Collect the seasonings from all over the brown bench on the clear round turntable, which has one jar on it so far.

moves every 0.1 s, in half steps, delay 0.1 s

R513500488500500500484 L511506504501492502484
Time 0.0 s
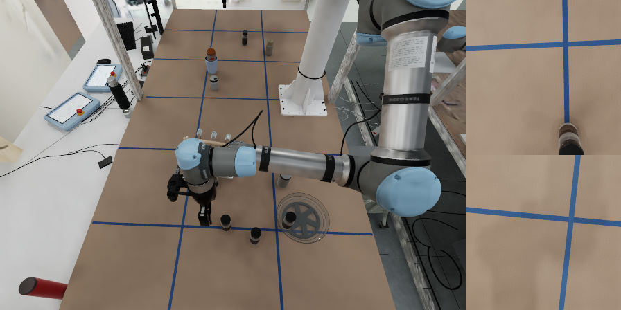C556 R485702723506600498492503600087 L482696325508599491506509599088

R526502475500500500484 L524510509502484503484
R563504443501500502484 L554524522505462506484
R595504414 L582536536508444511490
R627506385502500506500 L602544543510428513500
R649506366502500506500 L614550549512420516500
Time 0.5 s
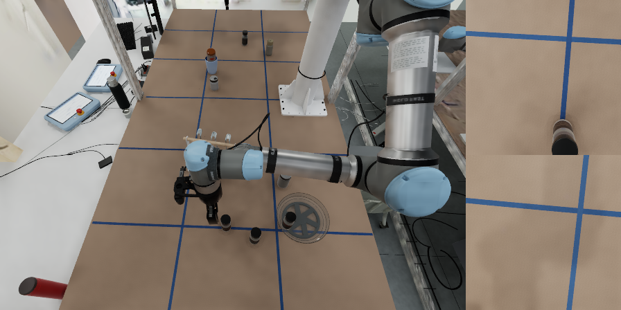C556 R491703717506600498492502600071 L487698327506600493493507599071

R664506352502500506500 L604542545510428513500
R671504345502500506500 L589536539508440511500
R670502346502500506500 L560522527506460508500
R665502350502500506500 L536514518504476505500
R637500376502500506500 L520506510502488503500
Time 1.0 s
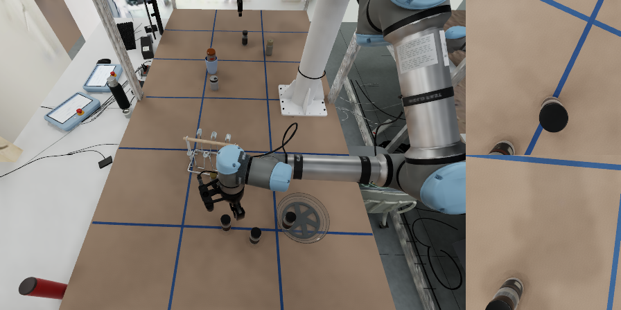C556 R515705696503600499492501600071 L501704333501600499459501591071

R610500400 L509502506501494502500
R571498435 L505500504
R543498460
R522498479
R510498490
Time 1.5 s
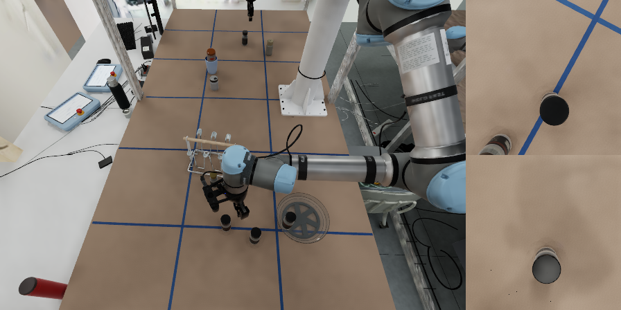C556 R530705682501600500492500600071 L503705333500600500456500590071

R504498495
hold
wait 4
R492514499 L489514496
R482530496 L478528491
R461572494 L458572481
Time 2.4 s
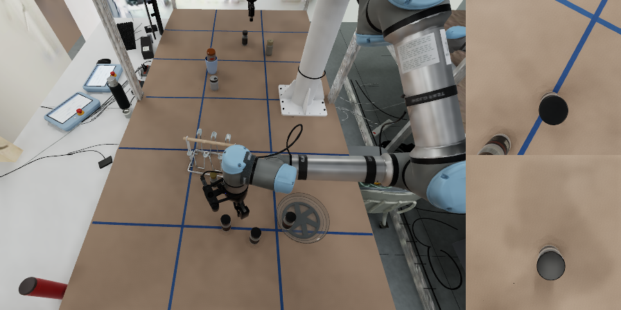C556 R531705681500600500492500600071 L503705334500600500456500590071

R443612490 L440610473
R446642491 L442642473
R454662492 L452662479
R470648493 L469648486
R482628496 L484628492
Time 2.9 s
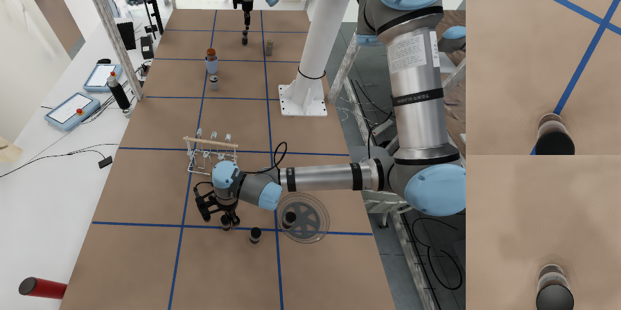C556 R524721680500600500492500600071 L495721330500600500456500590071

R492596499 L492596496
R497568500 L498570497
R500544500500500500460 L499544498500500500460
R500526500500500500460 L500526500500500500460
R500512500500500500460 L500512500500500500460
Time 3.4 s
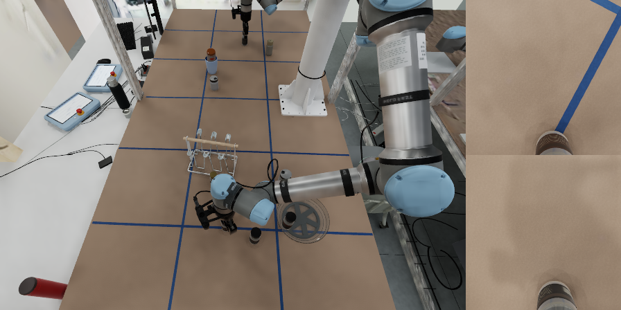C556 R523735679500600500492500600071 L494735330500600500456500590071

R500504500 L502504499
R500502500500500500460 L502500499500500500460
R500500500500500500460 L502500499500498500460
R500500500500500500460 L502500499500498500461
R500500500500500500460 L502500499500498500461
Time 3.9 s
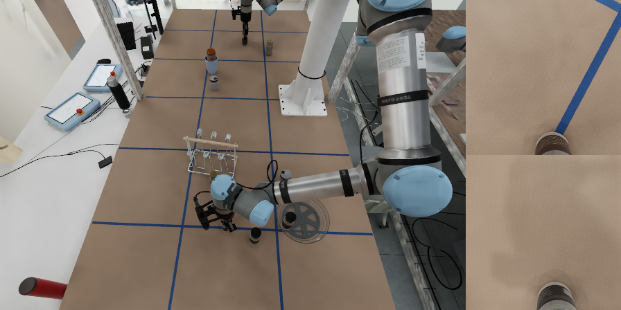C556 R523736679500600500492500600041 L494736330500600500456500590039

R500482500500500500460 L502484499500500500461
R500462500 L502470499
R499430476 L517430502500496500490
R500402450 L531396504500490500490
R500410393 L575380514500478500490
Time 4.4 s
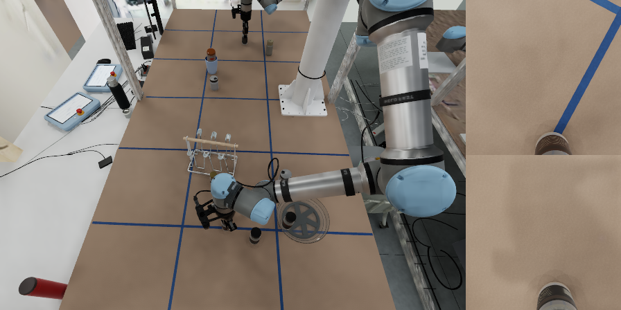C556 R522732678500600500492500600041 L495733330500600500455500589039

R498424344 L613374521500468500490
R498450304 L650384530500458500490
R496470278 L674396535500452500490
R499484264 L689408539500446500490
R499492258 L697414540500444500490
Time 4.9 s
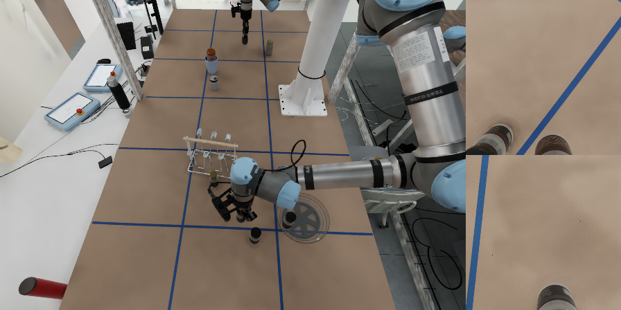C556 R522722656500600500492500600041 L512715333500600500441500581039

R500496256 L701424542500444500490
R500498253 L704430542500442500490
R500500253 L696444541500444500490
R500500253 L687456540500446500490
R500500253 L654470532500456500490
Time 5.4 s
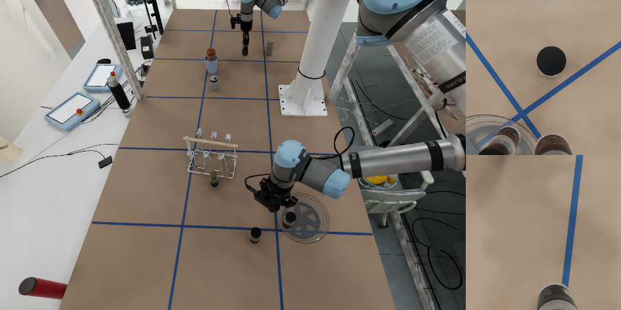C556 R521722619500600500492500600041 L542705339500600500420500560039

R500502256 L622480526500466500490
R500500253 L580486517501478502490
R500500253 L547490510501486502490
R500500253 L524494505501494502490
R499500254 L511496502
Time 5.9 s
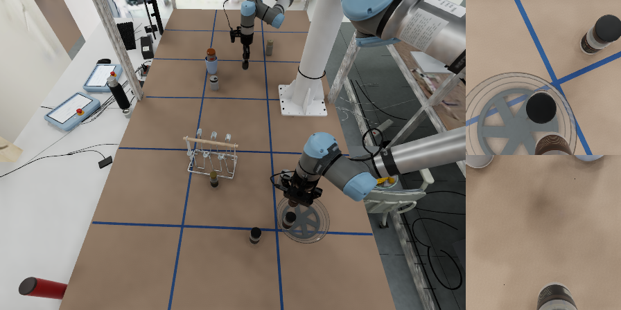C556 R521723582500600500492500600041 L559702342500600500411500545039

R499500254 L506498501
R499500254
R499500254
R499500254
R499500254
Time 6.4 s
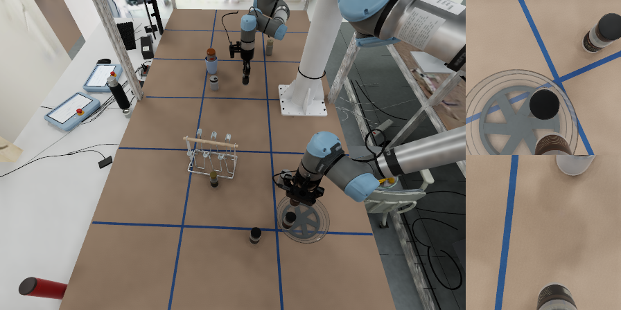C556 R520723545500600500492500600041 L560702343500600500411500545039

R499500254
R499500254
R497500252
R497498252
R497498252
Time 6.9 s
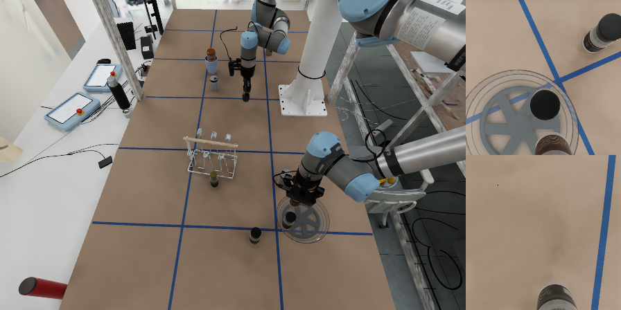C556 R520724508500600500492500600041 L560702342500600500411500545039

R498498260
R498498267
R500498306
R500498346
R501496397
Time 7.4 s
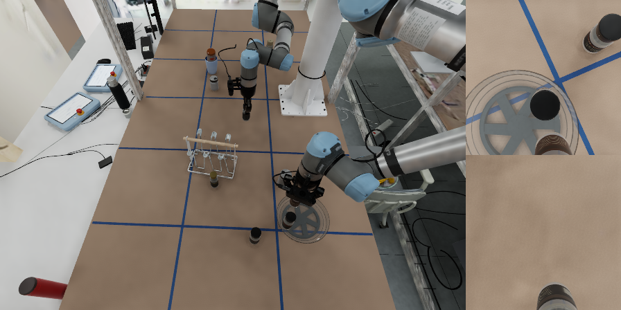C556 R519724470500600500492500600041 L560702342500600500411500545039

R502496439
R500496467
R500498483
R500498490
R499498496
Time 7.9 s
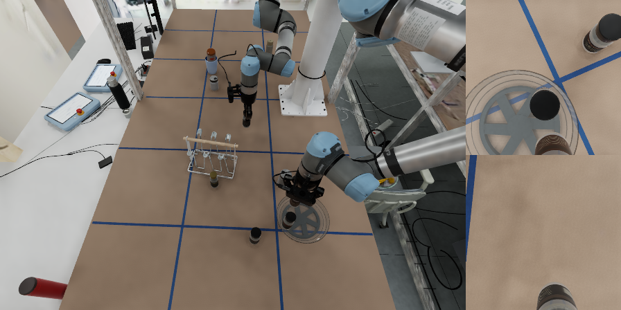C556 R519724463500600500492500600041 L560702343500600500411500545039

hold
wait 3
R502518499 L492502499500488500490
R502536499 L483502498500478500490
R503558498 L470506497500462500490
R502574499 L460510497500448500490
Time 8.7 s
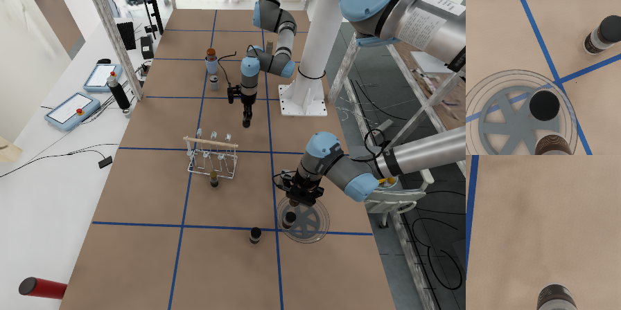C556 R519726463500600500492500600041 L559702342500600500409500541039

R502568499 L464550499500454500490
R502558499 L472588499500464500490
R501540502500500500517 L483630498500478500490
R501524502500500500517 L490660500500490500490
R501512502500500500517 L496650501
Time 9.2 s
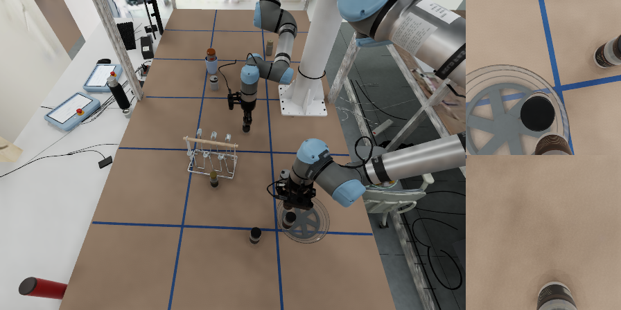C556 R520734462500600500492500600041 L555711342500600500402500522039

R500506500500500500517 L500634503
R501504502500500500516 L502600503
R501504502 L501572502
L501544502500498500517
L500526500500498500517
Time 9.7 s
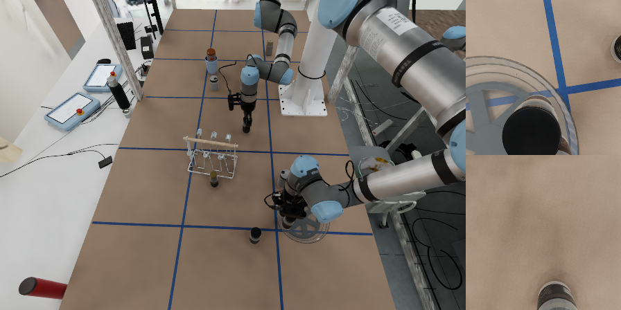C556 R520735462500600500492500600058 L555729342500600500402500521039

L500514500500500500517
L500506500500500500517
L500504500500500500515
hold
hold
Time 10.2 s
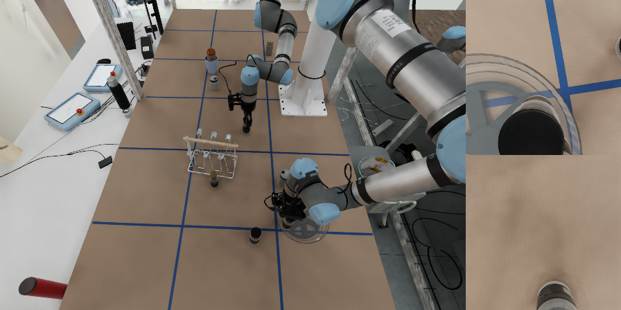C556 R520736462500600500492500600058 L555731342500600500402500520056

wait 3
R499480498 L500480500
R499462498 L500460500
R499420498 L500416500
R498384501 L500376500
R499374528500500500521 L472366516502500499510
R502376556500500500521 L444366532504500499510
R508402611500500500521 L395390561509500498510
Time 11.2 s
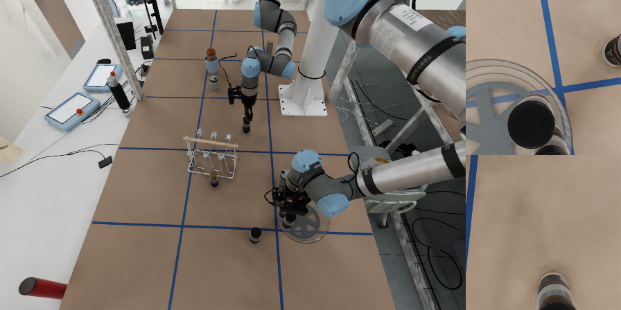C556 R520724463500600500492500600058 L553719343500600500402500521057

R513428658500500500521 L355414583513500498509
R516452695500500500508 L321434601516500498500
R518470718 L303448610518500497500
R519480730 L292456616518500497500
R520484737 L287462619518500497500
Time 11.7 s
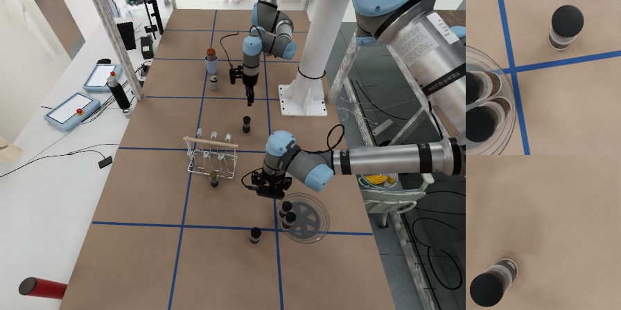C556 R522714486500600500492500600079 L532708355501600506402500521066

R523488738 L284464619518500497500
R528488738 L284468619518500497500
R536488735 L290468617518500497500
R543488735 L296470615516500495500
R552488733 L331474594513500498500
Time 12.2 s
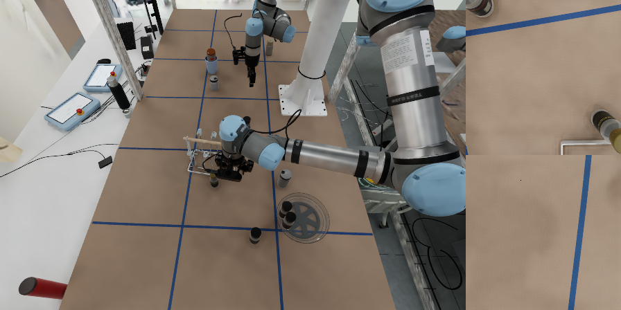C556 R526712521500600500492500600079 L500703373503599515402500521066

R556488733 L365478576510500497500
R561490732 L410484550506500498500
R562488731 L446490528
R565488728 L471494514
R567488727 L486496505
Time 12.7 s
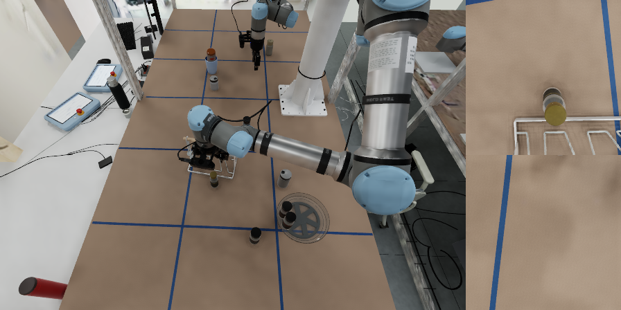C556 R534711557500600500492500600079 L481701383504598520402500521066

R572488723 L494498502
R578488721
R586488718
R593488715
R598486714
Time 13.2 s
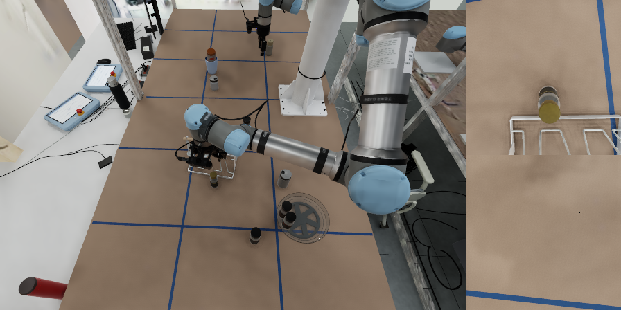C556 R545710591500600500492500600079 L479700384505598520402500521066

R601486712
R602486711
R602486711
R600486705
R597486697
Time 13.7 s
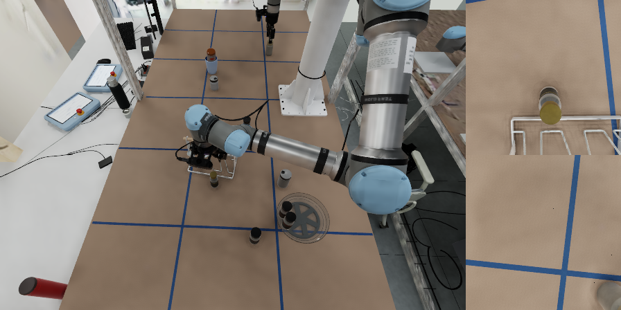C556 R561710623500600500492500600079 L480700384505598520402501521066

R579486663
R563488631
R540492587
R522496553
R512498529
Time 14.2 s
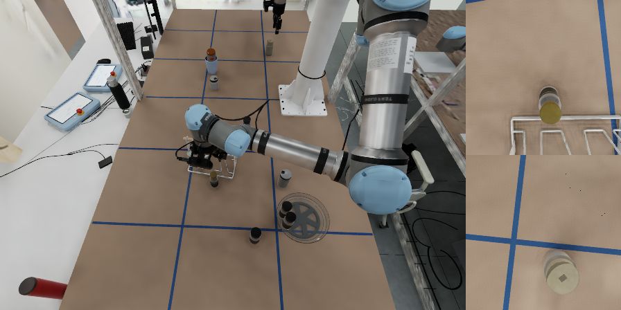C556 R572708646500600500492500600079 L480700384505598520402500521066

R506500515
R503500508
R501502504
hold
hold
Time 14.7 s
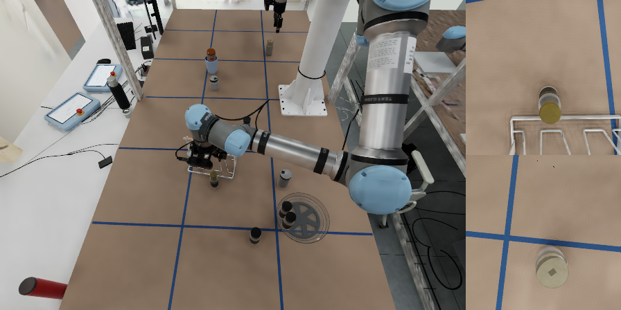C556 R573708649500600500492500600079 L480700384505598520402500521066

hold
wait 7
R492512499 L500518493
R482524496 L498536487
R464562495 L495586474
R448598491 L493630460
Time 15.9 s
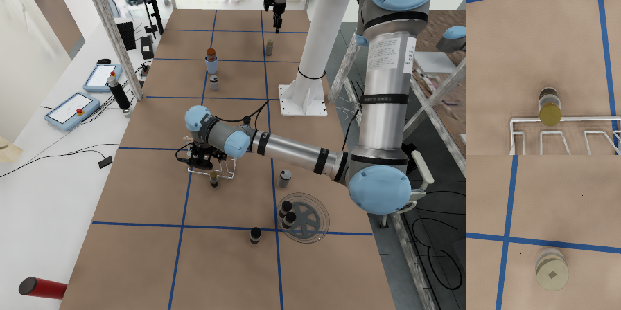C556 R572709649500600500492500600079 L480702383505598520402500521066

R452624493 L494666469
R462640493 L497688480
R474626495 L501670494
R485610496 L505646506
R493582498 L504606509
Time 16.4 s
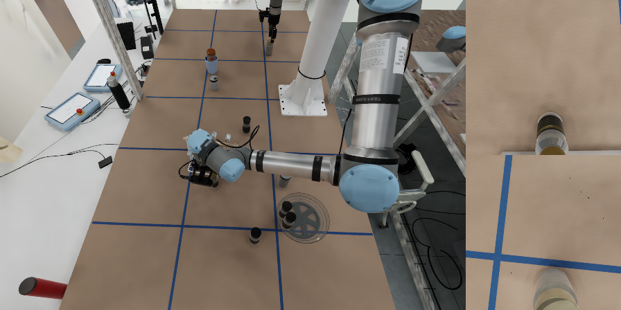C556 R566726648500600500492500600079 L479725379505598520402501521066

R496560498 L504576512
R499538498500500500460 L502546509501500502460
R500522500500500500460 L502526506501500502460
R500510500500500500460 L500512503501500502460
L500502503
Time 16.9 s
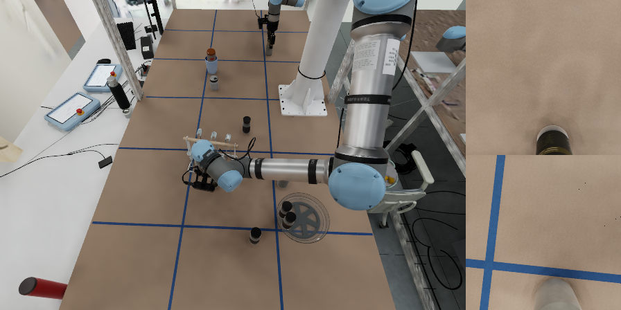C556 R566735647500600500492500600072 L479737381504598520402500521059

R500500500500500500460 L498500501500500500460
R500500500500500500460 L498498501500500500461
R500500500500500500460 L500498500500500500463
R500500500500500500460 L500498500500500500463
R500482500500500500460 L500480500500500500463
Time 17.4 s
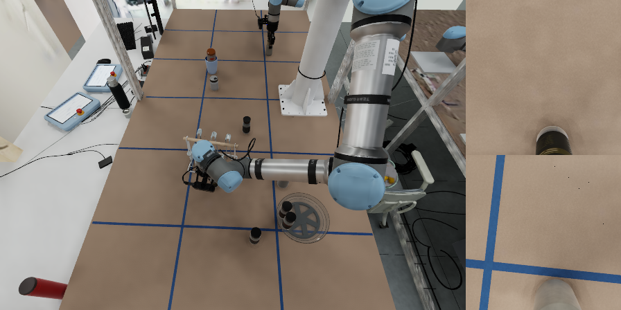C556 R566735647500600500492500600048 L479737381504598520402500521037

R500464500 L500462500
R488432481 L500412500
R480406463 L500370500
R455410416 L500326500
R432422376 L500296500
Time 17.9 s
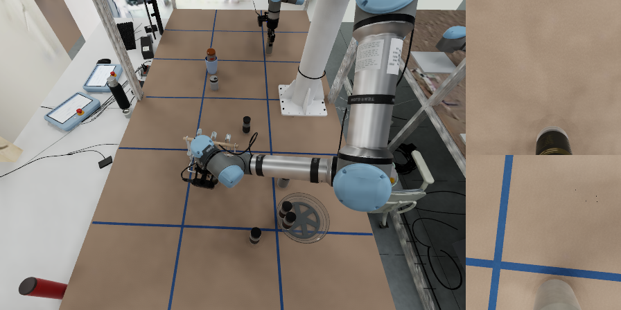C556 R564729645500600500492500600048 L479728381505598520402500521037

R413446340 L500278500
R401466317 L500268500
R394480305 L509288498
R391488297 L516312495501502502490
R394494292 L558364481501510502490
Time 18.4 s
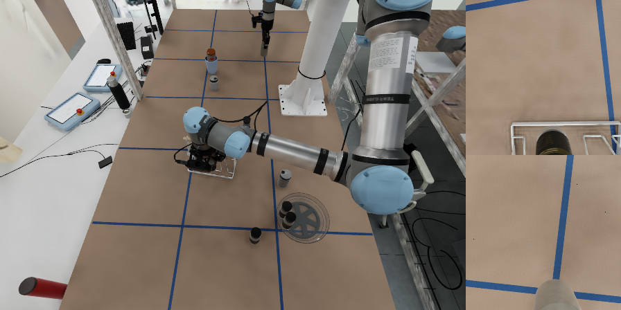C556 R552722622500600500492500600048 L479697381505598520402500521037

R398498289 L598412467501518502490
R406498283 L643464451500528500490
R413498280 L675502440500534500490
R421498277 L696530431500540500490
R427498275 L708544427500542500490
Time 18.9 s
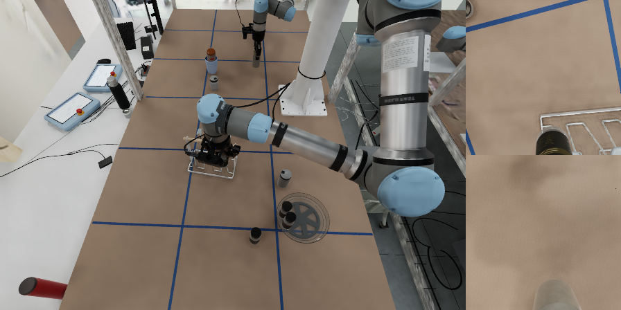C556 R537722590500600500492500600048 L495685375506598520405500530037

R431500274 L713554428500544500490
R435500272 L717556426500544500490
R442500271 L717558426500544500490
R449500268 L718558424500544500490
R461500267 L712556426500542500490
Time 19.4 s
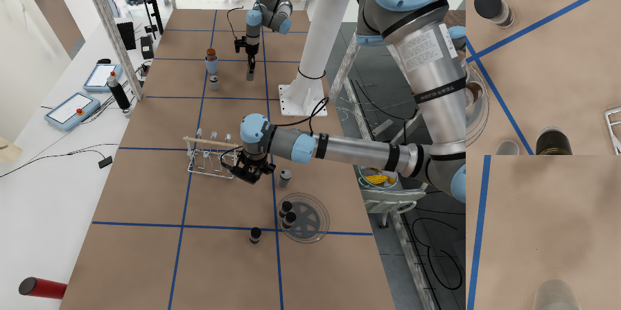C556 R527722556500600500492500600048 L526693364511598518414500551037

R470502266 L707552430500540500490
R477502265 L671542442500534500490
R484502265 L639534452500526500490
R487502272 L590520467500518500490
R489502278 L554512479500510500490
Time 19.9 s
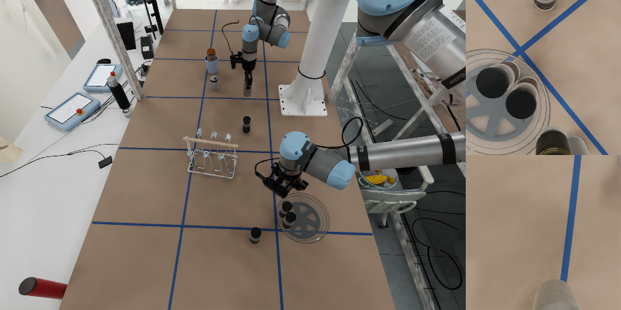C556 R522723521500600500492500600048 L554701354514598515425500567037

R492500316 L529506488
R496500354 L515502494
R497500402 L508500497
R499500441 L503500498
R499500468
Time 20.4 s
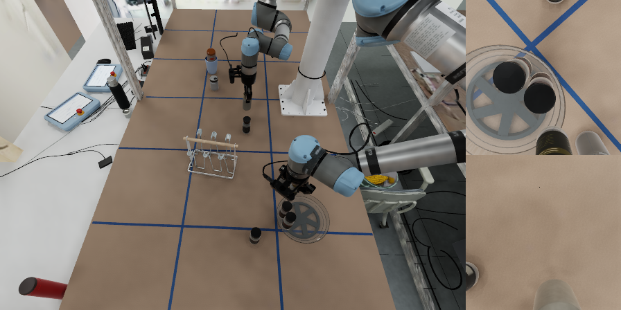C556 R521723495500600500492500600048 L559702352515598515428500569037

R501500484
R501500492
hold
hold
hold
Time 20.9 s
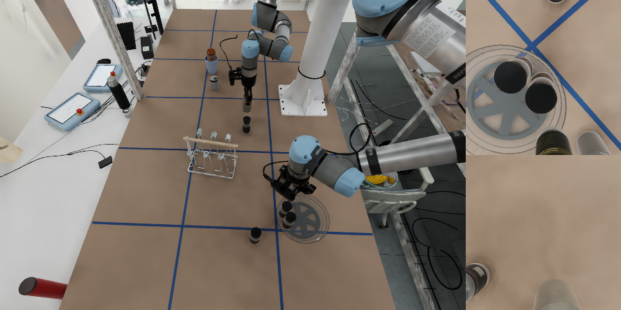C556 R521723492500600500492500600048 L560702352515598515428500569037

hold
hold
hold
hold
hold
R500502503
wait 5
R498510501 L502516499
R498522501 L502530499
R498544501 L500576497
R498562501 L500614497
R498564501 L500640497
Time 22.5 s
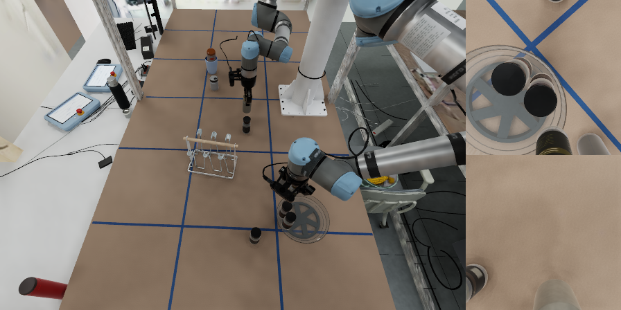C556 R520725492500600500492500600048 L559706352514598515428500569037

R500562500 L502654499
R500550500 L503636500
R500540500 L501614502
R503528500500500500518 L501584502
R503518500500500500518 L501560502
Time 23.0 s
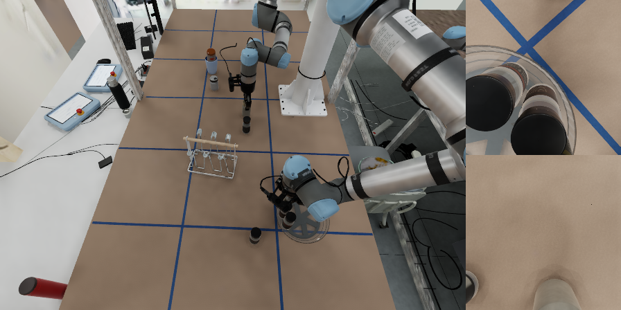C556 R520733492500600500492500600048 L559726352515598514428500569037

R503510500500500500518 L501538502500500500517
R502506499500500500518 L500522500500500500517
R500504500500500500516 L502512499500500500517
L502506499500500500517
L502504499500500500514
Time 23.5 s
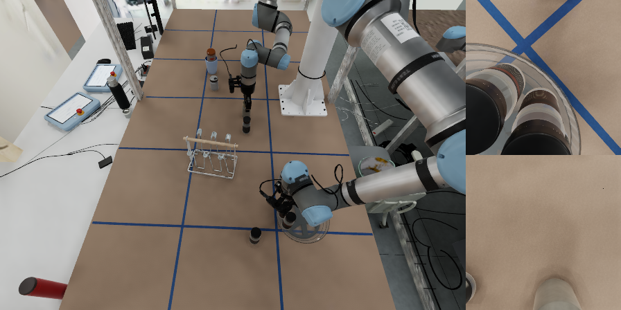C556 R520735492500600500492500600065 L560732352515598515428500569046

hold
hold
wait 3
R500482500 L500480500
R500466500 L498462501
R500424500 L500416500
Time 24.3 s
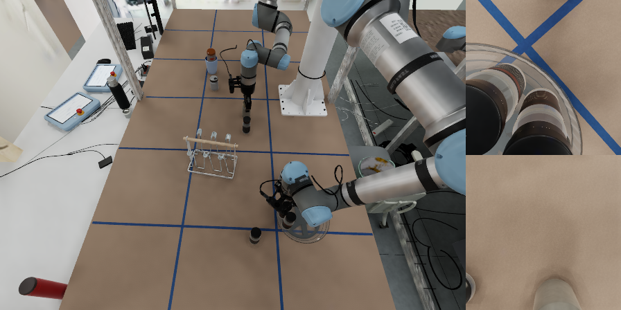C556 R520735492500600500492500600065 L560732352514598515428500569054

R499386498 L499376498
R489368518 L488368484500508500518
R482364539 L475372474500516500518
R461384589 L458400454502526499518
R445404631 L443424440503536500518
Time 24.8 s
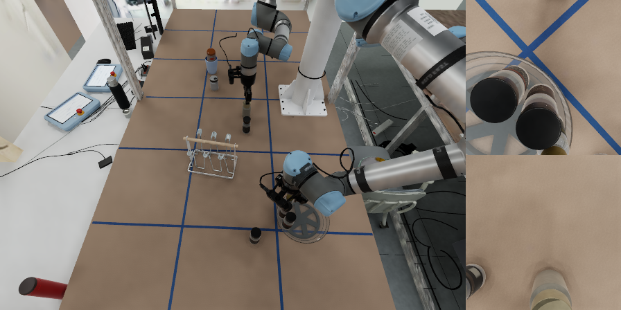C556 R519720495500600500492500600065 L558717350515598514430501571060

R430430667 L428448424503544500505
R421446689 L415464416503550500500
R416456702 L401476401503558500500
R413462707 L393484393503564500500
R412464710 L383488380502570499500
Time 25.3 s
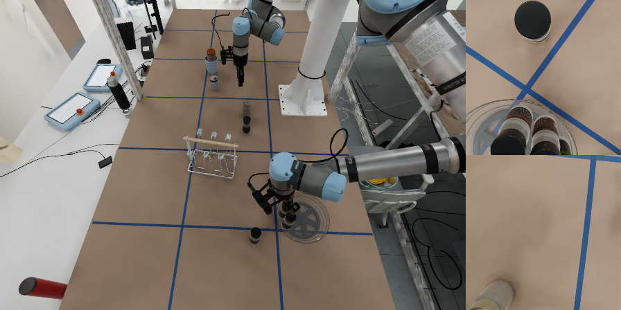C556 R509710519500600500492500600065 L547709339518598510449501586072

R412464710 L376490371502576499500
R414464712 L391490384502566499500
R414464712 L407490402502556499500
R414464712 L438492434502538499500
R414466709 L462494459500524500500
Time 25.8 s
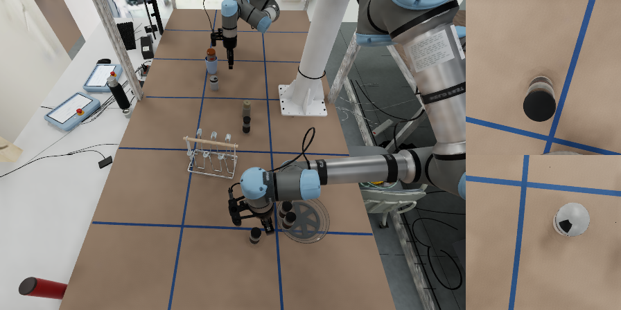C556 R496705550500600500492500600065 L530708322520598504481500598072

R414466709 L480496477500512500500
R414466709 L492498489500506500500
R414466709 L497500492
R412464710 L499500496
R416466702
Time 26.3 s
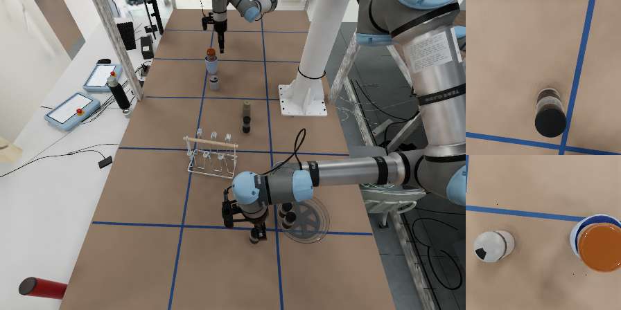C556 R482701582500600500492500600065 L526708318521598502489500599072

R419466695
R432472660
R447480629
R465486584
R478492551
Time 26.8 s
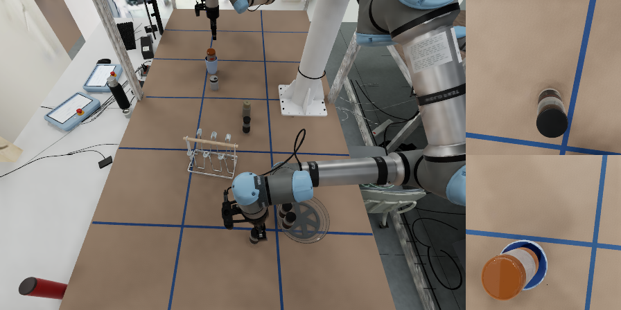C556 R471696610500600500492500600065 L526708317521598502489500599072

R488494527
R494496512
R496498505
hold
hold
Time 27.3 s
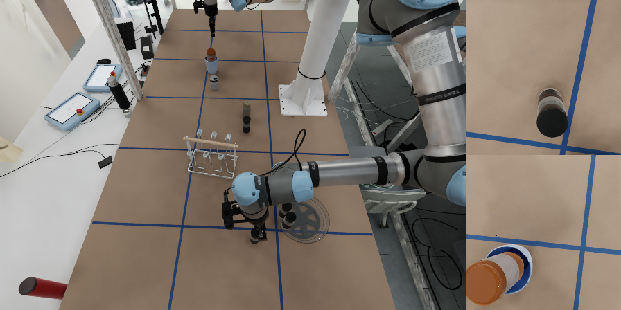C556 R469696613500600500492500600065 L526708317521598502489500599072

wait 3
L493514500
L484526499
L472568496
L461606494
L472632496
L486646498
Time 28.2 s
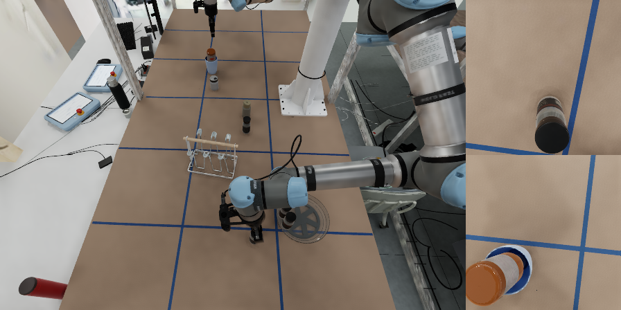C556 R469696613500600500492500600065 L523714317521598502489500599072

L500630500
L510610500
L510582500
L510560500
L507538500500500500460
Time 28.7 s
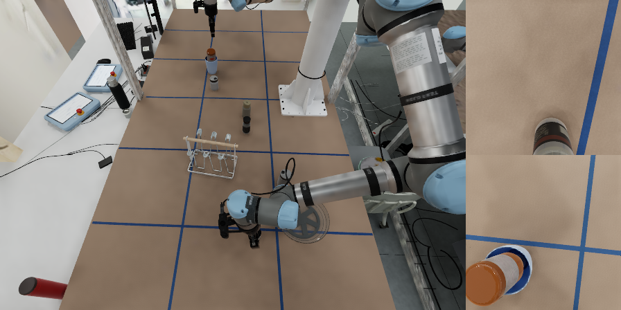C556 R469696613500600500492500600065 L522732317521598502489500599072

L504522499500500500460
L502510499500500500460
L502502499
L500500497500500500460
L500500497500500500460
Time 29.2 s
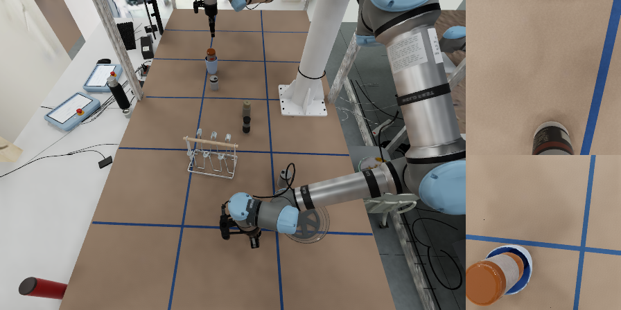C556 R469696613500600500492500600065 L523736317521598502489500599043

L500494497500500500460
L500496497500500500460
L500496497500500500460
L500496497
hold
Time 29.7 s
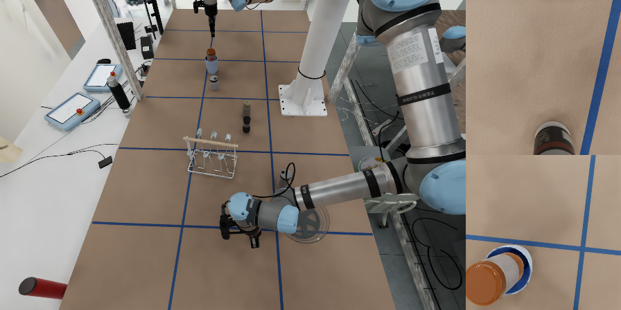C556 R469696613500600500492500600065 L523735317521598502490500599041

hold
hold
hold
L502482499
L500466500
L514420502500506500490
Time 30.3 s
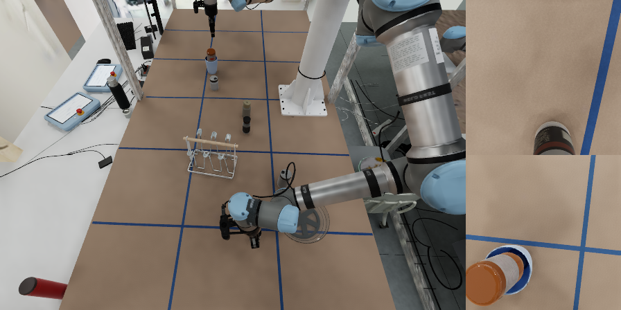C556 R469696613500600500492500600065 L523734317521598502490500599041

L528380504500512500490
L565352507500528500490
L597336510500542500490
L636344516500560500490
L664358520500572500490
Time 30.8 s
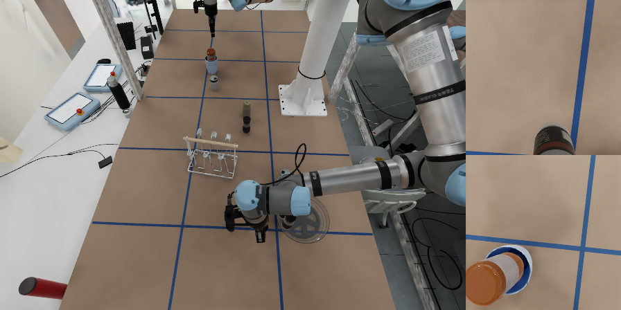C556 R469696613500600500492500600065 L530717318521598500499500600041

L683392521500580500490
L691420522500586500490
L664450520500574500490
L633472518500562500490
L590484513500542500490
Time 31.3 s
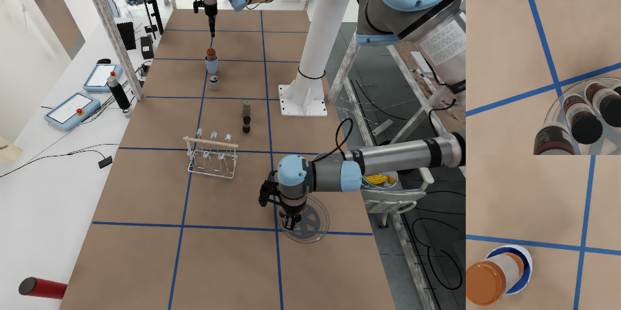C556 R469696613500600500492500600065 L556702320519598493538500593041

L553492508500526500490
L528496504500514500490
L512498503500506500490
L506500501
hold
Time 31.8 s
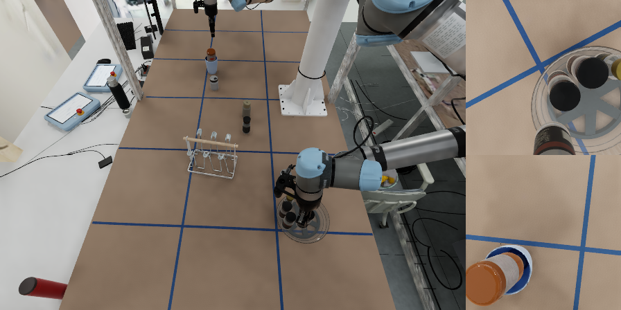C556 R469696613500600500492500600065 L564700321518598490551500586041

hold
hold
hold
hold
L497516500
L497532500
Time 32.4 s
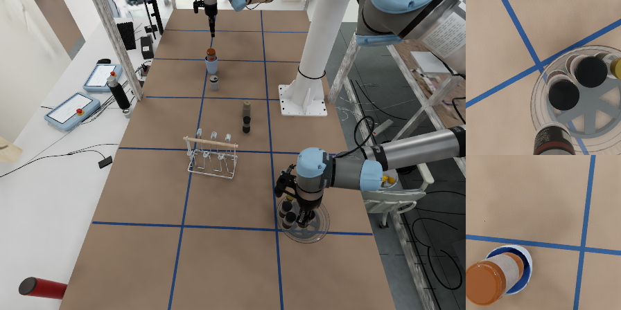C556 R469696613500600500492500600065 L565700322518598490551500586041

L497574500
L497612500
L500638500
L501652502
L502636503
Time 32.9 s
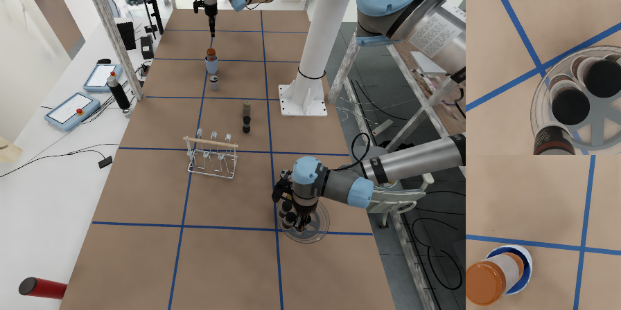C556 R469696613500600500492500600065 L564715321518598489551500586041

L502614503
L502584503
L501562502
L501538502500500500518
L500522500500500500518
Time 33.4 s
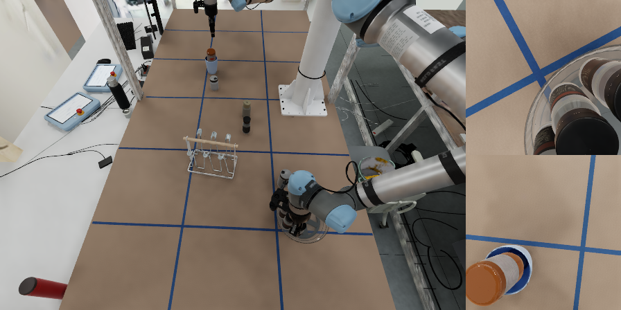C556 R469696613500600500492500600065 L564728321518598490551500586041

L498512501500500500518
L498506501500500500518
L498504501500500500515
hold
hold
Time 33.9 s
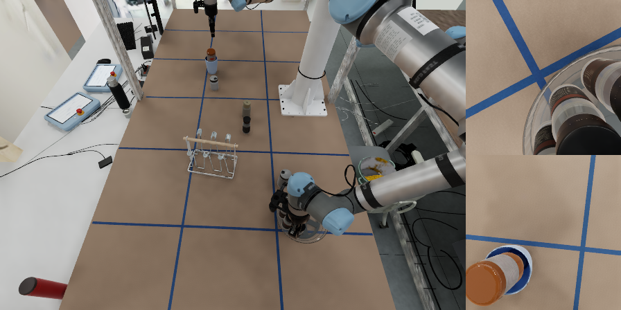C556 R469696613500600500492500600065 L564731322518598490551500586059

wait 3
L500482500
L500466500
L500424500
L502388499
L496378521500498500513
L491376544500498500513
L476402598500494500513
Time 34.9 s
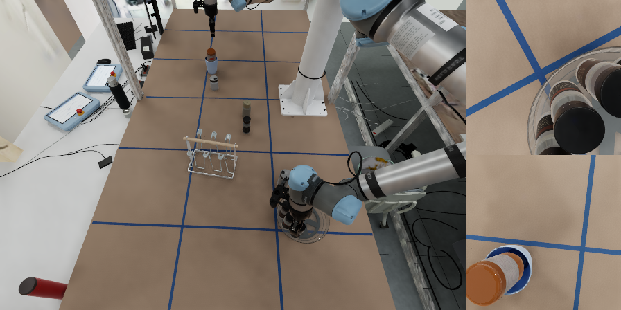C556 R469696613500600500492500600065 L564720322518598489551500586059

L462426640500490500513
L452454676500488500500
L446472698500486500500
L440484714500484500500
L440490720500484500500
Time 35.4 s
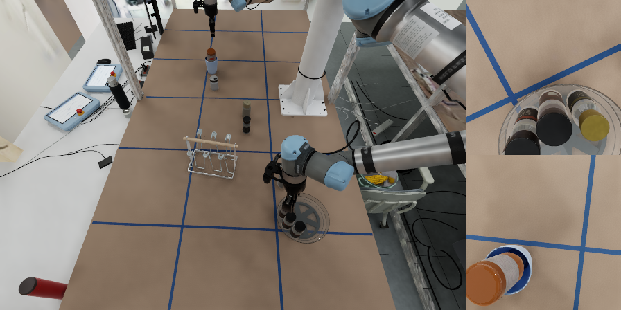C556 R469696613500600500492500600065 L557709343518598490547500588072

L439494723500484500500
L439496723500484500500
L439496723500484500500
L439496723500484500500
L439494723500484500500
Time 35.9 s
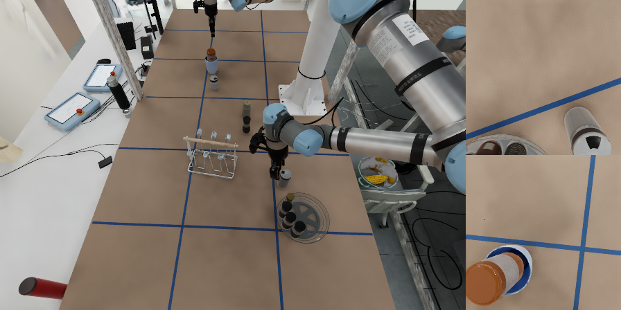C556 R469696613500600500492500600065 L548709376519598492539500592072

L439494723500484500500
L439494723500484500500
L439494723500484500500
L439494723500484500500
L439494723500484500500
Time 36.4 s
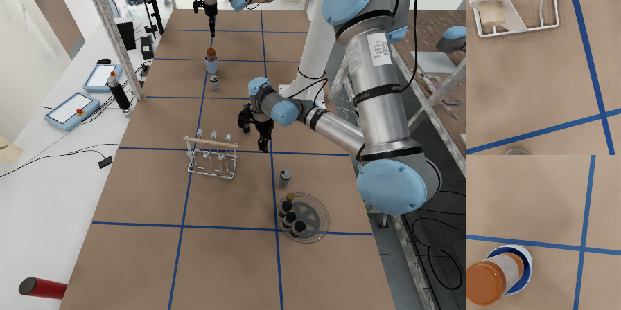C556 R469696613500600500492500600065 L538709409519598493531500595072

L438496721500484500500
L438496721500484500500
L440496714500486500500
L443496707500486500500
L452496670500488500500
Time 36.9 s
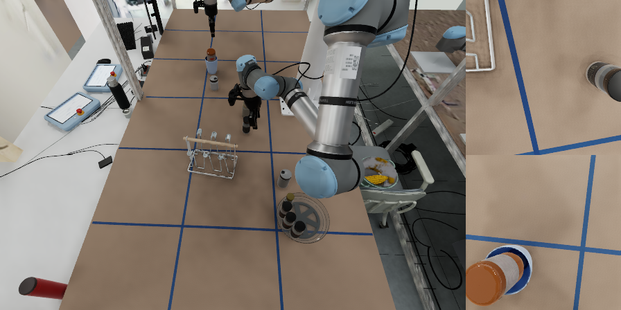C556 R469696613500600500492500600065 L528708443520598495523500597072

L463496635499490498500
L476496588499494498500
L487498552
L493500528
L497500512
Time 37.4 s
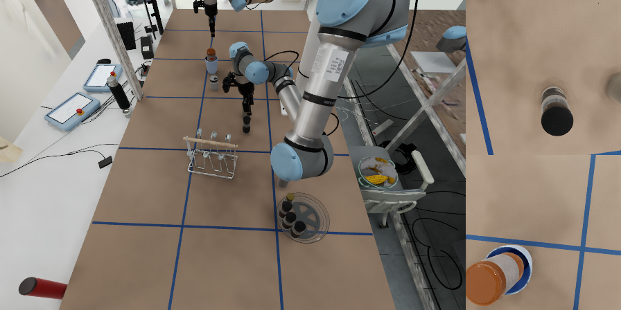C556 R469696613500600500492500600065 L523708461520598496519500598072

L499500506
hold
hold
hold
hold
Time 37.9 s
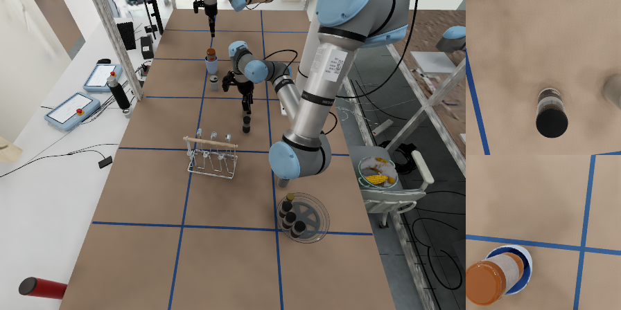C556 R469696613500600500492500600065 L523708463521598496519500598072

hold
L494514499
L486528501
L472570503
L460606507
L472632506
L484646502
L498630501
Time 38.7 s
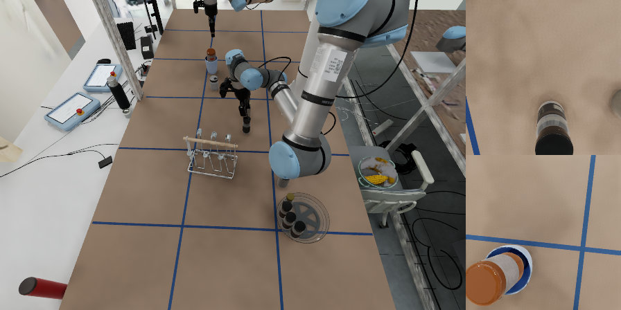C556 R469696613500600500492500600065 L519719463521598496519500598072

L508612497
L509582496
L508560497
L506536498501500502460
L502522499501500502460
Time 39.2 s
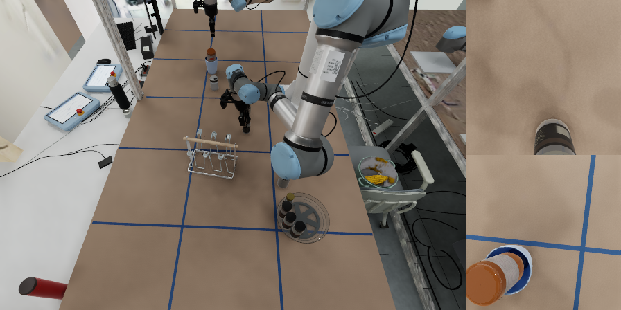C556 R469696613500600500492500600065 L520734463521598496519500598072

L502510499501500502460
L500502500
L500500500500500500460
L500498500500500500460
L500498500500500500460
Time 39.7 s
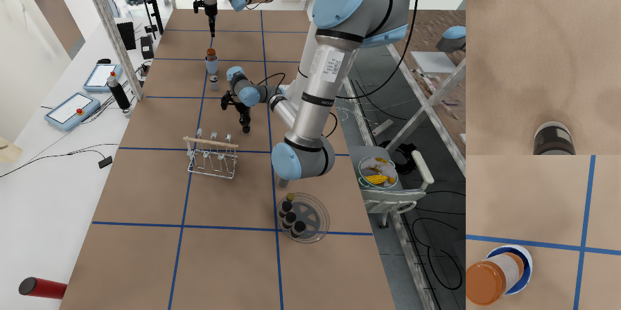C556 R469696613500600500492500600065 L520736463520598496519500598041

L500498500500500500460
L500480500500500500460
L500462500
L508424477
L514392452500496500490
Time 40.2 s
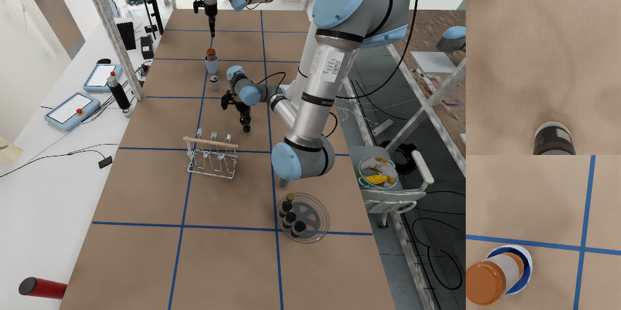C556 R469696613500600500492500600065 L520734463521598496519500598041

L534388402500494500490
L552394359500492500490
L567412323500490500490
L578428300501488502490
L582438289501488502490
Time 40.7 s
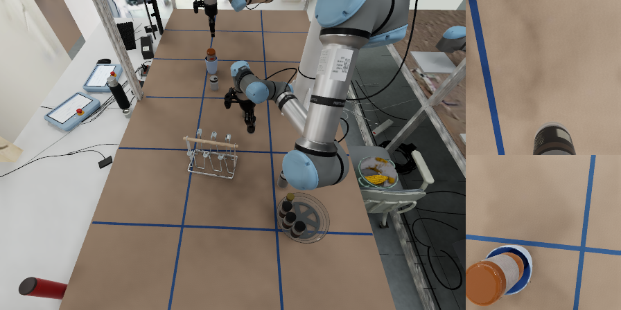C556 R469696613500600500492500600065 L526720447521598496516500599041

L584444282501488502490
L586446281500488500490
L586448278500488500490
L588448280500488500490
L588450280500488500490
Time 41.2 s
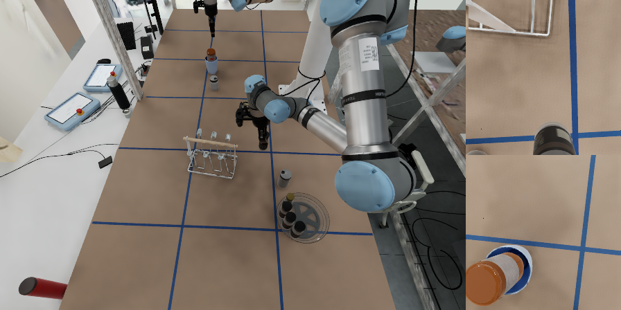C556 R469696613500600500492500600065 L539712414521598498510500600041

L588450280501488502490
L589450279501488502490
L589454279501488502490
L590460276500488500490
L591468275500488500490
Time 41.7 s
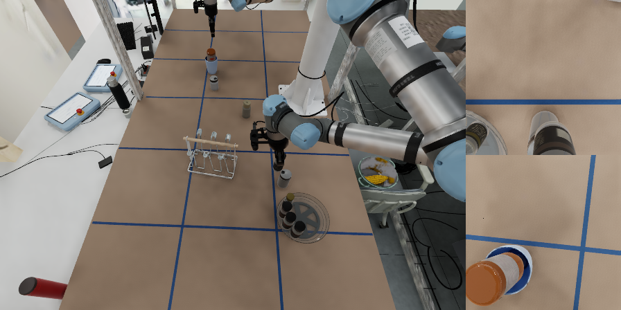C556 R469696613500600500492500600065 L551705381521598499503500600041

L593476273500488500490
L593484273500488500490
L595490272500488500490
L592494279500488500490
L590498286501488502490
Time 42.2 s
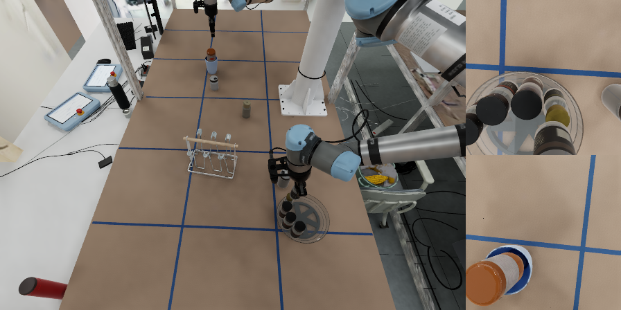C556 R469696613500600500492500600065 L564702347521598500497501600041

L577500323501488502490
L562500359503490500490
L545502409503494500490
L528502447
L514502472
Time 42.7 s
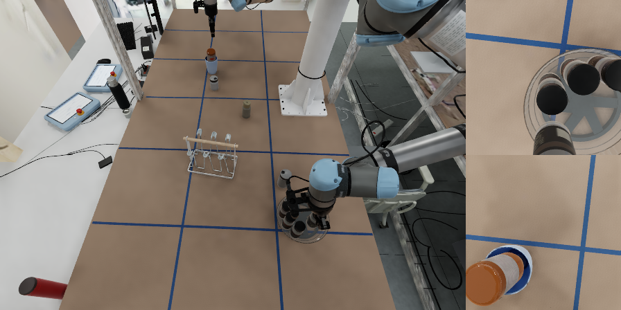C556 R469696613500600500492500600065 L575701321521598502492500600041

L506500485
L502500493
hold
hold
hold
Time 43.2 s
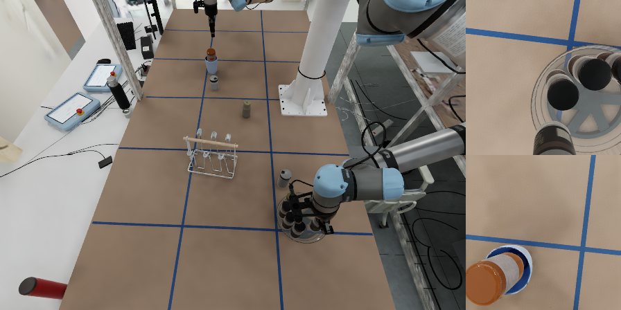C556 R469696613500600500492500600065 L576701319521598502492500600041

hold
hold
L501514502
L503528500
L506554501
L506576501
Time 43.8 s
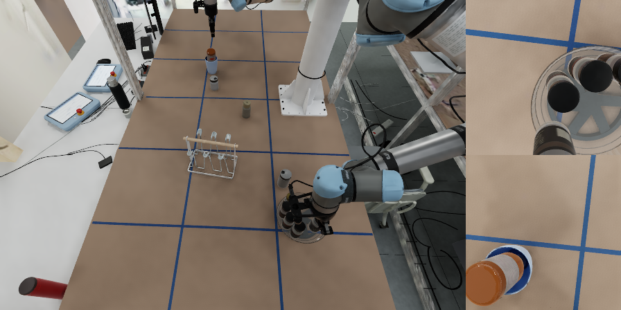C556 R469696613500600500492500600065 L576703319520598502492500600041

L506594501
L506606501
L504612502
L505616504
L505604504
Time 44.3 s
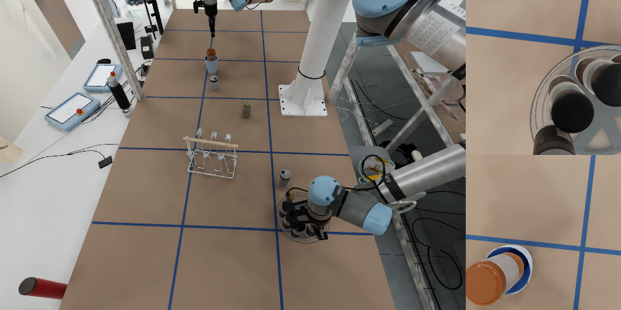C556 R469696613500600500492500600065 L576717318520598501492500600041

L504590505
L504568505
L504552505
L502532503500500500517
L501520502500500500517
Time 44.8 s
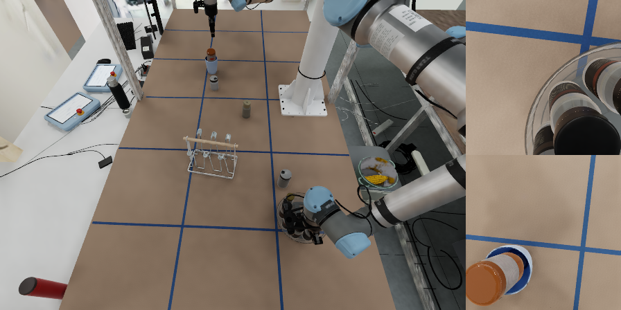C556 R469696613500600500492500600065 L577730319521598502492500600041

L500510503500500500517
L500504503500500500517
L500502503500500500515
hold
hold
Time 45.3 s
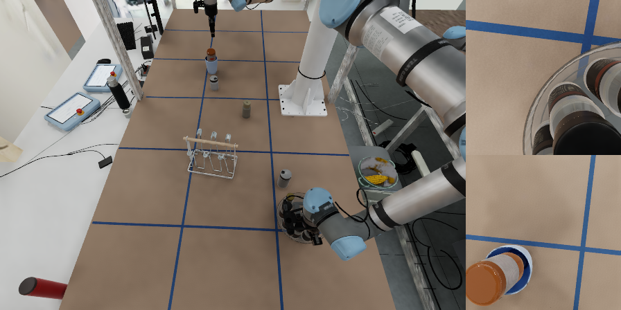C556 R469696613500600500492500600065 L577731319520598502492500600058

hold
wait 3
L500482500
L500462500
L502426499
L502394496
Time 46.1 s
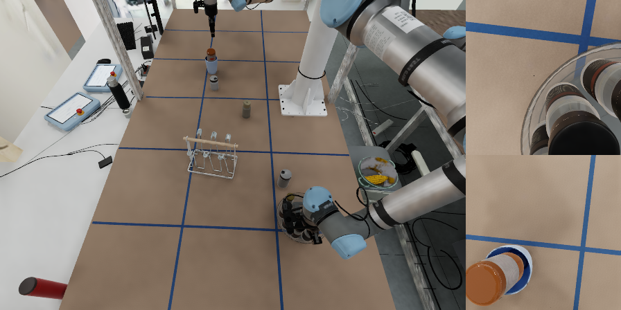C556 R469696613500600500492500600065 L576730319520598502492500600059

L495380514
L490376533
L469398586502498499524
L450420630502498499524
L432450670502498499524
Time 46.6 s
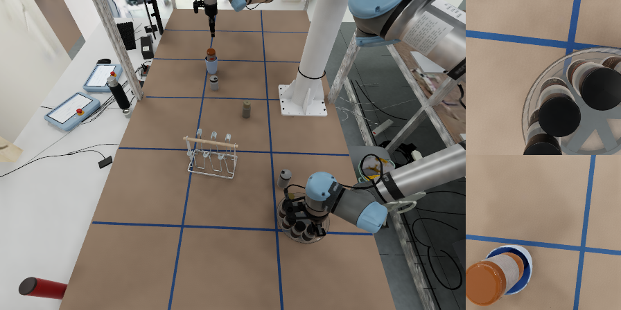C556 R469696613500600500492500600065 L574714323520598501492500600059

L419470695500498500523
L412486710500500500510
L410494720
L409498723
L409500725
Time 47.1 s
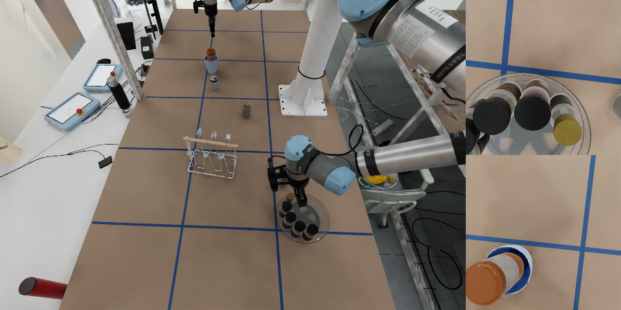C556 R469696613500600500492500600065 L562709352521598501492500600082

L409500725
L409500725
L408500724
L408500724
L408500724
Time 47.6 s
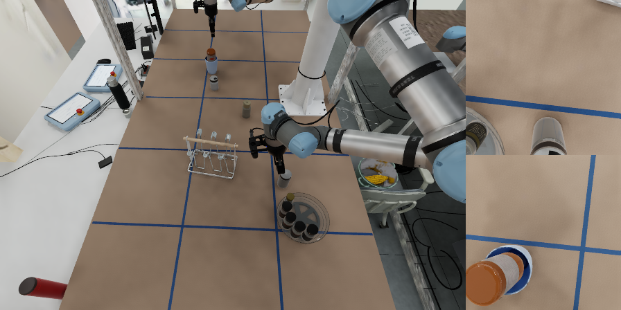C556 R469696613500600500492500600065 L547710385521598502492500600082

L408500724
L408498724
L408498724
L408498724
L406500722
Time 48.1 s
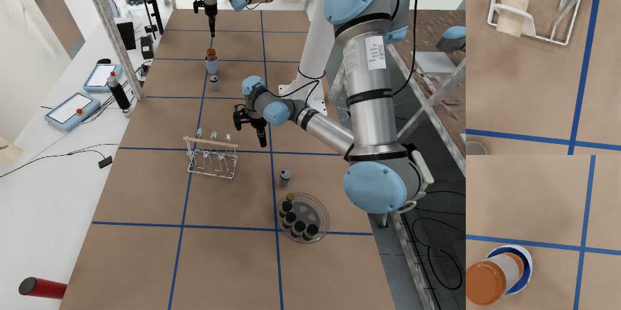C556 R469696613500600500492500600065 L533710419521598502492500600082

L406500722
L405500723
L405500723
L405500723
L405500723
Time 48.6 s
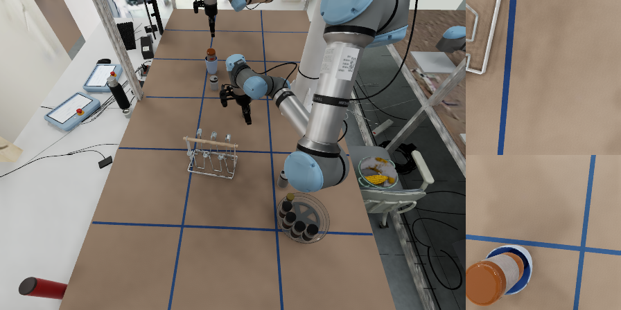C556 R469696613500600500492500600065 L518710453521598502492500600082

L405500723
L406500722
L406502722
L406502722
L405502723
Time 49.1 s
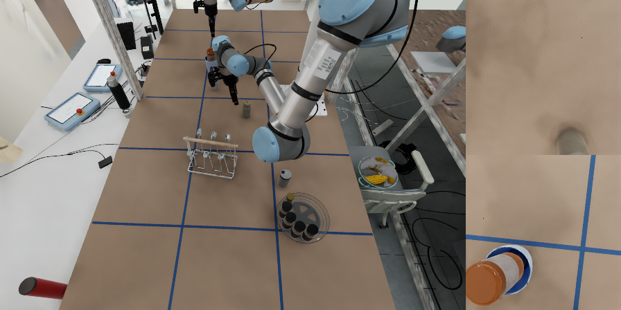C556 R469696613500600500492500600065 L504711486521598502492500600082

L405500723
L406500725
L406500725
L408500724
L410500717
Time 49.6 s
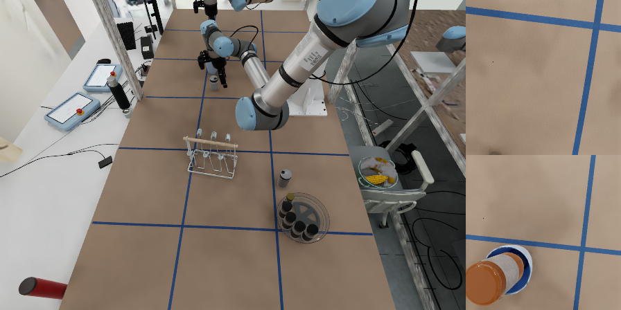C556 R469696613500600500492500600065 L489711520521598502492500600082

L412500710
L428500674
L441500639
L463500590
L478500554
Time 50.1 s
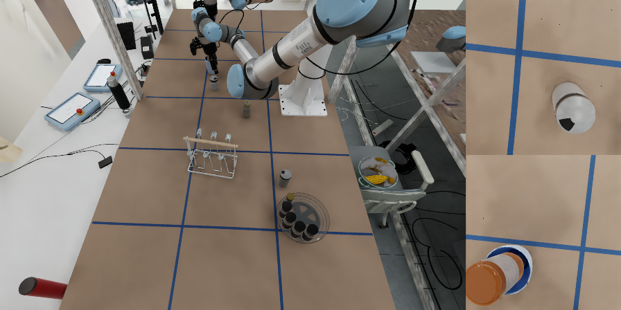C556 R469696613500600500492500600065 L477711549521598501492500600082

L489502528
L495502514
L499502506
hold
hold
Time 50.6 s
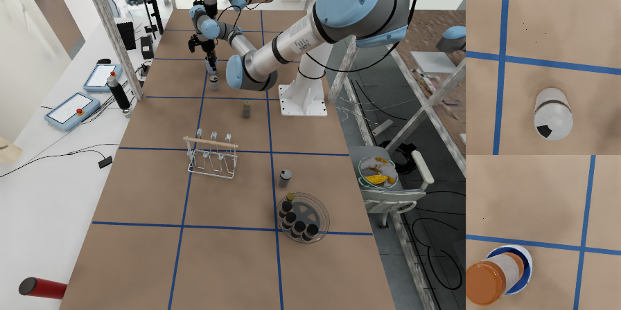C556 R469696613500600500492500600065 L475712554521598501492500600082

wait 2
L493512498
L486526498
L473568498
L462606499
L471628502
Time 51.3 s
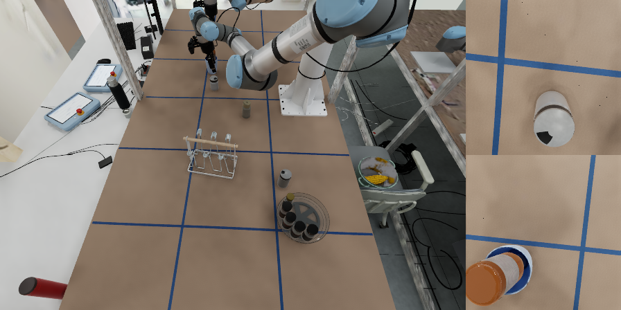C556 R469696613500600500492500600065 L473715554521598501492500600082

L486644501
L498628501
L507608500
L508580501
L508558501
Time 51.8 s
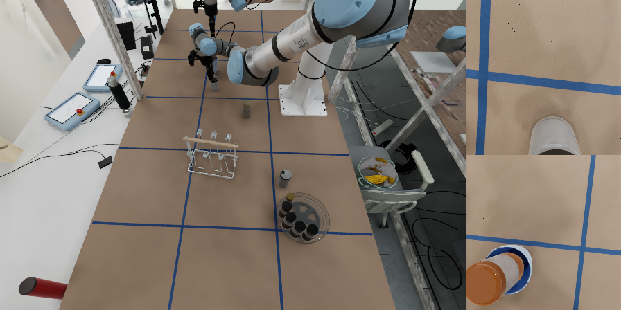C556 R469696613500600500492500600065 L471734554521598501492500600082

L506536501500500500460
L503520500500500500460
L503508500500500500460
L500502500
L500498500500500500460
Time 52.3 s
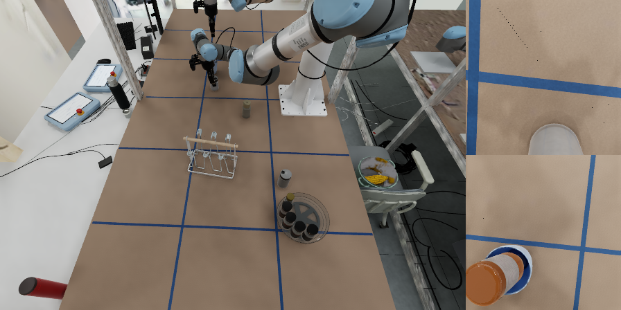C556 R469696613500600500492500600065 L472740554521598501492500600062

L500498500500500500460
L500498500500500500460
L500498500500500500460
L500480500500500500460
L500462500
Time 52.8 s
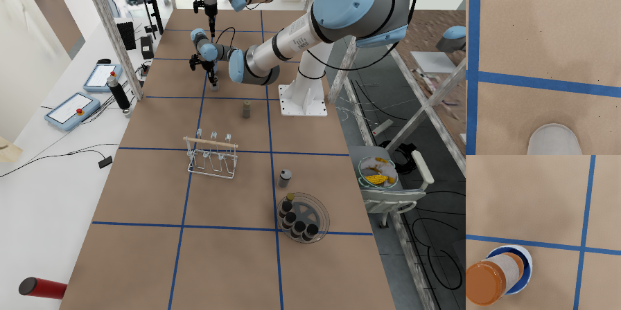C556 R469696613500600500492500600065 L472739554521598501492500600053

L510426477
L518394454
L538386407
L559390366
L578406330500498500490
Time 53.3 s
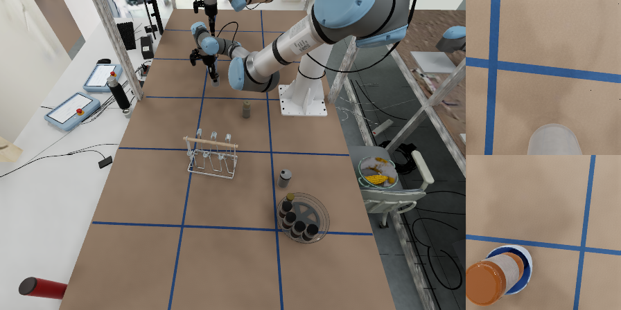C556 R469696613500600500492500600065 L475729550521598501492500600053

L591420307
L597430295
L600438290
L601442287500496500490
L602444286
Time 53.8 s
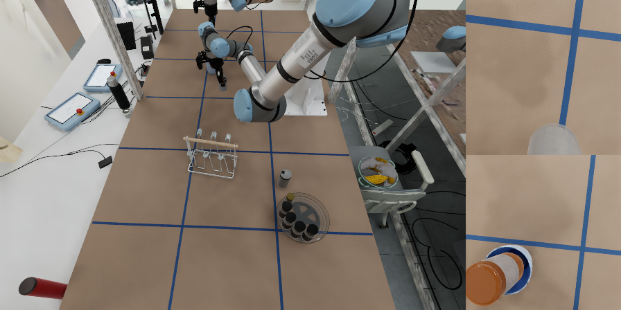C556 R469696613500600500492500600065 L489717523521598502492500600053

L604450285
L604456285
L605464287
L605472287
L607478285
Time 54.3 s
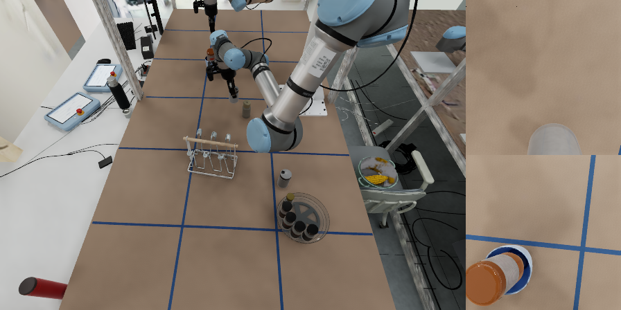C556 R469696613500600500492500600065 L506710488521598502490500600053

L607482285500498500490
L607484285
L605486287
L605488287500496500490
L605488287
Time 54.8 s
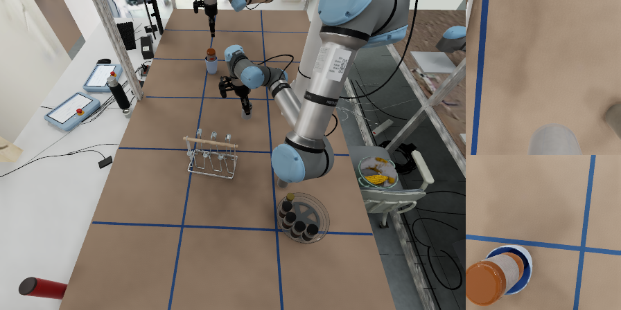C556 R469696613500600500492500600065 L521709459521598502490500599053

L606488288
L606488288
L608488287
L608488287501498502490
L608486287
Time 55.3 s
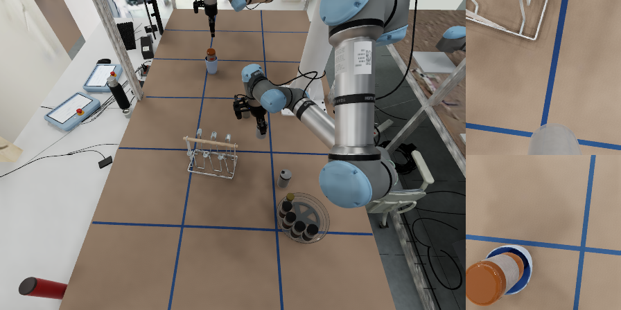C556 R469696613500600500492500600065 L537708427521598502488500599053

L608486287
L609486289500496500490
L609488289
L609488289
L610490286
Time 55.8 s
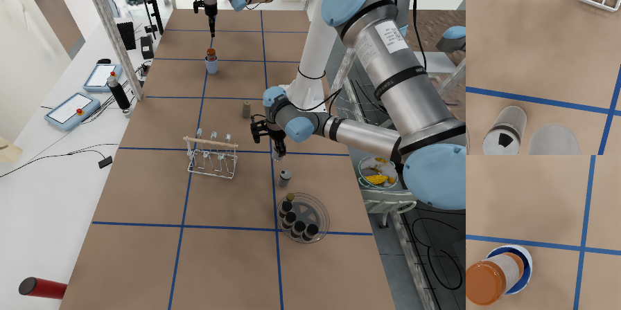C556 R469696613500600500492500600065 L553706395521598503487500599053

L606490291
L605490297
L586490331
L570492363
L547494410
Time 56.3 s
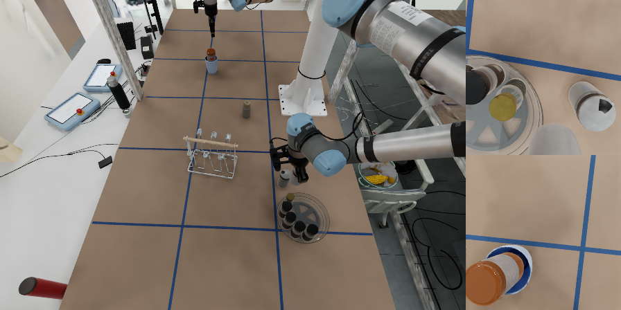C556 R469696613500600500492500600065 L569705363521598503487500599053

L530496443
L516496468
L508498484
L506498491
L504500495
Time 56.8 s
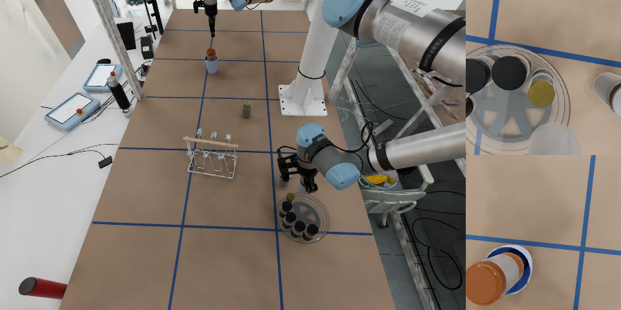C556 R469696613500600500492500600065 L572705357521598503487500599053

L502500496
hold
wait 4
L500514500
L500530500
L501574502
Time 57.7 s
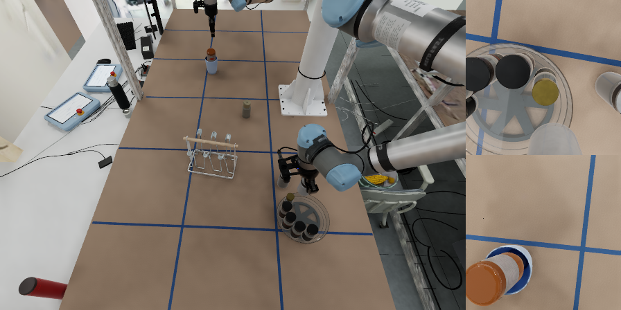C556 R469696613500600500492500600065 L573705356521598503486500599053

L500614503
L500640503
L501652504
L501636504
L501614504
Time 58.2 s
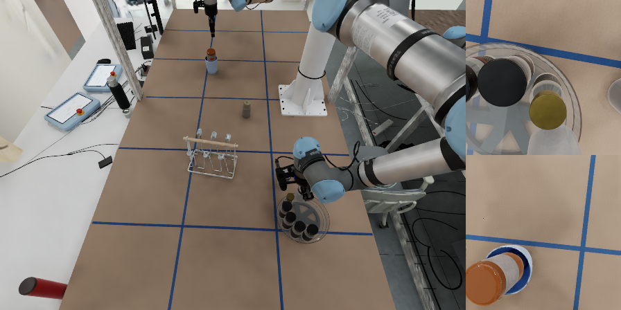C556 R469696613500600500492500600065 L572721355521598502486501599053

L501584504
L501560504
L501538504501498502516
L501522504501498502516
L501512504501498502516
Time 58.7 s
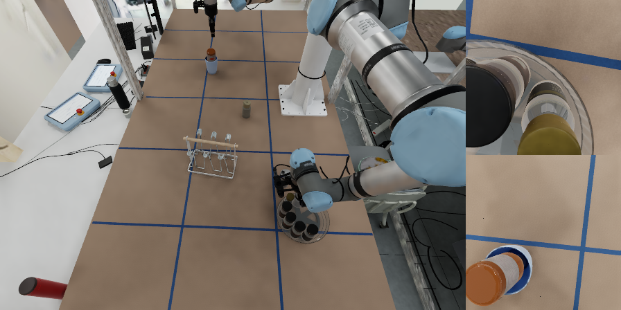C556 R469696613500600500492500600065 L573734356521598502486500599053

L500506503500500500516
L500502503500500500514
hold
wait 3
L500480503
L498462501
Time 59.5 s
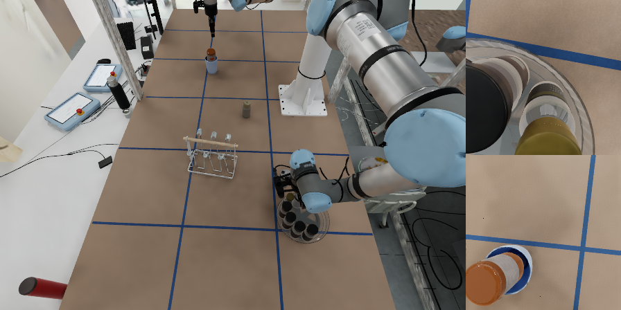C556 R469696613500600500492500600065 L573735356520598503486500599069

L500416500
L500374497
L494358509500506497500
L488356524501510494500
L473382560500524487513
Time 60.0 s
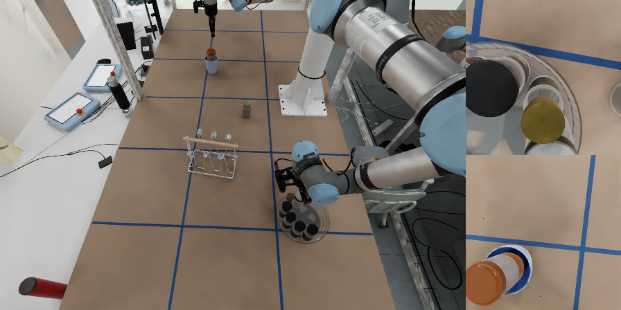C556 R469696613500600500492500600065 L572722357521598502487500599069

L458408591500534483513
L446438618499544476513
L434458636500552473513
L441474624501548474500
L449482608502542479500
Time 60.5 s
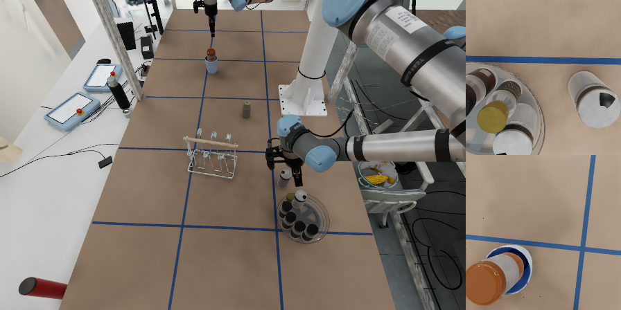C556 R469696613500600500492500600065 L566710370530595497505501600082

L465488574501528484500
L477492547501518492500
L488494524499510496500
L494498512
L496498505
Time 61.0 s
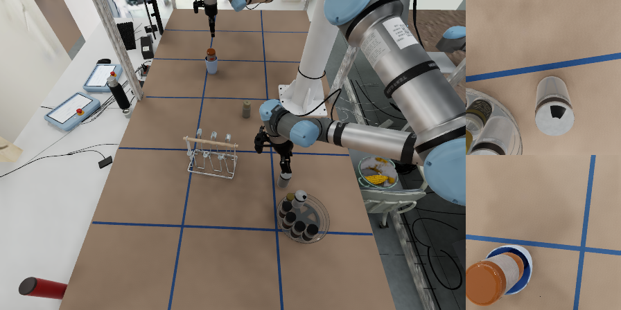C556 R469696613500600500492500600065 L560708381536593493520500598082

hold
hold
hold
hold
hold
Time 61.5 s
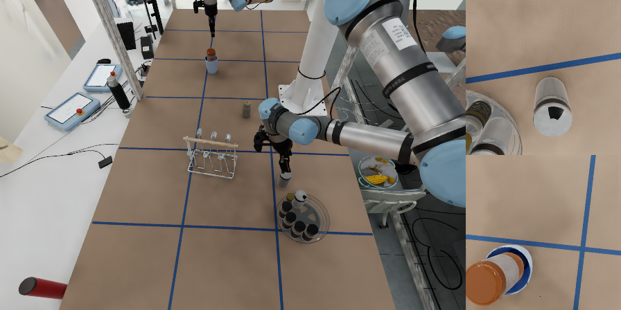C556 R469696613500600500492500600065 L560708382536593492521500598082

L496516501
L490530503
L479574506
L472612506
L485636504
L503648500
L516630498
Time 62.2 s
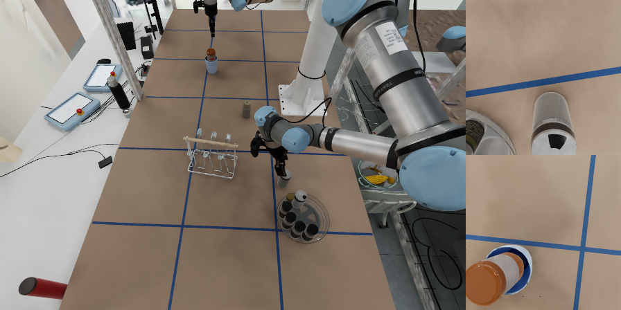C556 R469696613500600500492500600065 L557719382536593492521500598082

L524610495
L524582495
L519558496
L515538496502498499460
L509522498502498499460
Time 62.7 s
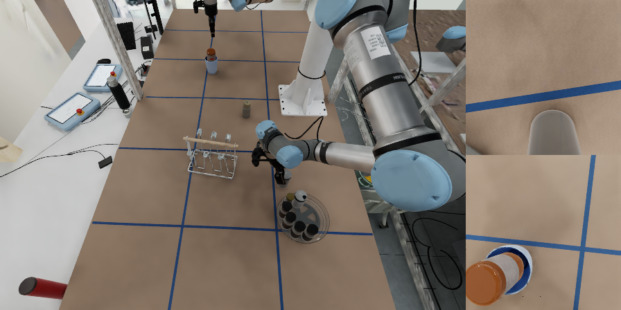C556 R469696613500600500492500600065 L560735382536593492521500598082

L506510498500500500460
L503504498
L502500499500500500460
L500500497500500500460
L500500497500500500460
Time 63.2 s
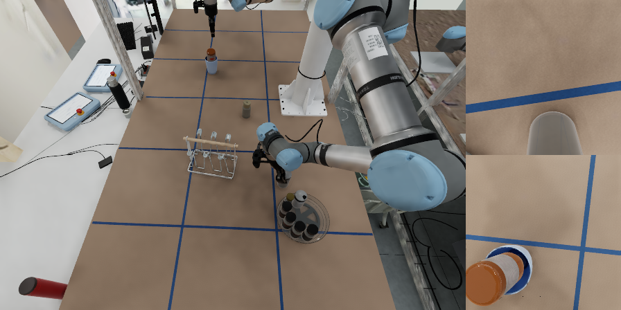C556 R469696613500600500492500600065 L561736382536593492521500598053

L500500497500500500460
L500482497500500500460
L500466497
L507420492
L510378487500502500490
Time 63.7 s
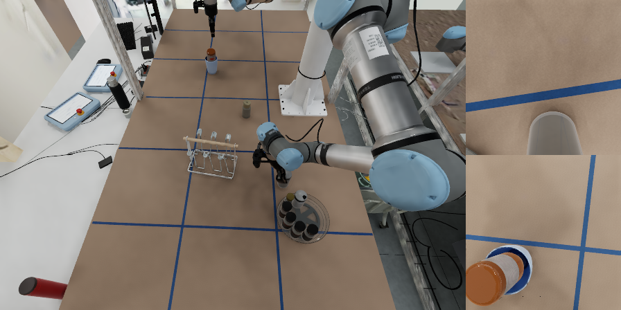C556 R469696613500600500492500600065 L561735382536593492521500598053

L532348463500506500490
L553328441500512500490
L583342408500518500490
L604360382500524500490
L618394367500528500490
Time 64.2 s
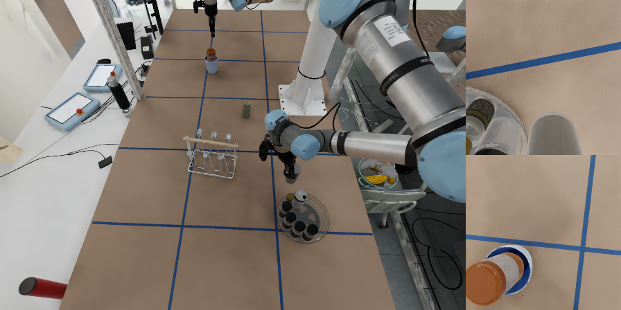C556 R469696613500600500492500600065 L567714374536593491525500597053

L625424359500530500490
L607450380500526500490
L587468400500520500490
L557480433500512500490
L533488458500508500490
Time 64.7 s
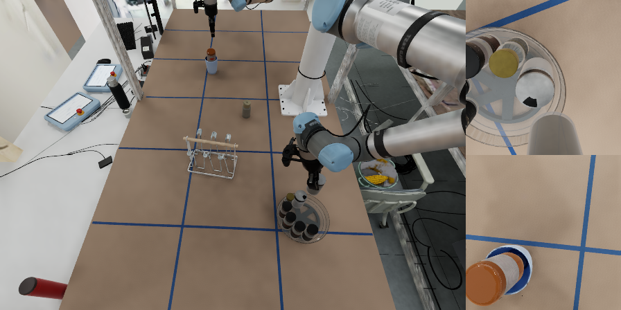C556 R469696613500600500492500600065 L583703356534593486538500592053

L518492477
L509496488
L504498495
hold
hold
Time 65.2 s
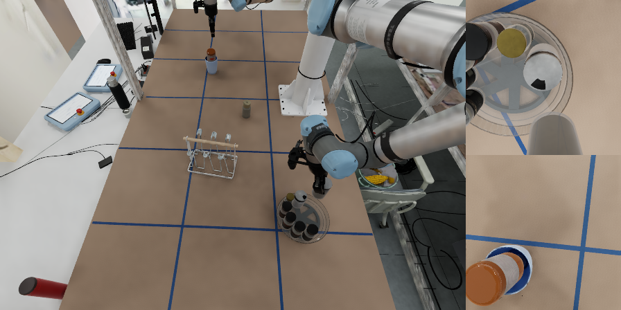C556 R469696613500600500492500600065 L587702352534593485541500591053

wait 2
L500516500
L500530497
L500574500
L498614501
L500640503
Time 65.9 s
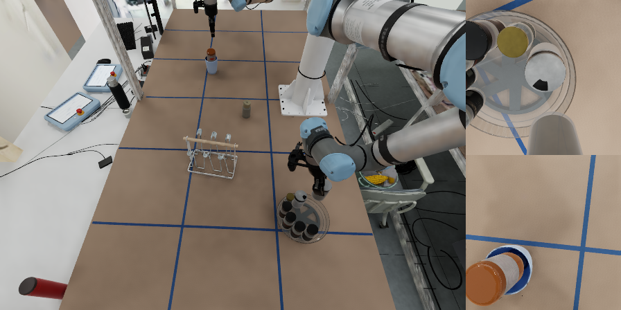C556 R469696613500600500492500600065 L587706351534593484541501591053

L500654503
L501636504
L501614504
L502584506
L499562506
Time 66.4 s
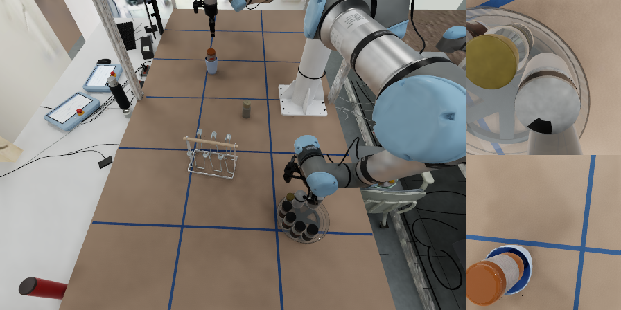C556 R469696613500600500492500600065 L587725351534593484541501591053

L499538506502500499517
L499524506502500499517
L501512504502500499517
L500506503500500500517
L500504503500500500514
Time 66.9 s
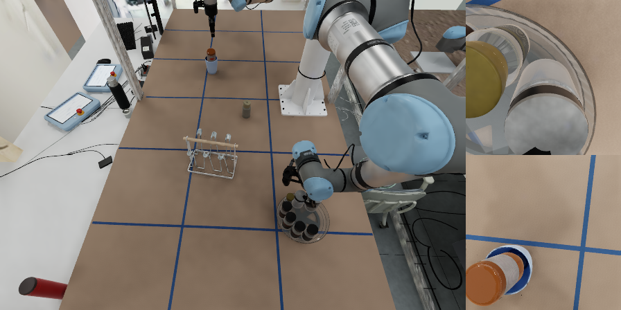C556 R469696613500600500492500600065 L587731351534593485541500591062

L500502503
hold
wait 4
R503498488503500500522 L500480500
R505498474507500502522 L500462500
R514494435515500504522 L498418501
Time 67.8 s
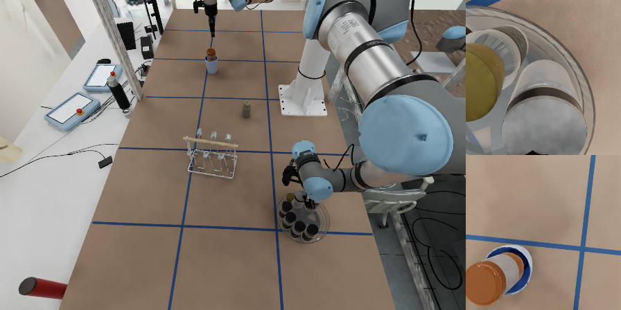C556 R469696613500600500492500600065 L587731352534593485541500591069

R523490398524500505522 L499380498
R529488368530500507510 L488372527500498500509
R533486350535500506500 L475374554500496500509
R531488367532500506500 L452402606499492498509
R525490389526500505500 L430428647500488497509
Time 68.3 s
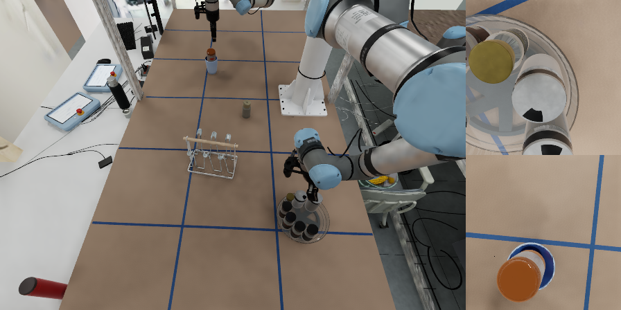C556 R472694598498599512492487599087 L585716354534593485540500592073

R518494427518500504500 L415454681500486497500
R511496454511500502500 L404470702500486497500
R506498475 L399478713500484497500
R503500488 L397482717500484497500
R502500493 L397486719500484497500
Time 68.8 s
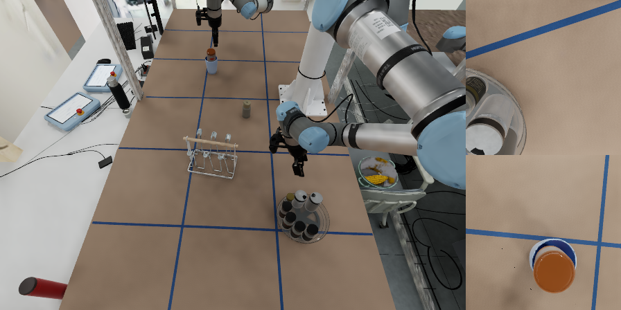C556 R475693588496598522493478597087 L573710381537592487534500594078

L395486721500484497500
L395488721500484497500
L395488721500484497500
L396488722500484497500
L395490721499484498500
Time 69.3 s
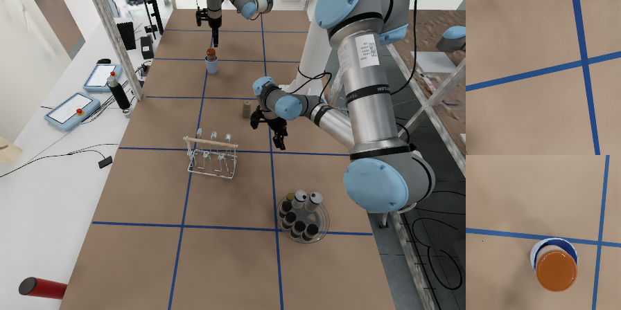C556 R475693587496597522493478597087 L557709414539592490526500597078

L395490721498484497500
L395490721498484497500
L395490721499484496500
L395490721500484497500
L395490721500484497500
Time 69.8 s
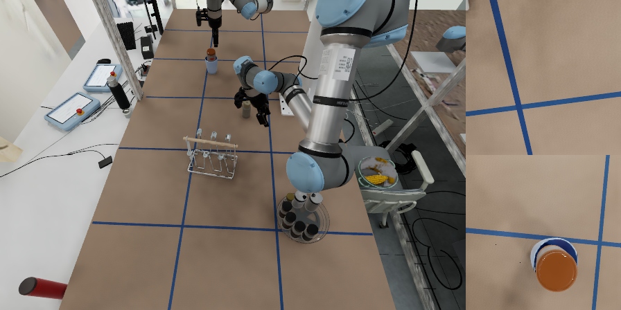C556 R475693587496597522493478597087 L542708447541591492518500598078

L395490721500484497500
L399490715499484498500
L401490709499486498500
L418492674499488498500
L434494639499490498500
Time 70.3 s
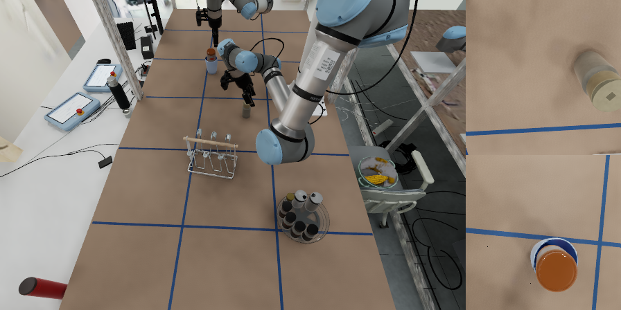C556 R475693587496597522493478597087 L527708480543590496510500599078

L454494592499492498500
L471496554
L483498528
L490498513
L494498505
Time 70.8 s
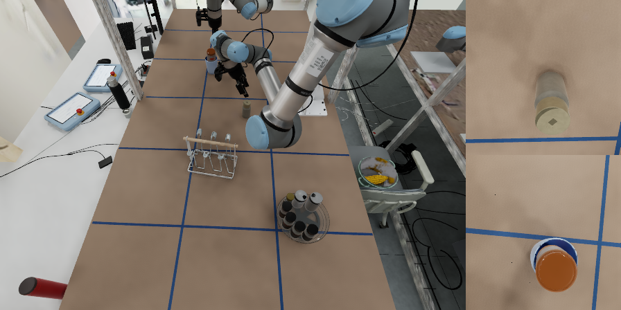C556 R475693587496597522493478597087 L520707494544590497507500600078

L496498501
hold
hold
hold
hold
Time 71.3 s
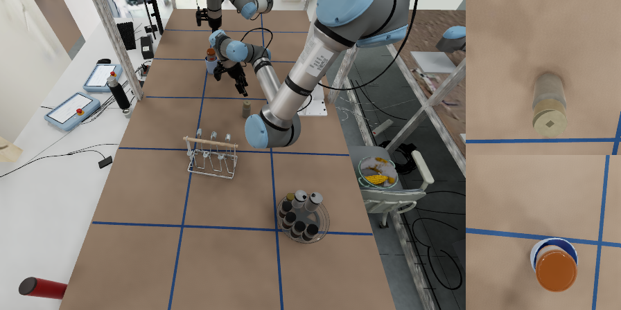C556 R475693587496597522493478597087 L520707494544590497506501600078

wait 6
R491512504498500501500 L494516502
R480522507496500501500 L488532501
R460558517491500502500 L478576501
R444590525488500501500 L470614500
R446614528490500500500 L487638500
R453630530493500500500 L508650497
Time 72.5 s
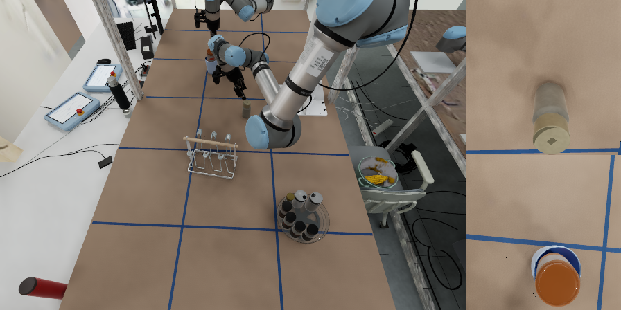C556 R471699588496598519493481598087 L517714494544590497506500600078

R469618528 L523632498
R481604524 L532612496
R492580516 L530582497
R496560511 L526560498
R498538507500500500460 L517538500500500500460
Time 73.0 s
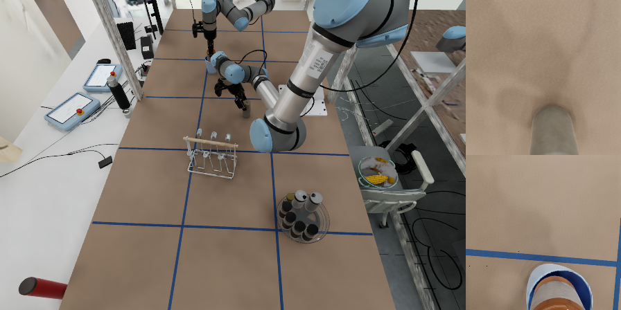C556 R466715592495599517493483598087 L519732494544590497506500600078

R499524506500500500460 L512524499500500500460
R501514504500500500460 L507512500500500500460
R501510502 L504506499
R501506502500500500460 L503502500500500500460
R501506502500500500460 L503502500500500500460
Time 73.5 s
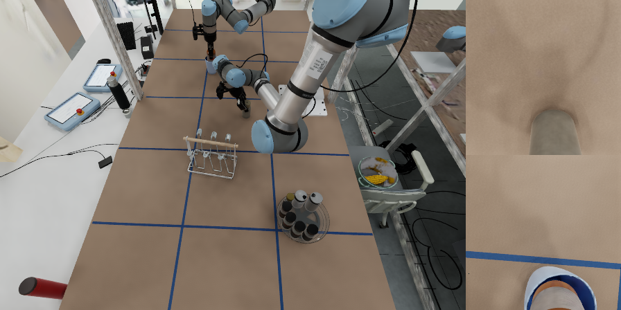C556 R466718592495599516493483598057 L521735493543590497506500600050

R501504502500500500460 L503502500500500500460
R501504502500500500460 L503502500500500500460
R501504502500500500460 L503502500500500500460
hold
hold
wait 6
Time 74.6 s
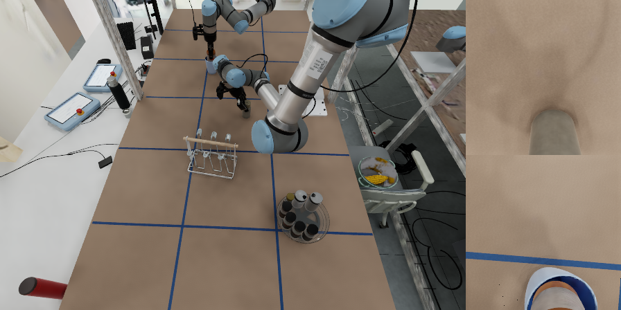C556 R466718592495599516493484598055 L521735493543590497506500600048

R503486500 L503482500
R503468500 L503464500
R503420500 L510428477
R500376500 L518396457502498499490
R499332498 L534394405500494500490
R499306498 L552402362500490500490
R517316492483496500490 L567422325500486500490
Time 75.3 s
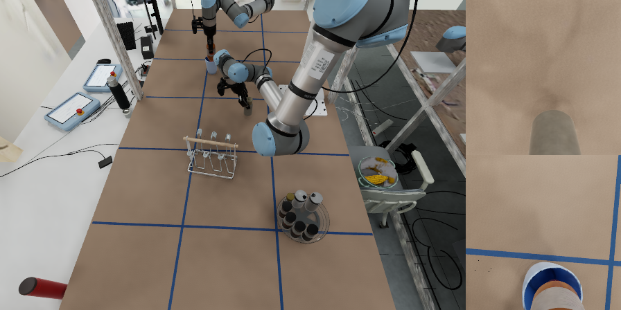C556 R466706593495599517493483598054 L524725488544590497506500600048

R535332486466492501490 L577440303500484500490
R565370477440486500490 L583450291500484500490
R588402471418480501490 L585458287500484500490
R598432467408478501490 L586460284500484500490
R602448466406478501490 L587462283500482500490
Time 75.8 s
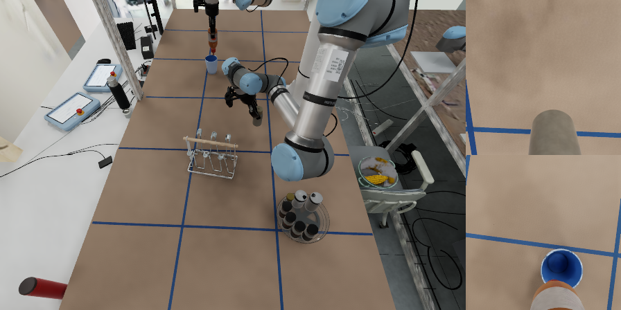C556 R472684590495600495488505599054 L535717459544590500498500600048

R598460471413478500490 L586462281500482500490
R594466475420480500490 L588462280500482500490
R589470479426480501490 L588462280502482499490
R581476482430482500490 L589464281502484499490
R578478484434484499490 L589464281502484499490
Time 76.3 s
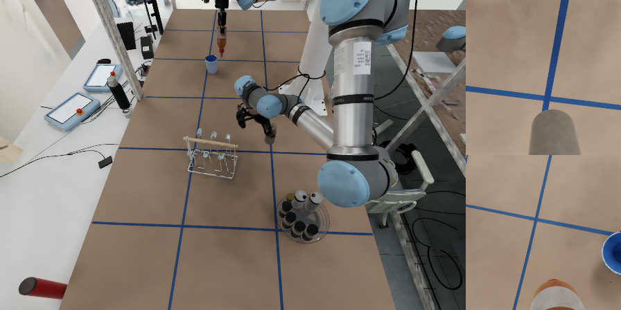C556 R485679585497587451478547585054 L548712425544590504489500599048

R574480485437484499490 L589464281500484500490
R574482485437484499490 L589464281500482500490
R574482485440484500490 L589464281500482500490
R575482484437484499490 L589464281500482500490
R578482484434482499490 L590468280500484500490
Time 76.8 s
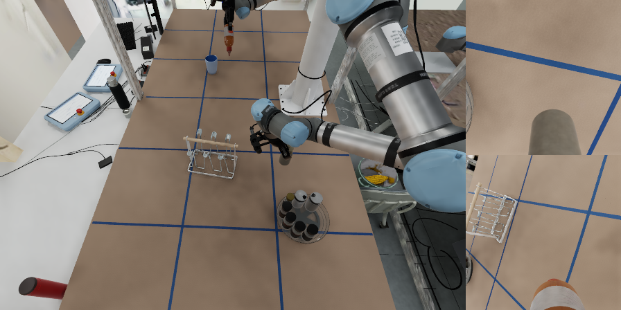C556 R496676582502566425472572563054 L561707392543590508481500598048

R581480482428482501490 L592470279500484500490
R586478478423480500490 L592474279500484500490
R593474478416480501490 L592478279500484500490
R600472477410478500490 L594482278501482502490
R590474480419480498490 L590486286501482502490
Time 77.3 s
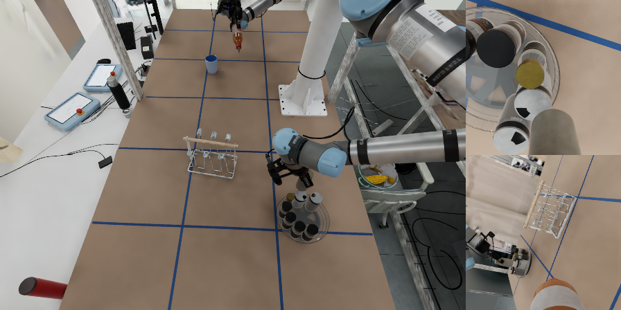C556 R508673578509534406467590529054 L573703359542590511473501596048

R576478485432482499490 L588490294501482502490
R553484491452488499490 L574494332502486499490
R531488494470492500490 L562496366502488499490
R518492497484496499490 L545498414502492499490
R508496497492498499490 L527498450
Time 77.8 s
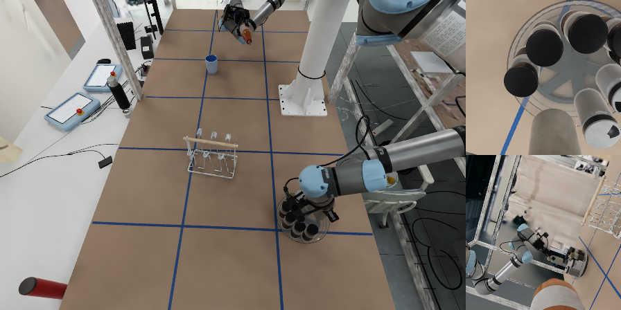C556 R518670576517503402466594497054 L585701330541590515465501594048

R503496498 L514500475
L506500488
L502500493
hold
hold
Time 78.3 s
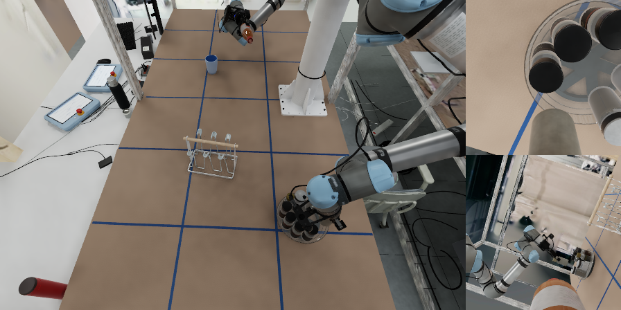C556 R519670576518500402467594494054 L588701325541590516464500593048

hold
hold
hold
hold
L498512501
L500524500
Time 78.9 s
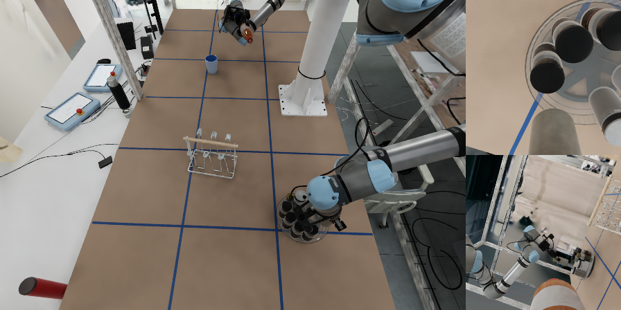C556 R519670576518500402467594494054 L588701325541590516464500593048

L501540502
L503552500
L503560500
L504564502
L506564501
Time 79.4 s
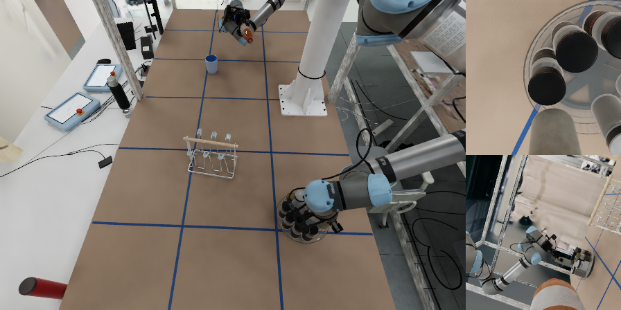C556 R519670576518500402467594494054 L587707325540590515464500593048

L504566502
L504566502
L504566502
L504570502
L504572502
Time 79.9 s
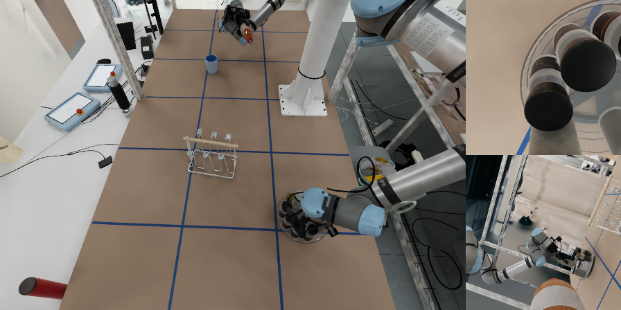C556 R519670576518500402467594494054 L587717325541590515464500593048

L502570503
L502568503
L502558503
L501546502
L501532502502500499518
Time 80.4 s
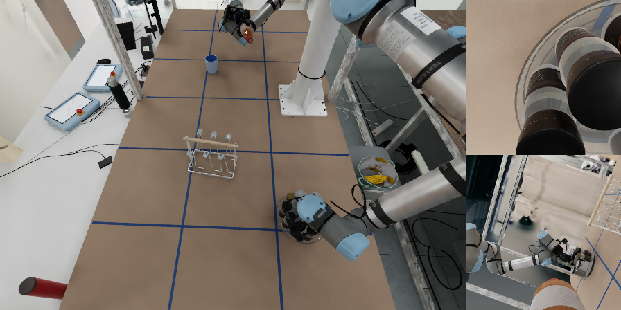C556 R519670576518500402467594494054 L587728325541590515464500593048

L501518502502500499518
L501510502500500500518
L501504502500500500518
L501502502500500500514
hold
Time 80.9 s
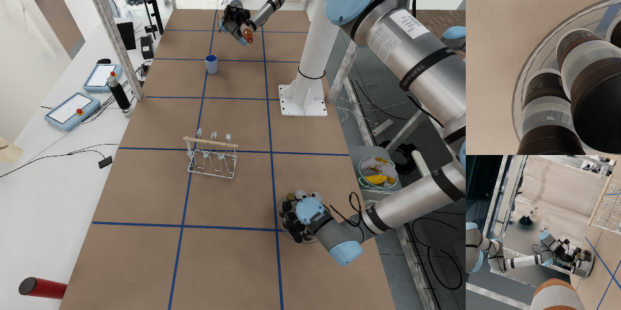C556 R519670576518500402467594494054 L588731325541590516464500593066

hold
hold
hold
hold
L500482500
L500466500
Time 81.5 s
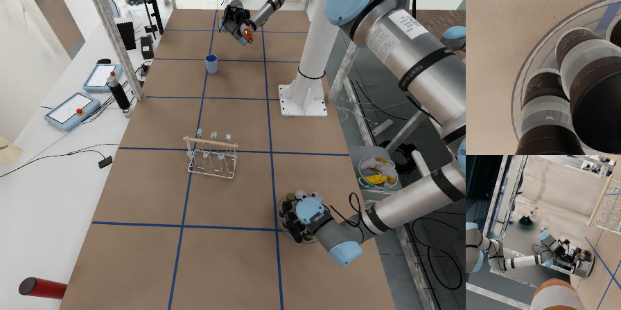C556 R519670576518500402467594494054 L588731325541590516464500593065

L500438500
L502416499
L500404500
L501398502
L494394532507502502494
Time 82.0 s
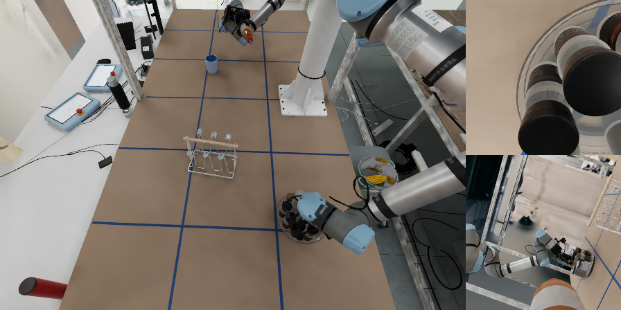C556 R519670576518500402467594494054 L587722325541590515464501593065

L487392560514504505494
L471404612523506508494
L456416652531510512490
L444430686536512515500
L439442705540514517500
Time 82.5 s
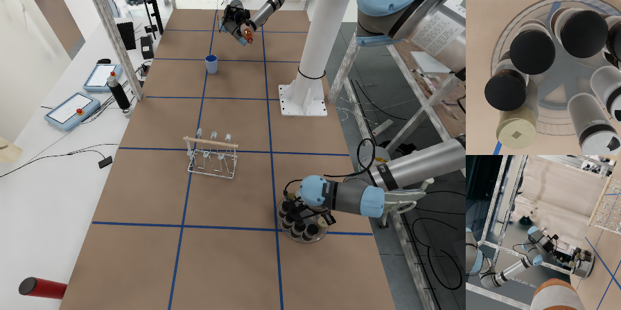C556 R519670576518500402467594494054 L583707339538590523467490594059

L436448718542514516500
L436452725543516518504
L437452727545516516505
L437454727545516516505
L435454728545516516505
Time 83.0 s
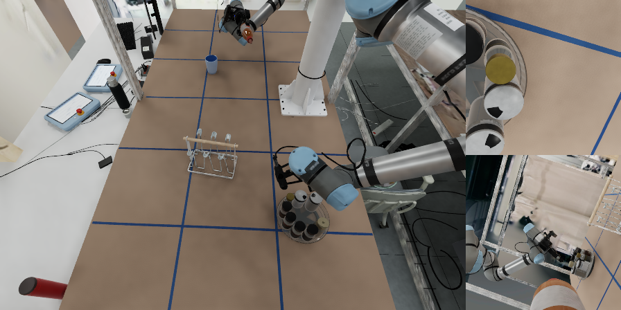C556 R519670576518500402467594494054 L573700368532587537476470592057

L435454728545514516500
L435454728545514516500
L433454727545514516500
L433454727546516518500
L433454727546516518500
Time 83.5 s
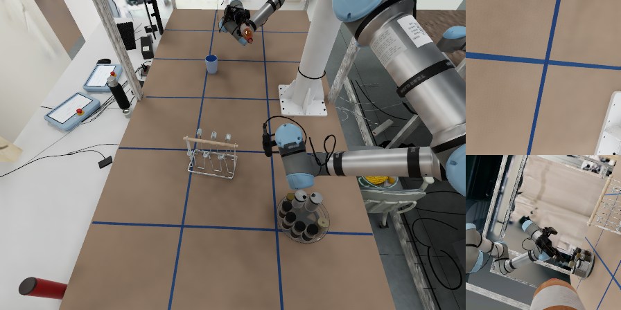C556 R519670576518500402467594494054 L562694406528578556488445583060

L433454727544516519500
L433452727544516519500
L433452727543514518500
L433452727543514518500
L431454726543514518500
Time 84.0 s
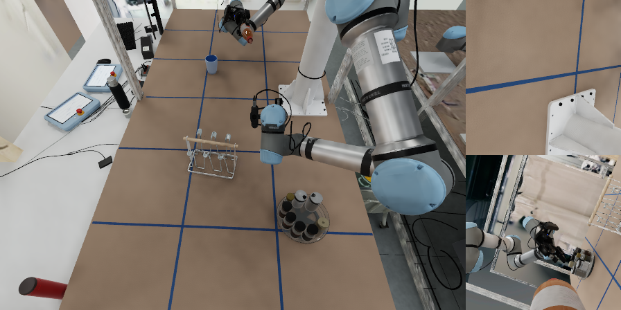C556 R519670576518500402467594494054 L552688436526568569499429570060

L433454725543516518500
L433454725543516518500
L433454725543516518500
L430454724543516518500
L430456724543516518500
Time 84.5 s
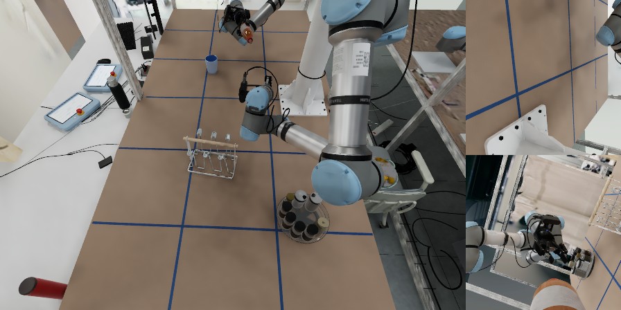C556 R519670576518500402467594494054 L542681470527553580511415552060

L430456724543514518500
L430456724543514518500
L431454726543514518500
L433454725543516518500
L436454718543516518500
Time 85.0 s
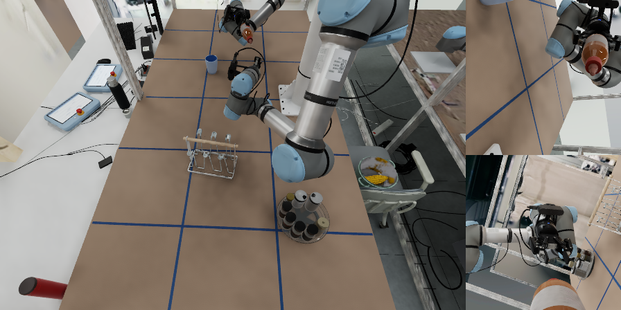C556 R519670576518500402467594494054 L531675504529536588523408530060

L437456709542514516500
L448464674535512514500
L458470638528510511500
L473480590519506508500
L483488555511504504500
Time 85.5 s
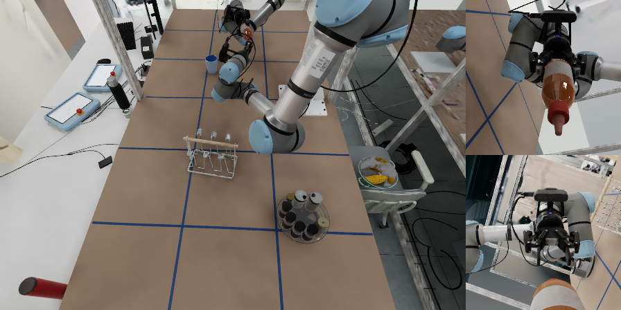C556 R519670576518500402467594494054 L522669533533521592532406510060

L492494529505502504500
L495498514
L498500507
hold
hold
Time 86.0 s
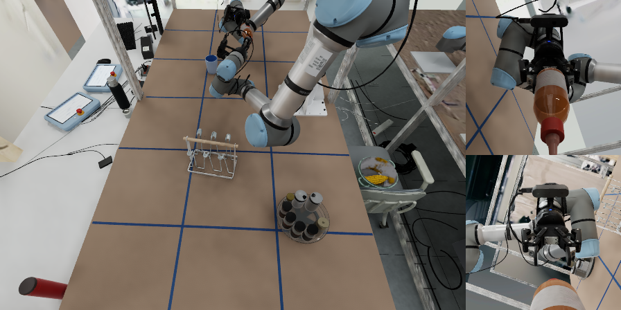C556 R519670576518500402467594494054 L521668538534518592534406506060

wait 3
L502502516
L502502533503498500500
L508506571
L514510602506496501500
L520512607
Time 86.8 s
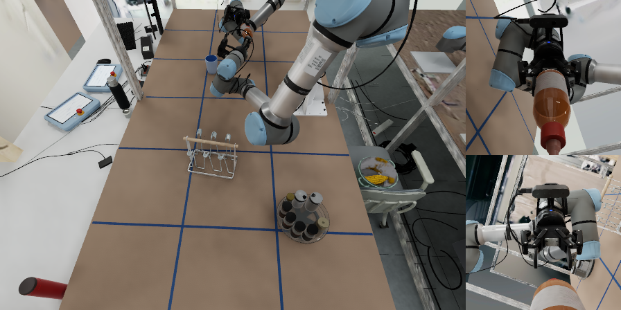C556 R519670576518500402467594494054 L521668542534518592534406506060

L524512602
L521510582
L517508560
L512506539500500500460
L507502522500500500460
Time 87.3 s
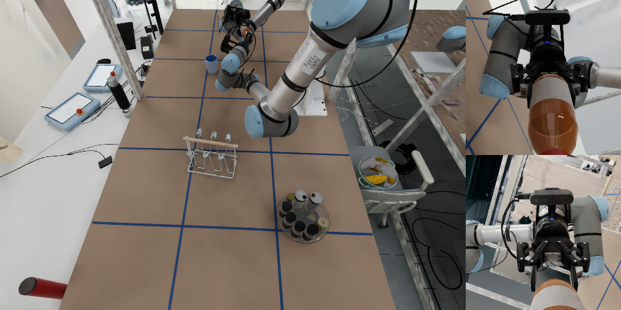C556 R519670576518500402467594494054 L524670556533516593534406504060

L504502512500500500460
L502500506
L500500503500500500460
L501500502500500500468
L501500502500500500470
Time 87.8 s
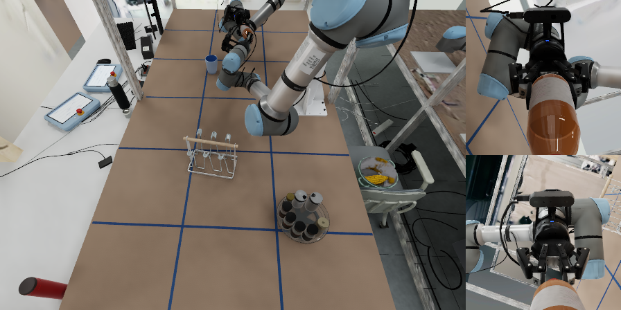C556 R519670576518500402467594494054 L525670557533516593534406504030

L500500500500500500470
R500500500500500500533 L500500500499500498470
R500500500500500500533 L498500501
R500500500500500500533 L498500501
R500500500500500500533 L498498501
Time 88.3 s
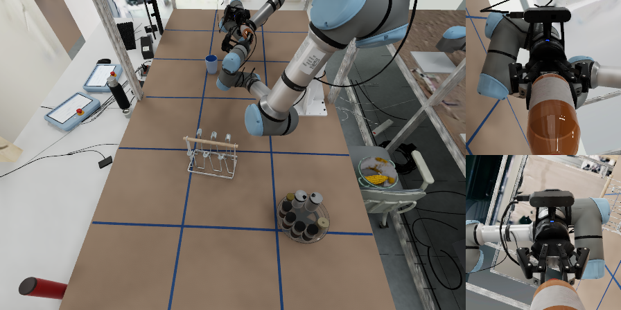C556 R519670576518500402467594494056 L525670557533516593534406504030

R498500511500500500529 L504498482
R495500524500500500513 L507498462
R491500549 L520500413496500501490
R485502574 L529504366490500500490
R486502575 L543508323479500498490
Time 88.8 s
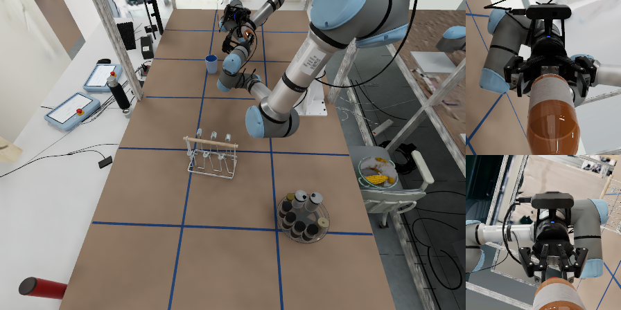C556 R519670578518500402467594494087 L526671553533517593533406505030

R485502571 L554510295469500496490
R491502552 L564512278461502494490
R494502535 L569512269454502495490
R496502521 L573510266451502494490
R498500511 L574510265451504494490
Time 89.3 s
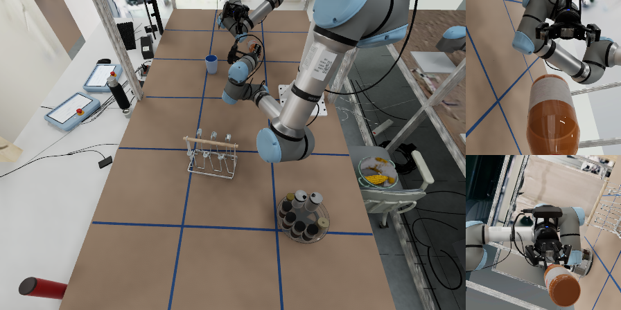C556 R517670587518500402467594494087 L534673524534531589531407521030

R498500507 L576510264451504494490
L576510264451504494490
L575510262451504494490
L575510262448502494490
L577510263448502494490
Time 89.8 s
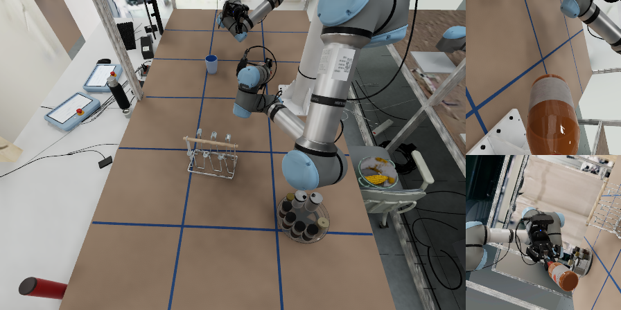C556 R517670588518500402467594494087 L545675488537552577529415544030

L577510263448502494490
L577510263450504493490
L577508263450504493490
L576508264450504493490
L577508265450504493490
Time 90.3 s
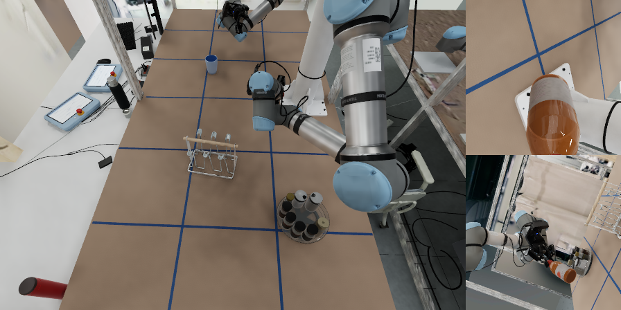C556 R517670588518500402467594494087 L556678452540570559528429565030

L579508264450502493490
L579508264450502493490
L580508263450502493490
L580508263450504493490
L580508263450504493490
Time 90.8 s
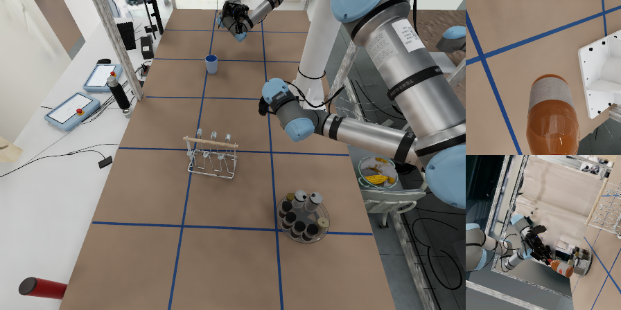C556 R517670588518500402467594494087 L567680417543582538527448581030

L580508263450504493490
L580508263450504493490
L582508262448504491490
L582508262448504491490
L582508262448502491490
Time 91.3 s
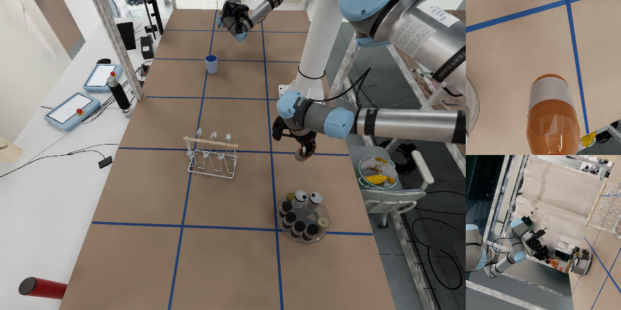C556 R517670588518500402467594494087 L578682381547587515527470592030

L579508269450502493490
L576508274451502491490
L564506312460502493490
L552504349468502494490
L536500398478502497490
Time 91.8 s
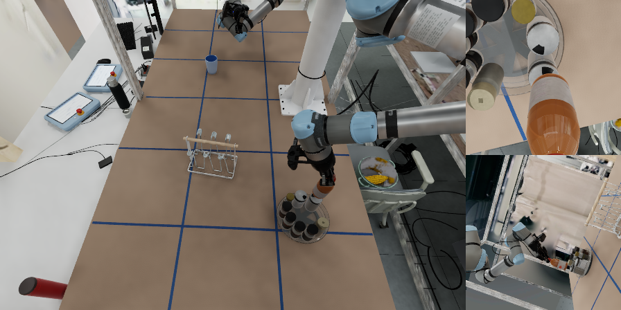C556 R517670588518500402467594494087 L589684347550586492527493596030

L523500438486502498490
L513498468493500500490
L507500482
L504500492
L502500496
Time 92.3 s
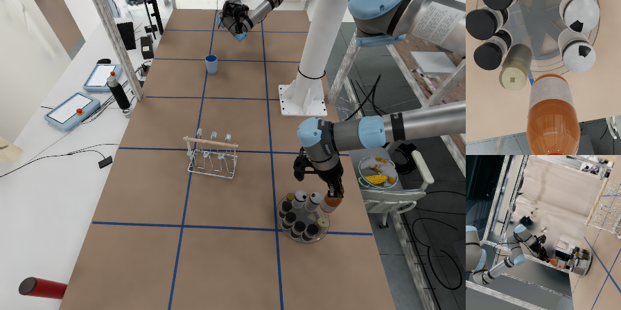C556 R517670588518500402467594494087 L593684338551585485528500596030

hold
hold
hold
hold
L501512502
L502524503
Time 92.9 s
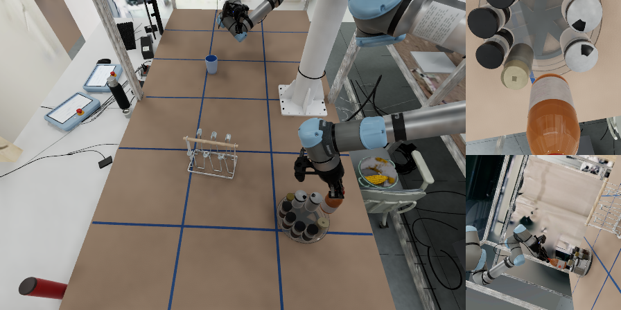C556 R517670588518500402467594494087 L593684337550585485527500596030

L505548504
L505568504
L504590502
L504604502
L502618503
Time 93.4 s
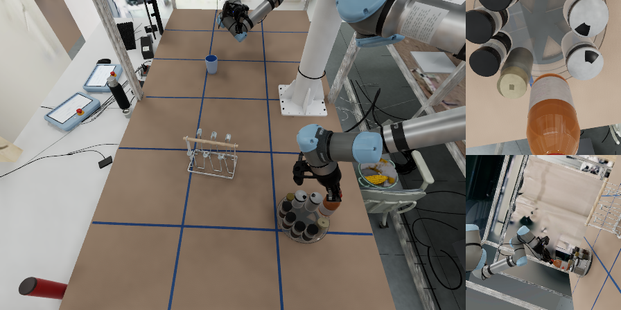C556 R517670588518500402467594494087 L593692337550585485527501596030

L502626503
L502614503
L504600505
L502576506
L501556504
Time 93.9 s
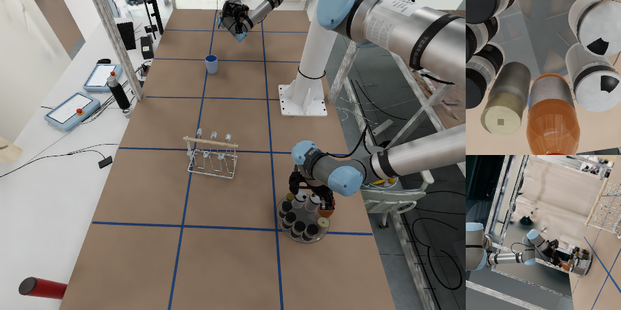C556 R517670588518500402467594494087 L593709337550585485527501596030

L501536504502500499517
L500522503502502499517
L500512503502502499517
L500506503500502500517
L500504503500500500513
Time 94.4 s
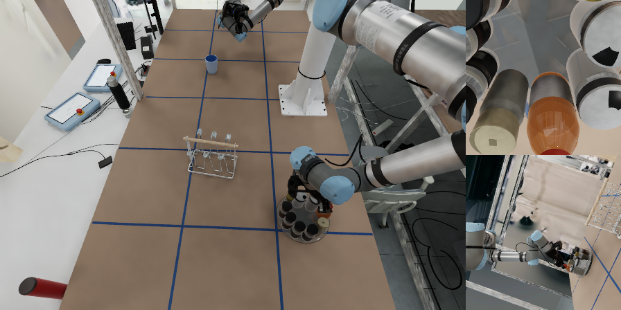C556 R517670588518500402467594494087 L593714337551585485528500596047

L500504503
L500502503
hold
hold
hold
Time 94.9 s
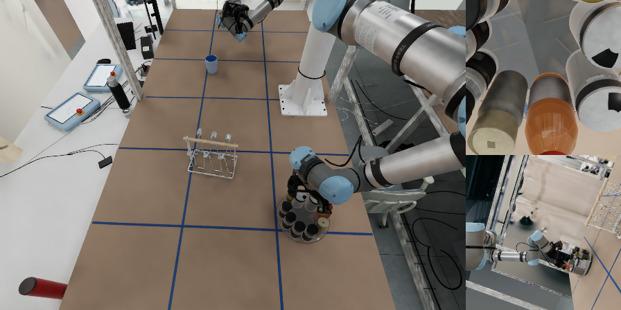C556 R517670588518500402467594494087 L593715338551585485528500596047

hold
L500484500
L500470500
L500430500
L502394499
L492382499
L484380502
L467392502500500500540
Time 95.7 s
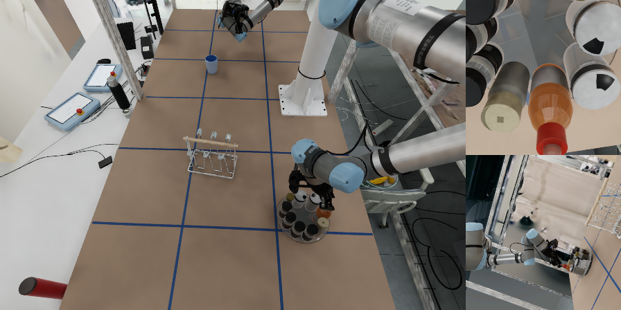C556 R517670588518500402467594494087 L593704338550585485528500596047

L454406505502500499540
L435416506502500499540
L419426508502500499540
L400428510502500499527
L386430511502500499513
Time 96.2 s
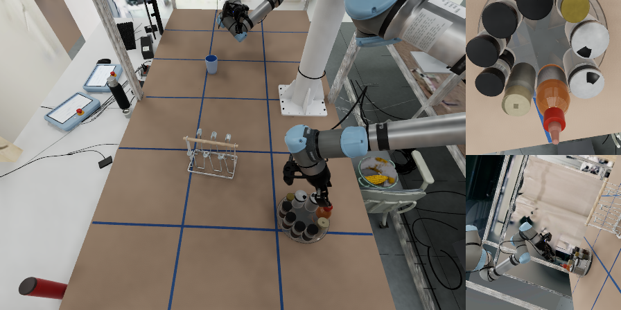C556 R517670588518500402467594494087 L584691338551585485528500596081

L396440511
L409448508
L438464507
L462476503
L481486502
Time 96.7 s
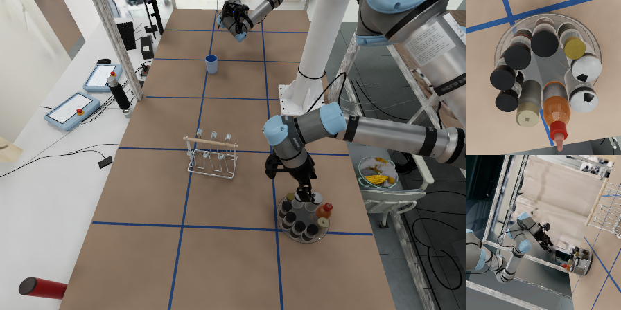C556 R517670588518500402467594494087 L569683340551585485528500596087

L490492500
L496496501
hold
hold
hold
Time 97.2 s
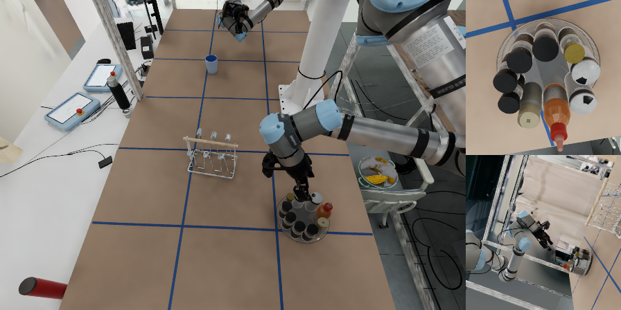C556 R517670588518500402467594494087 L568682340551585486528500596087

hold
hold
hold
hold
hold
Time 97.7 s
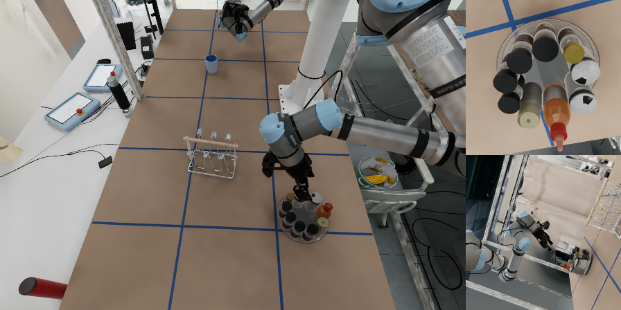C556 R517670588518500402467594494087 L568682340551585485528500596087

hold
hold
hold
hold
hold
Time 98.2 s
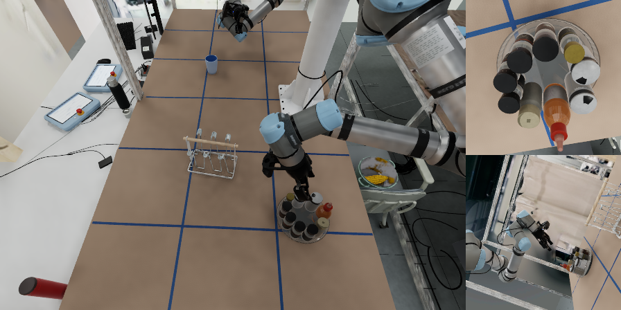C556 R517670588518500402467594494087 L568682340551585485528500596087

hold
hold
hold
hold
hold
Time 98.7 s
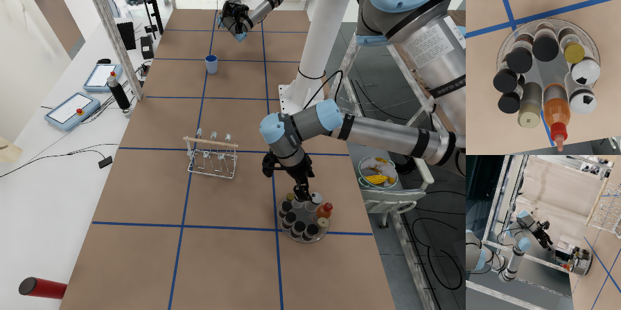C556 R517670588518500402467594494087 L568682340551585485528500596087

done
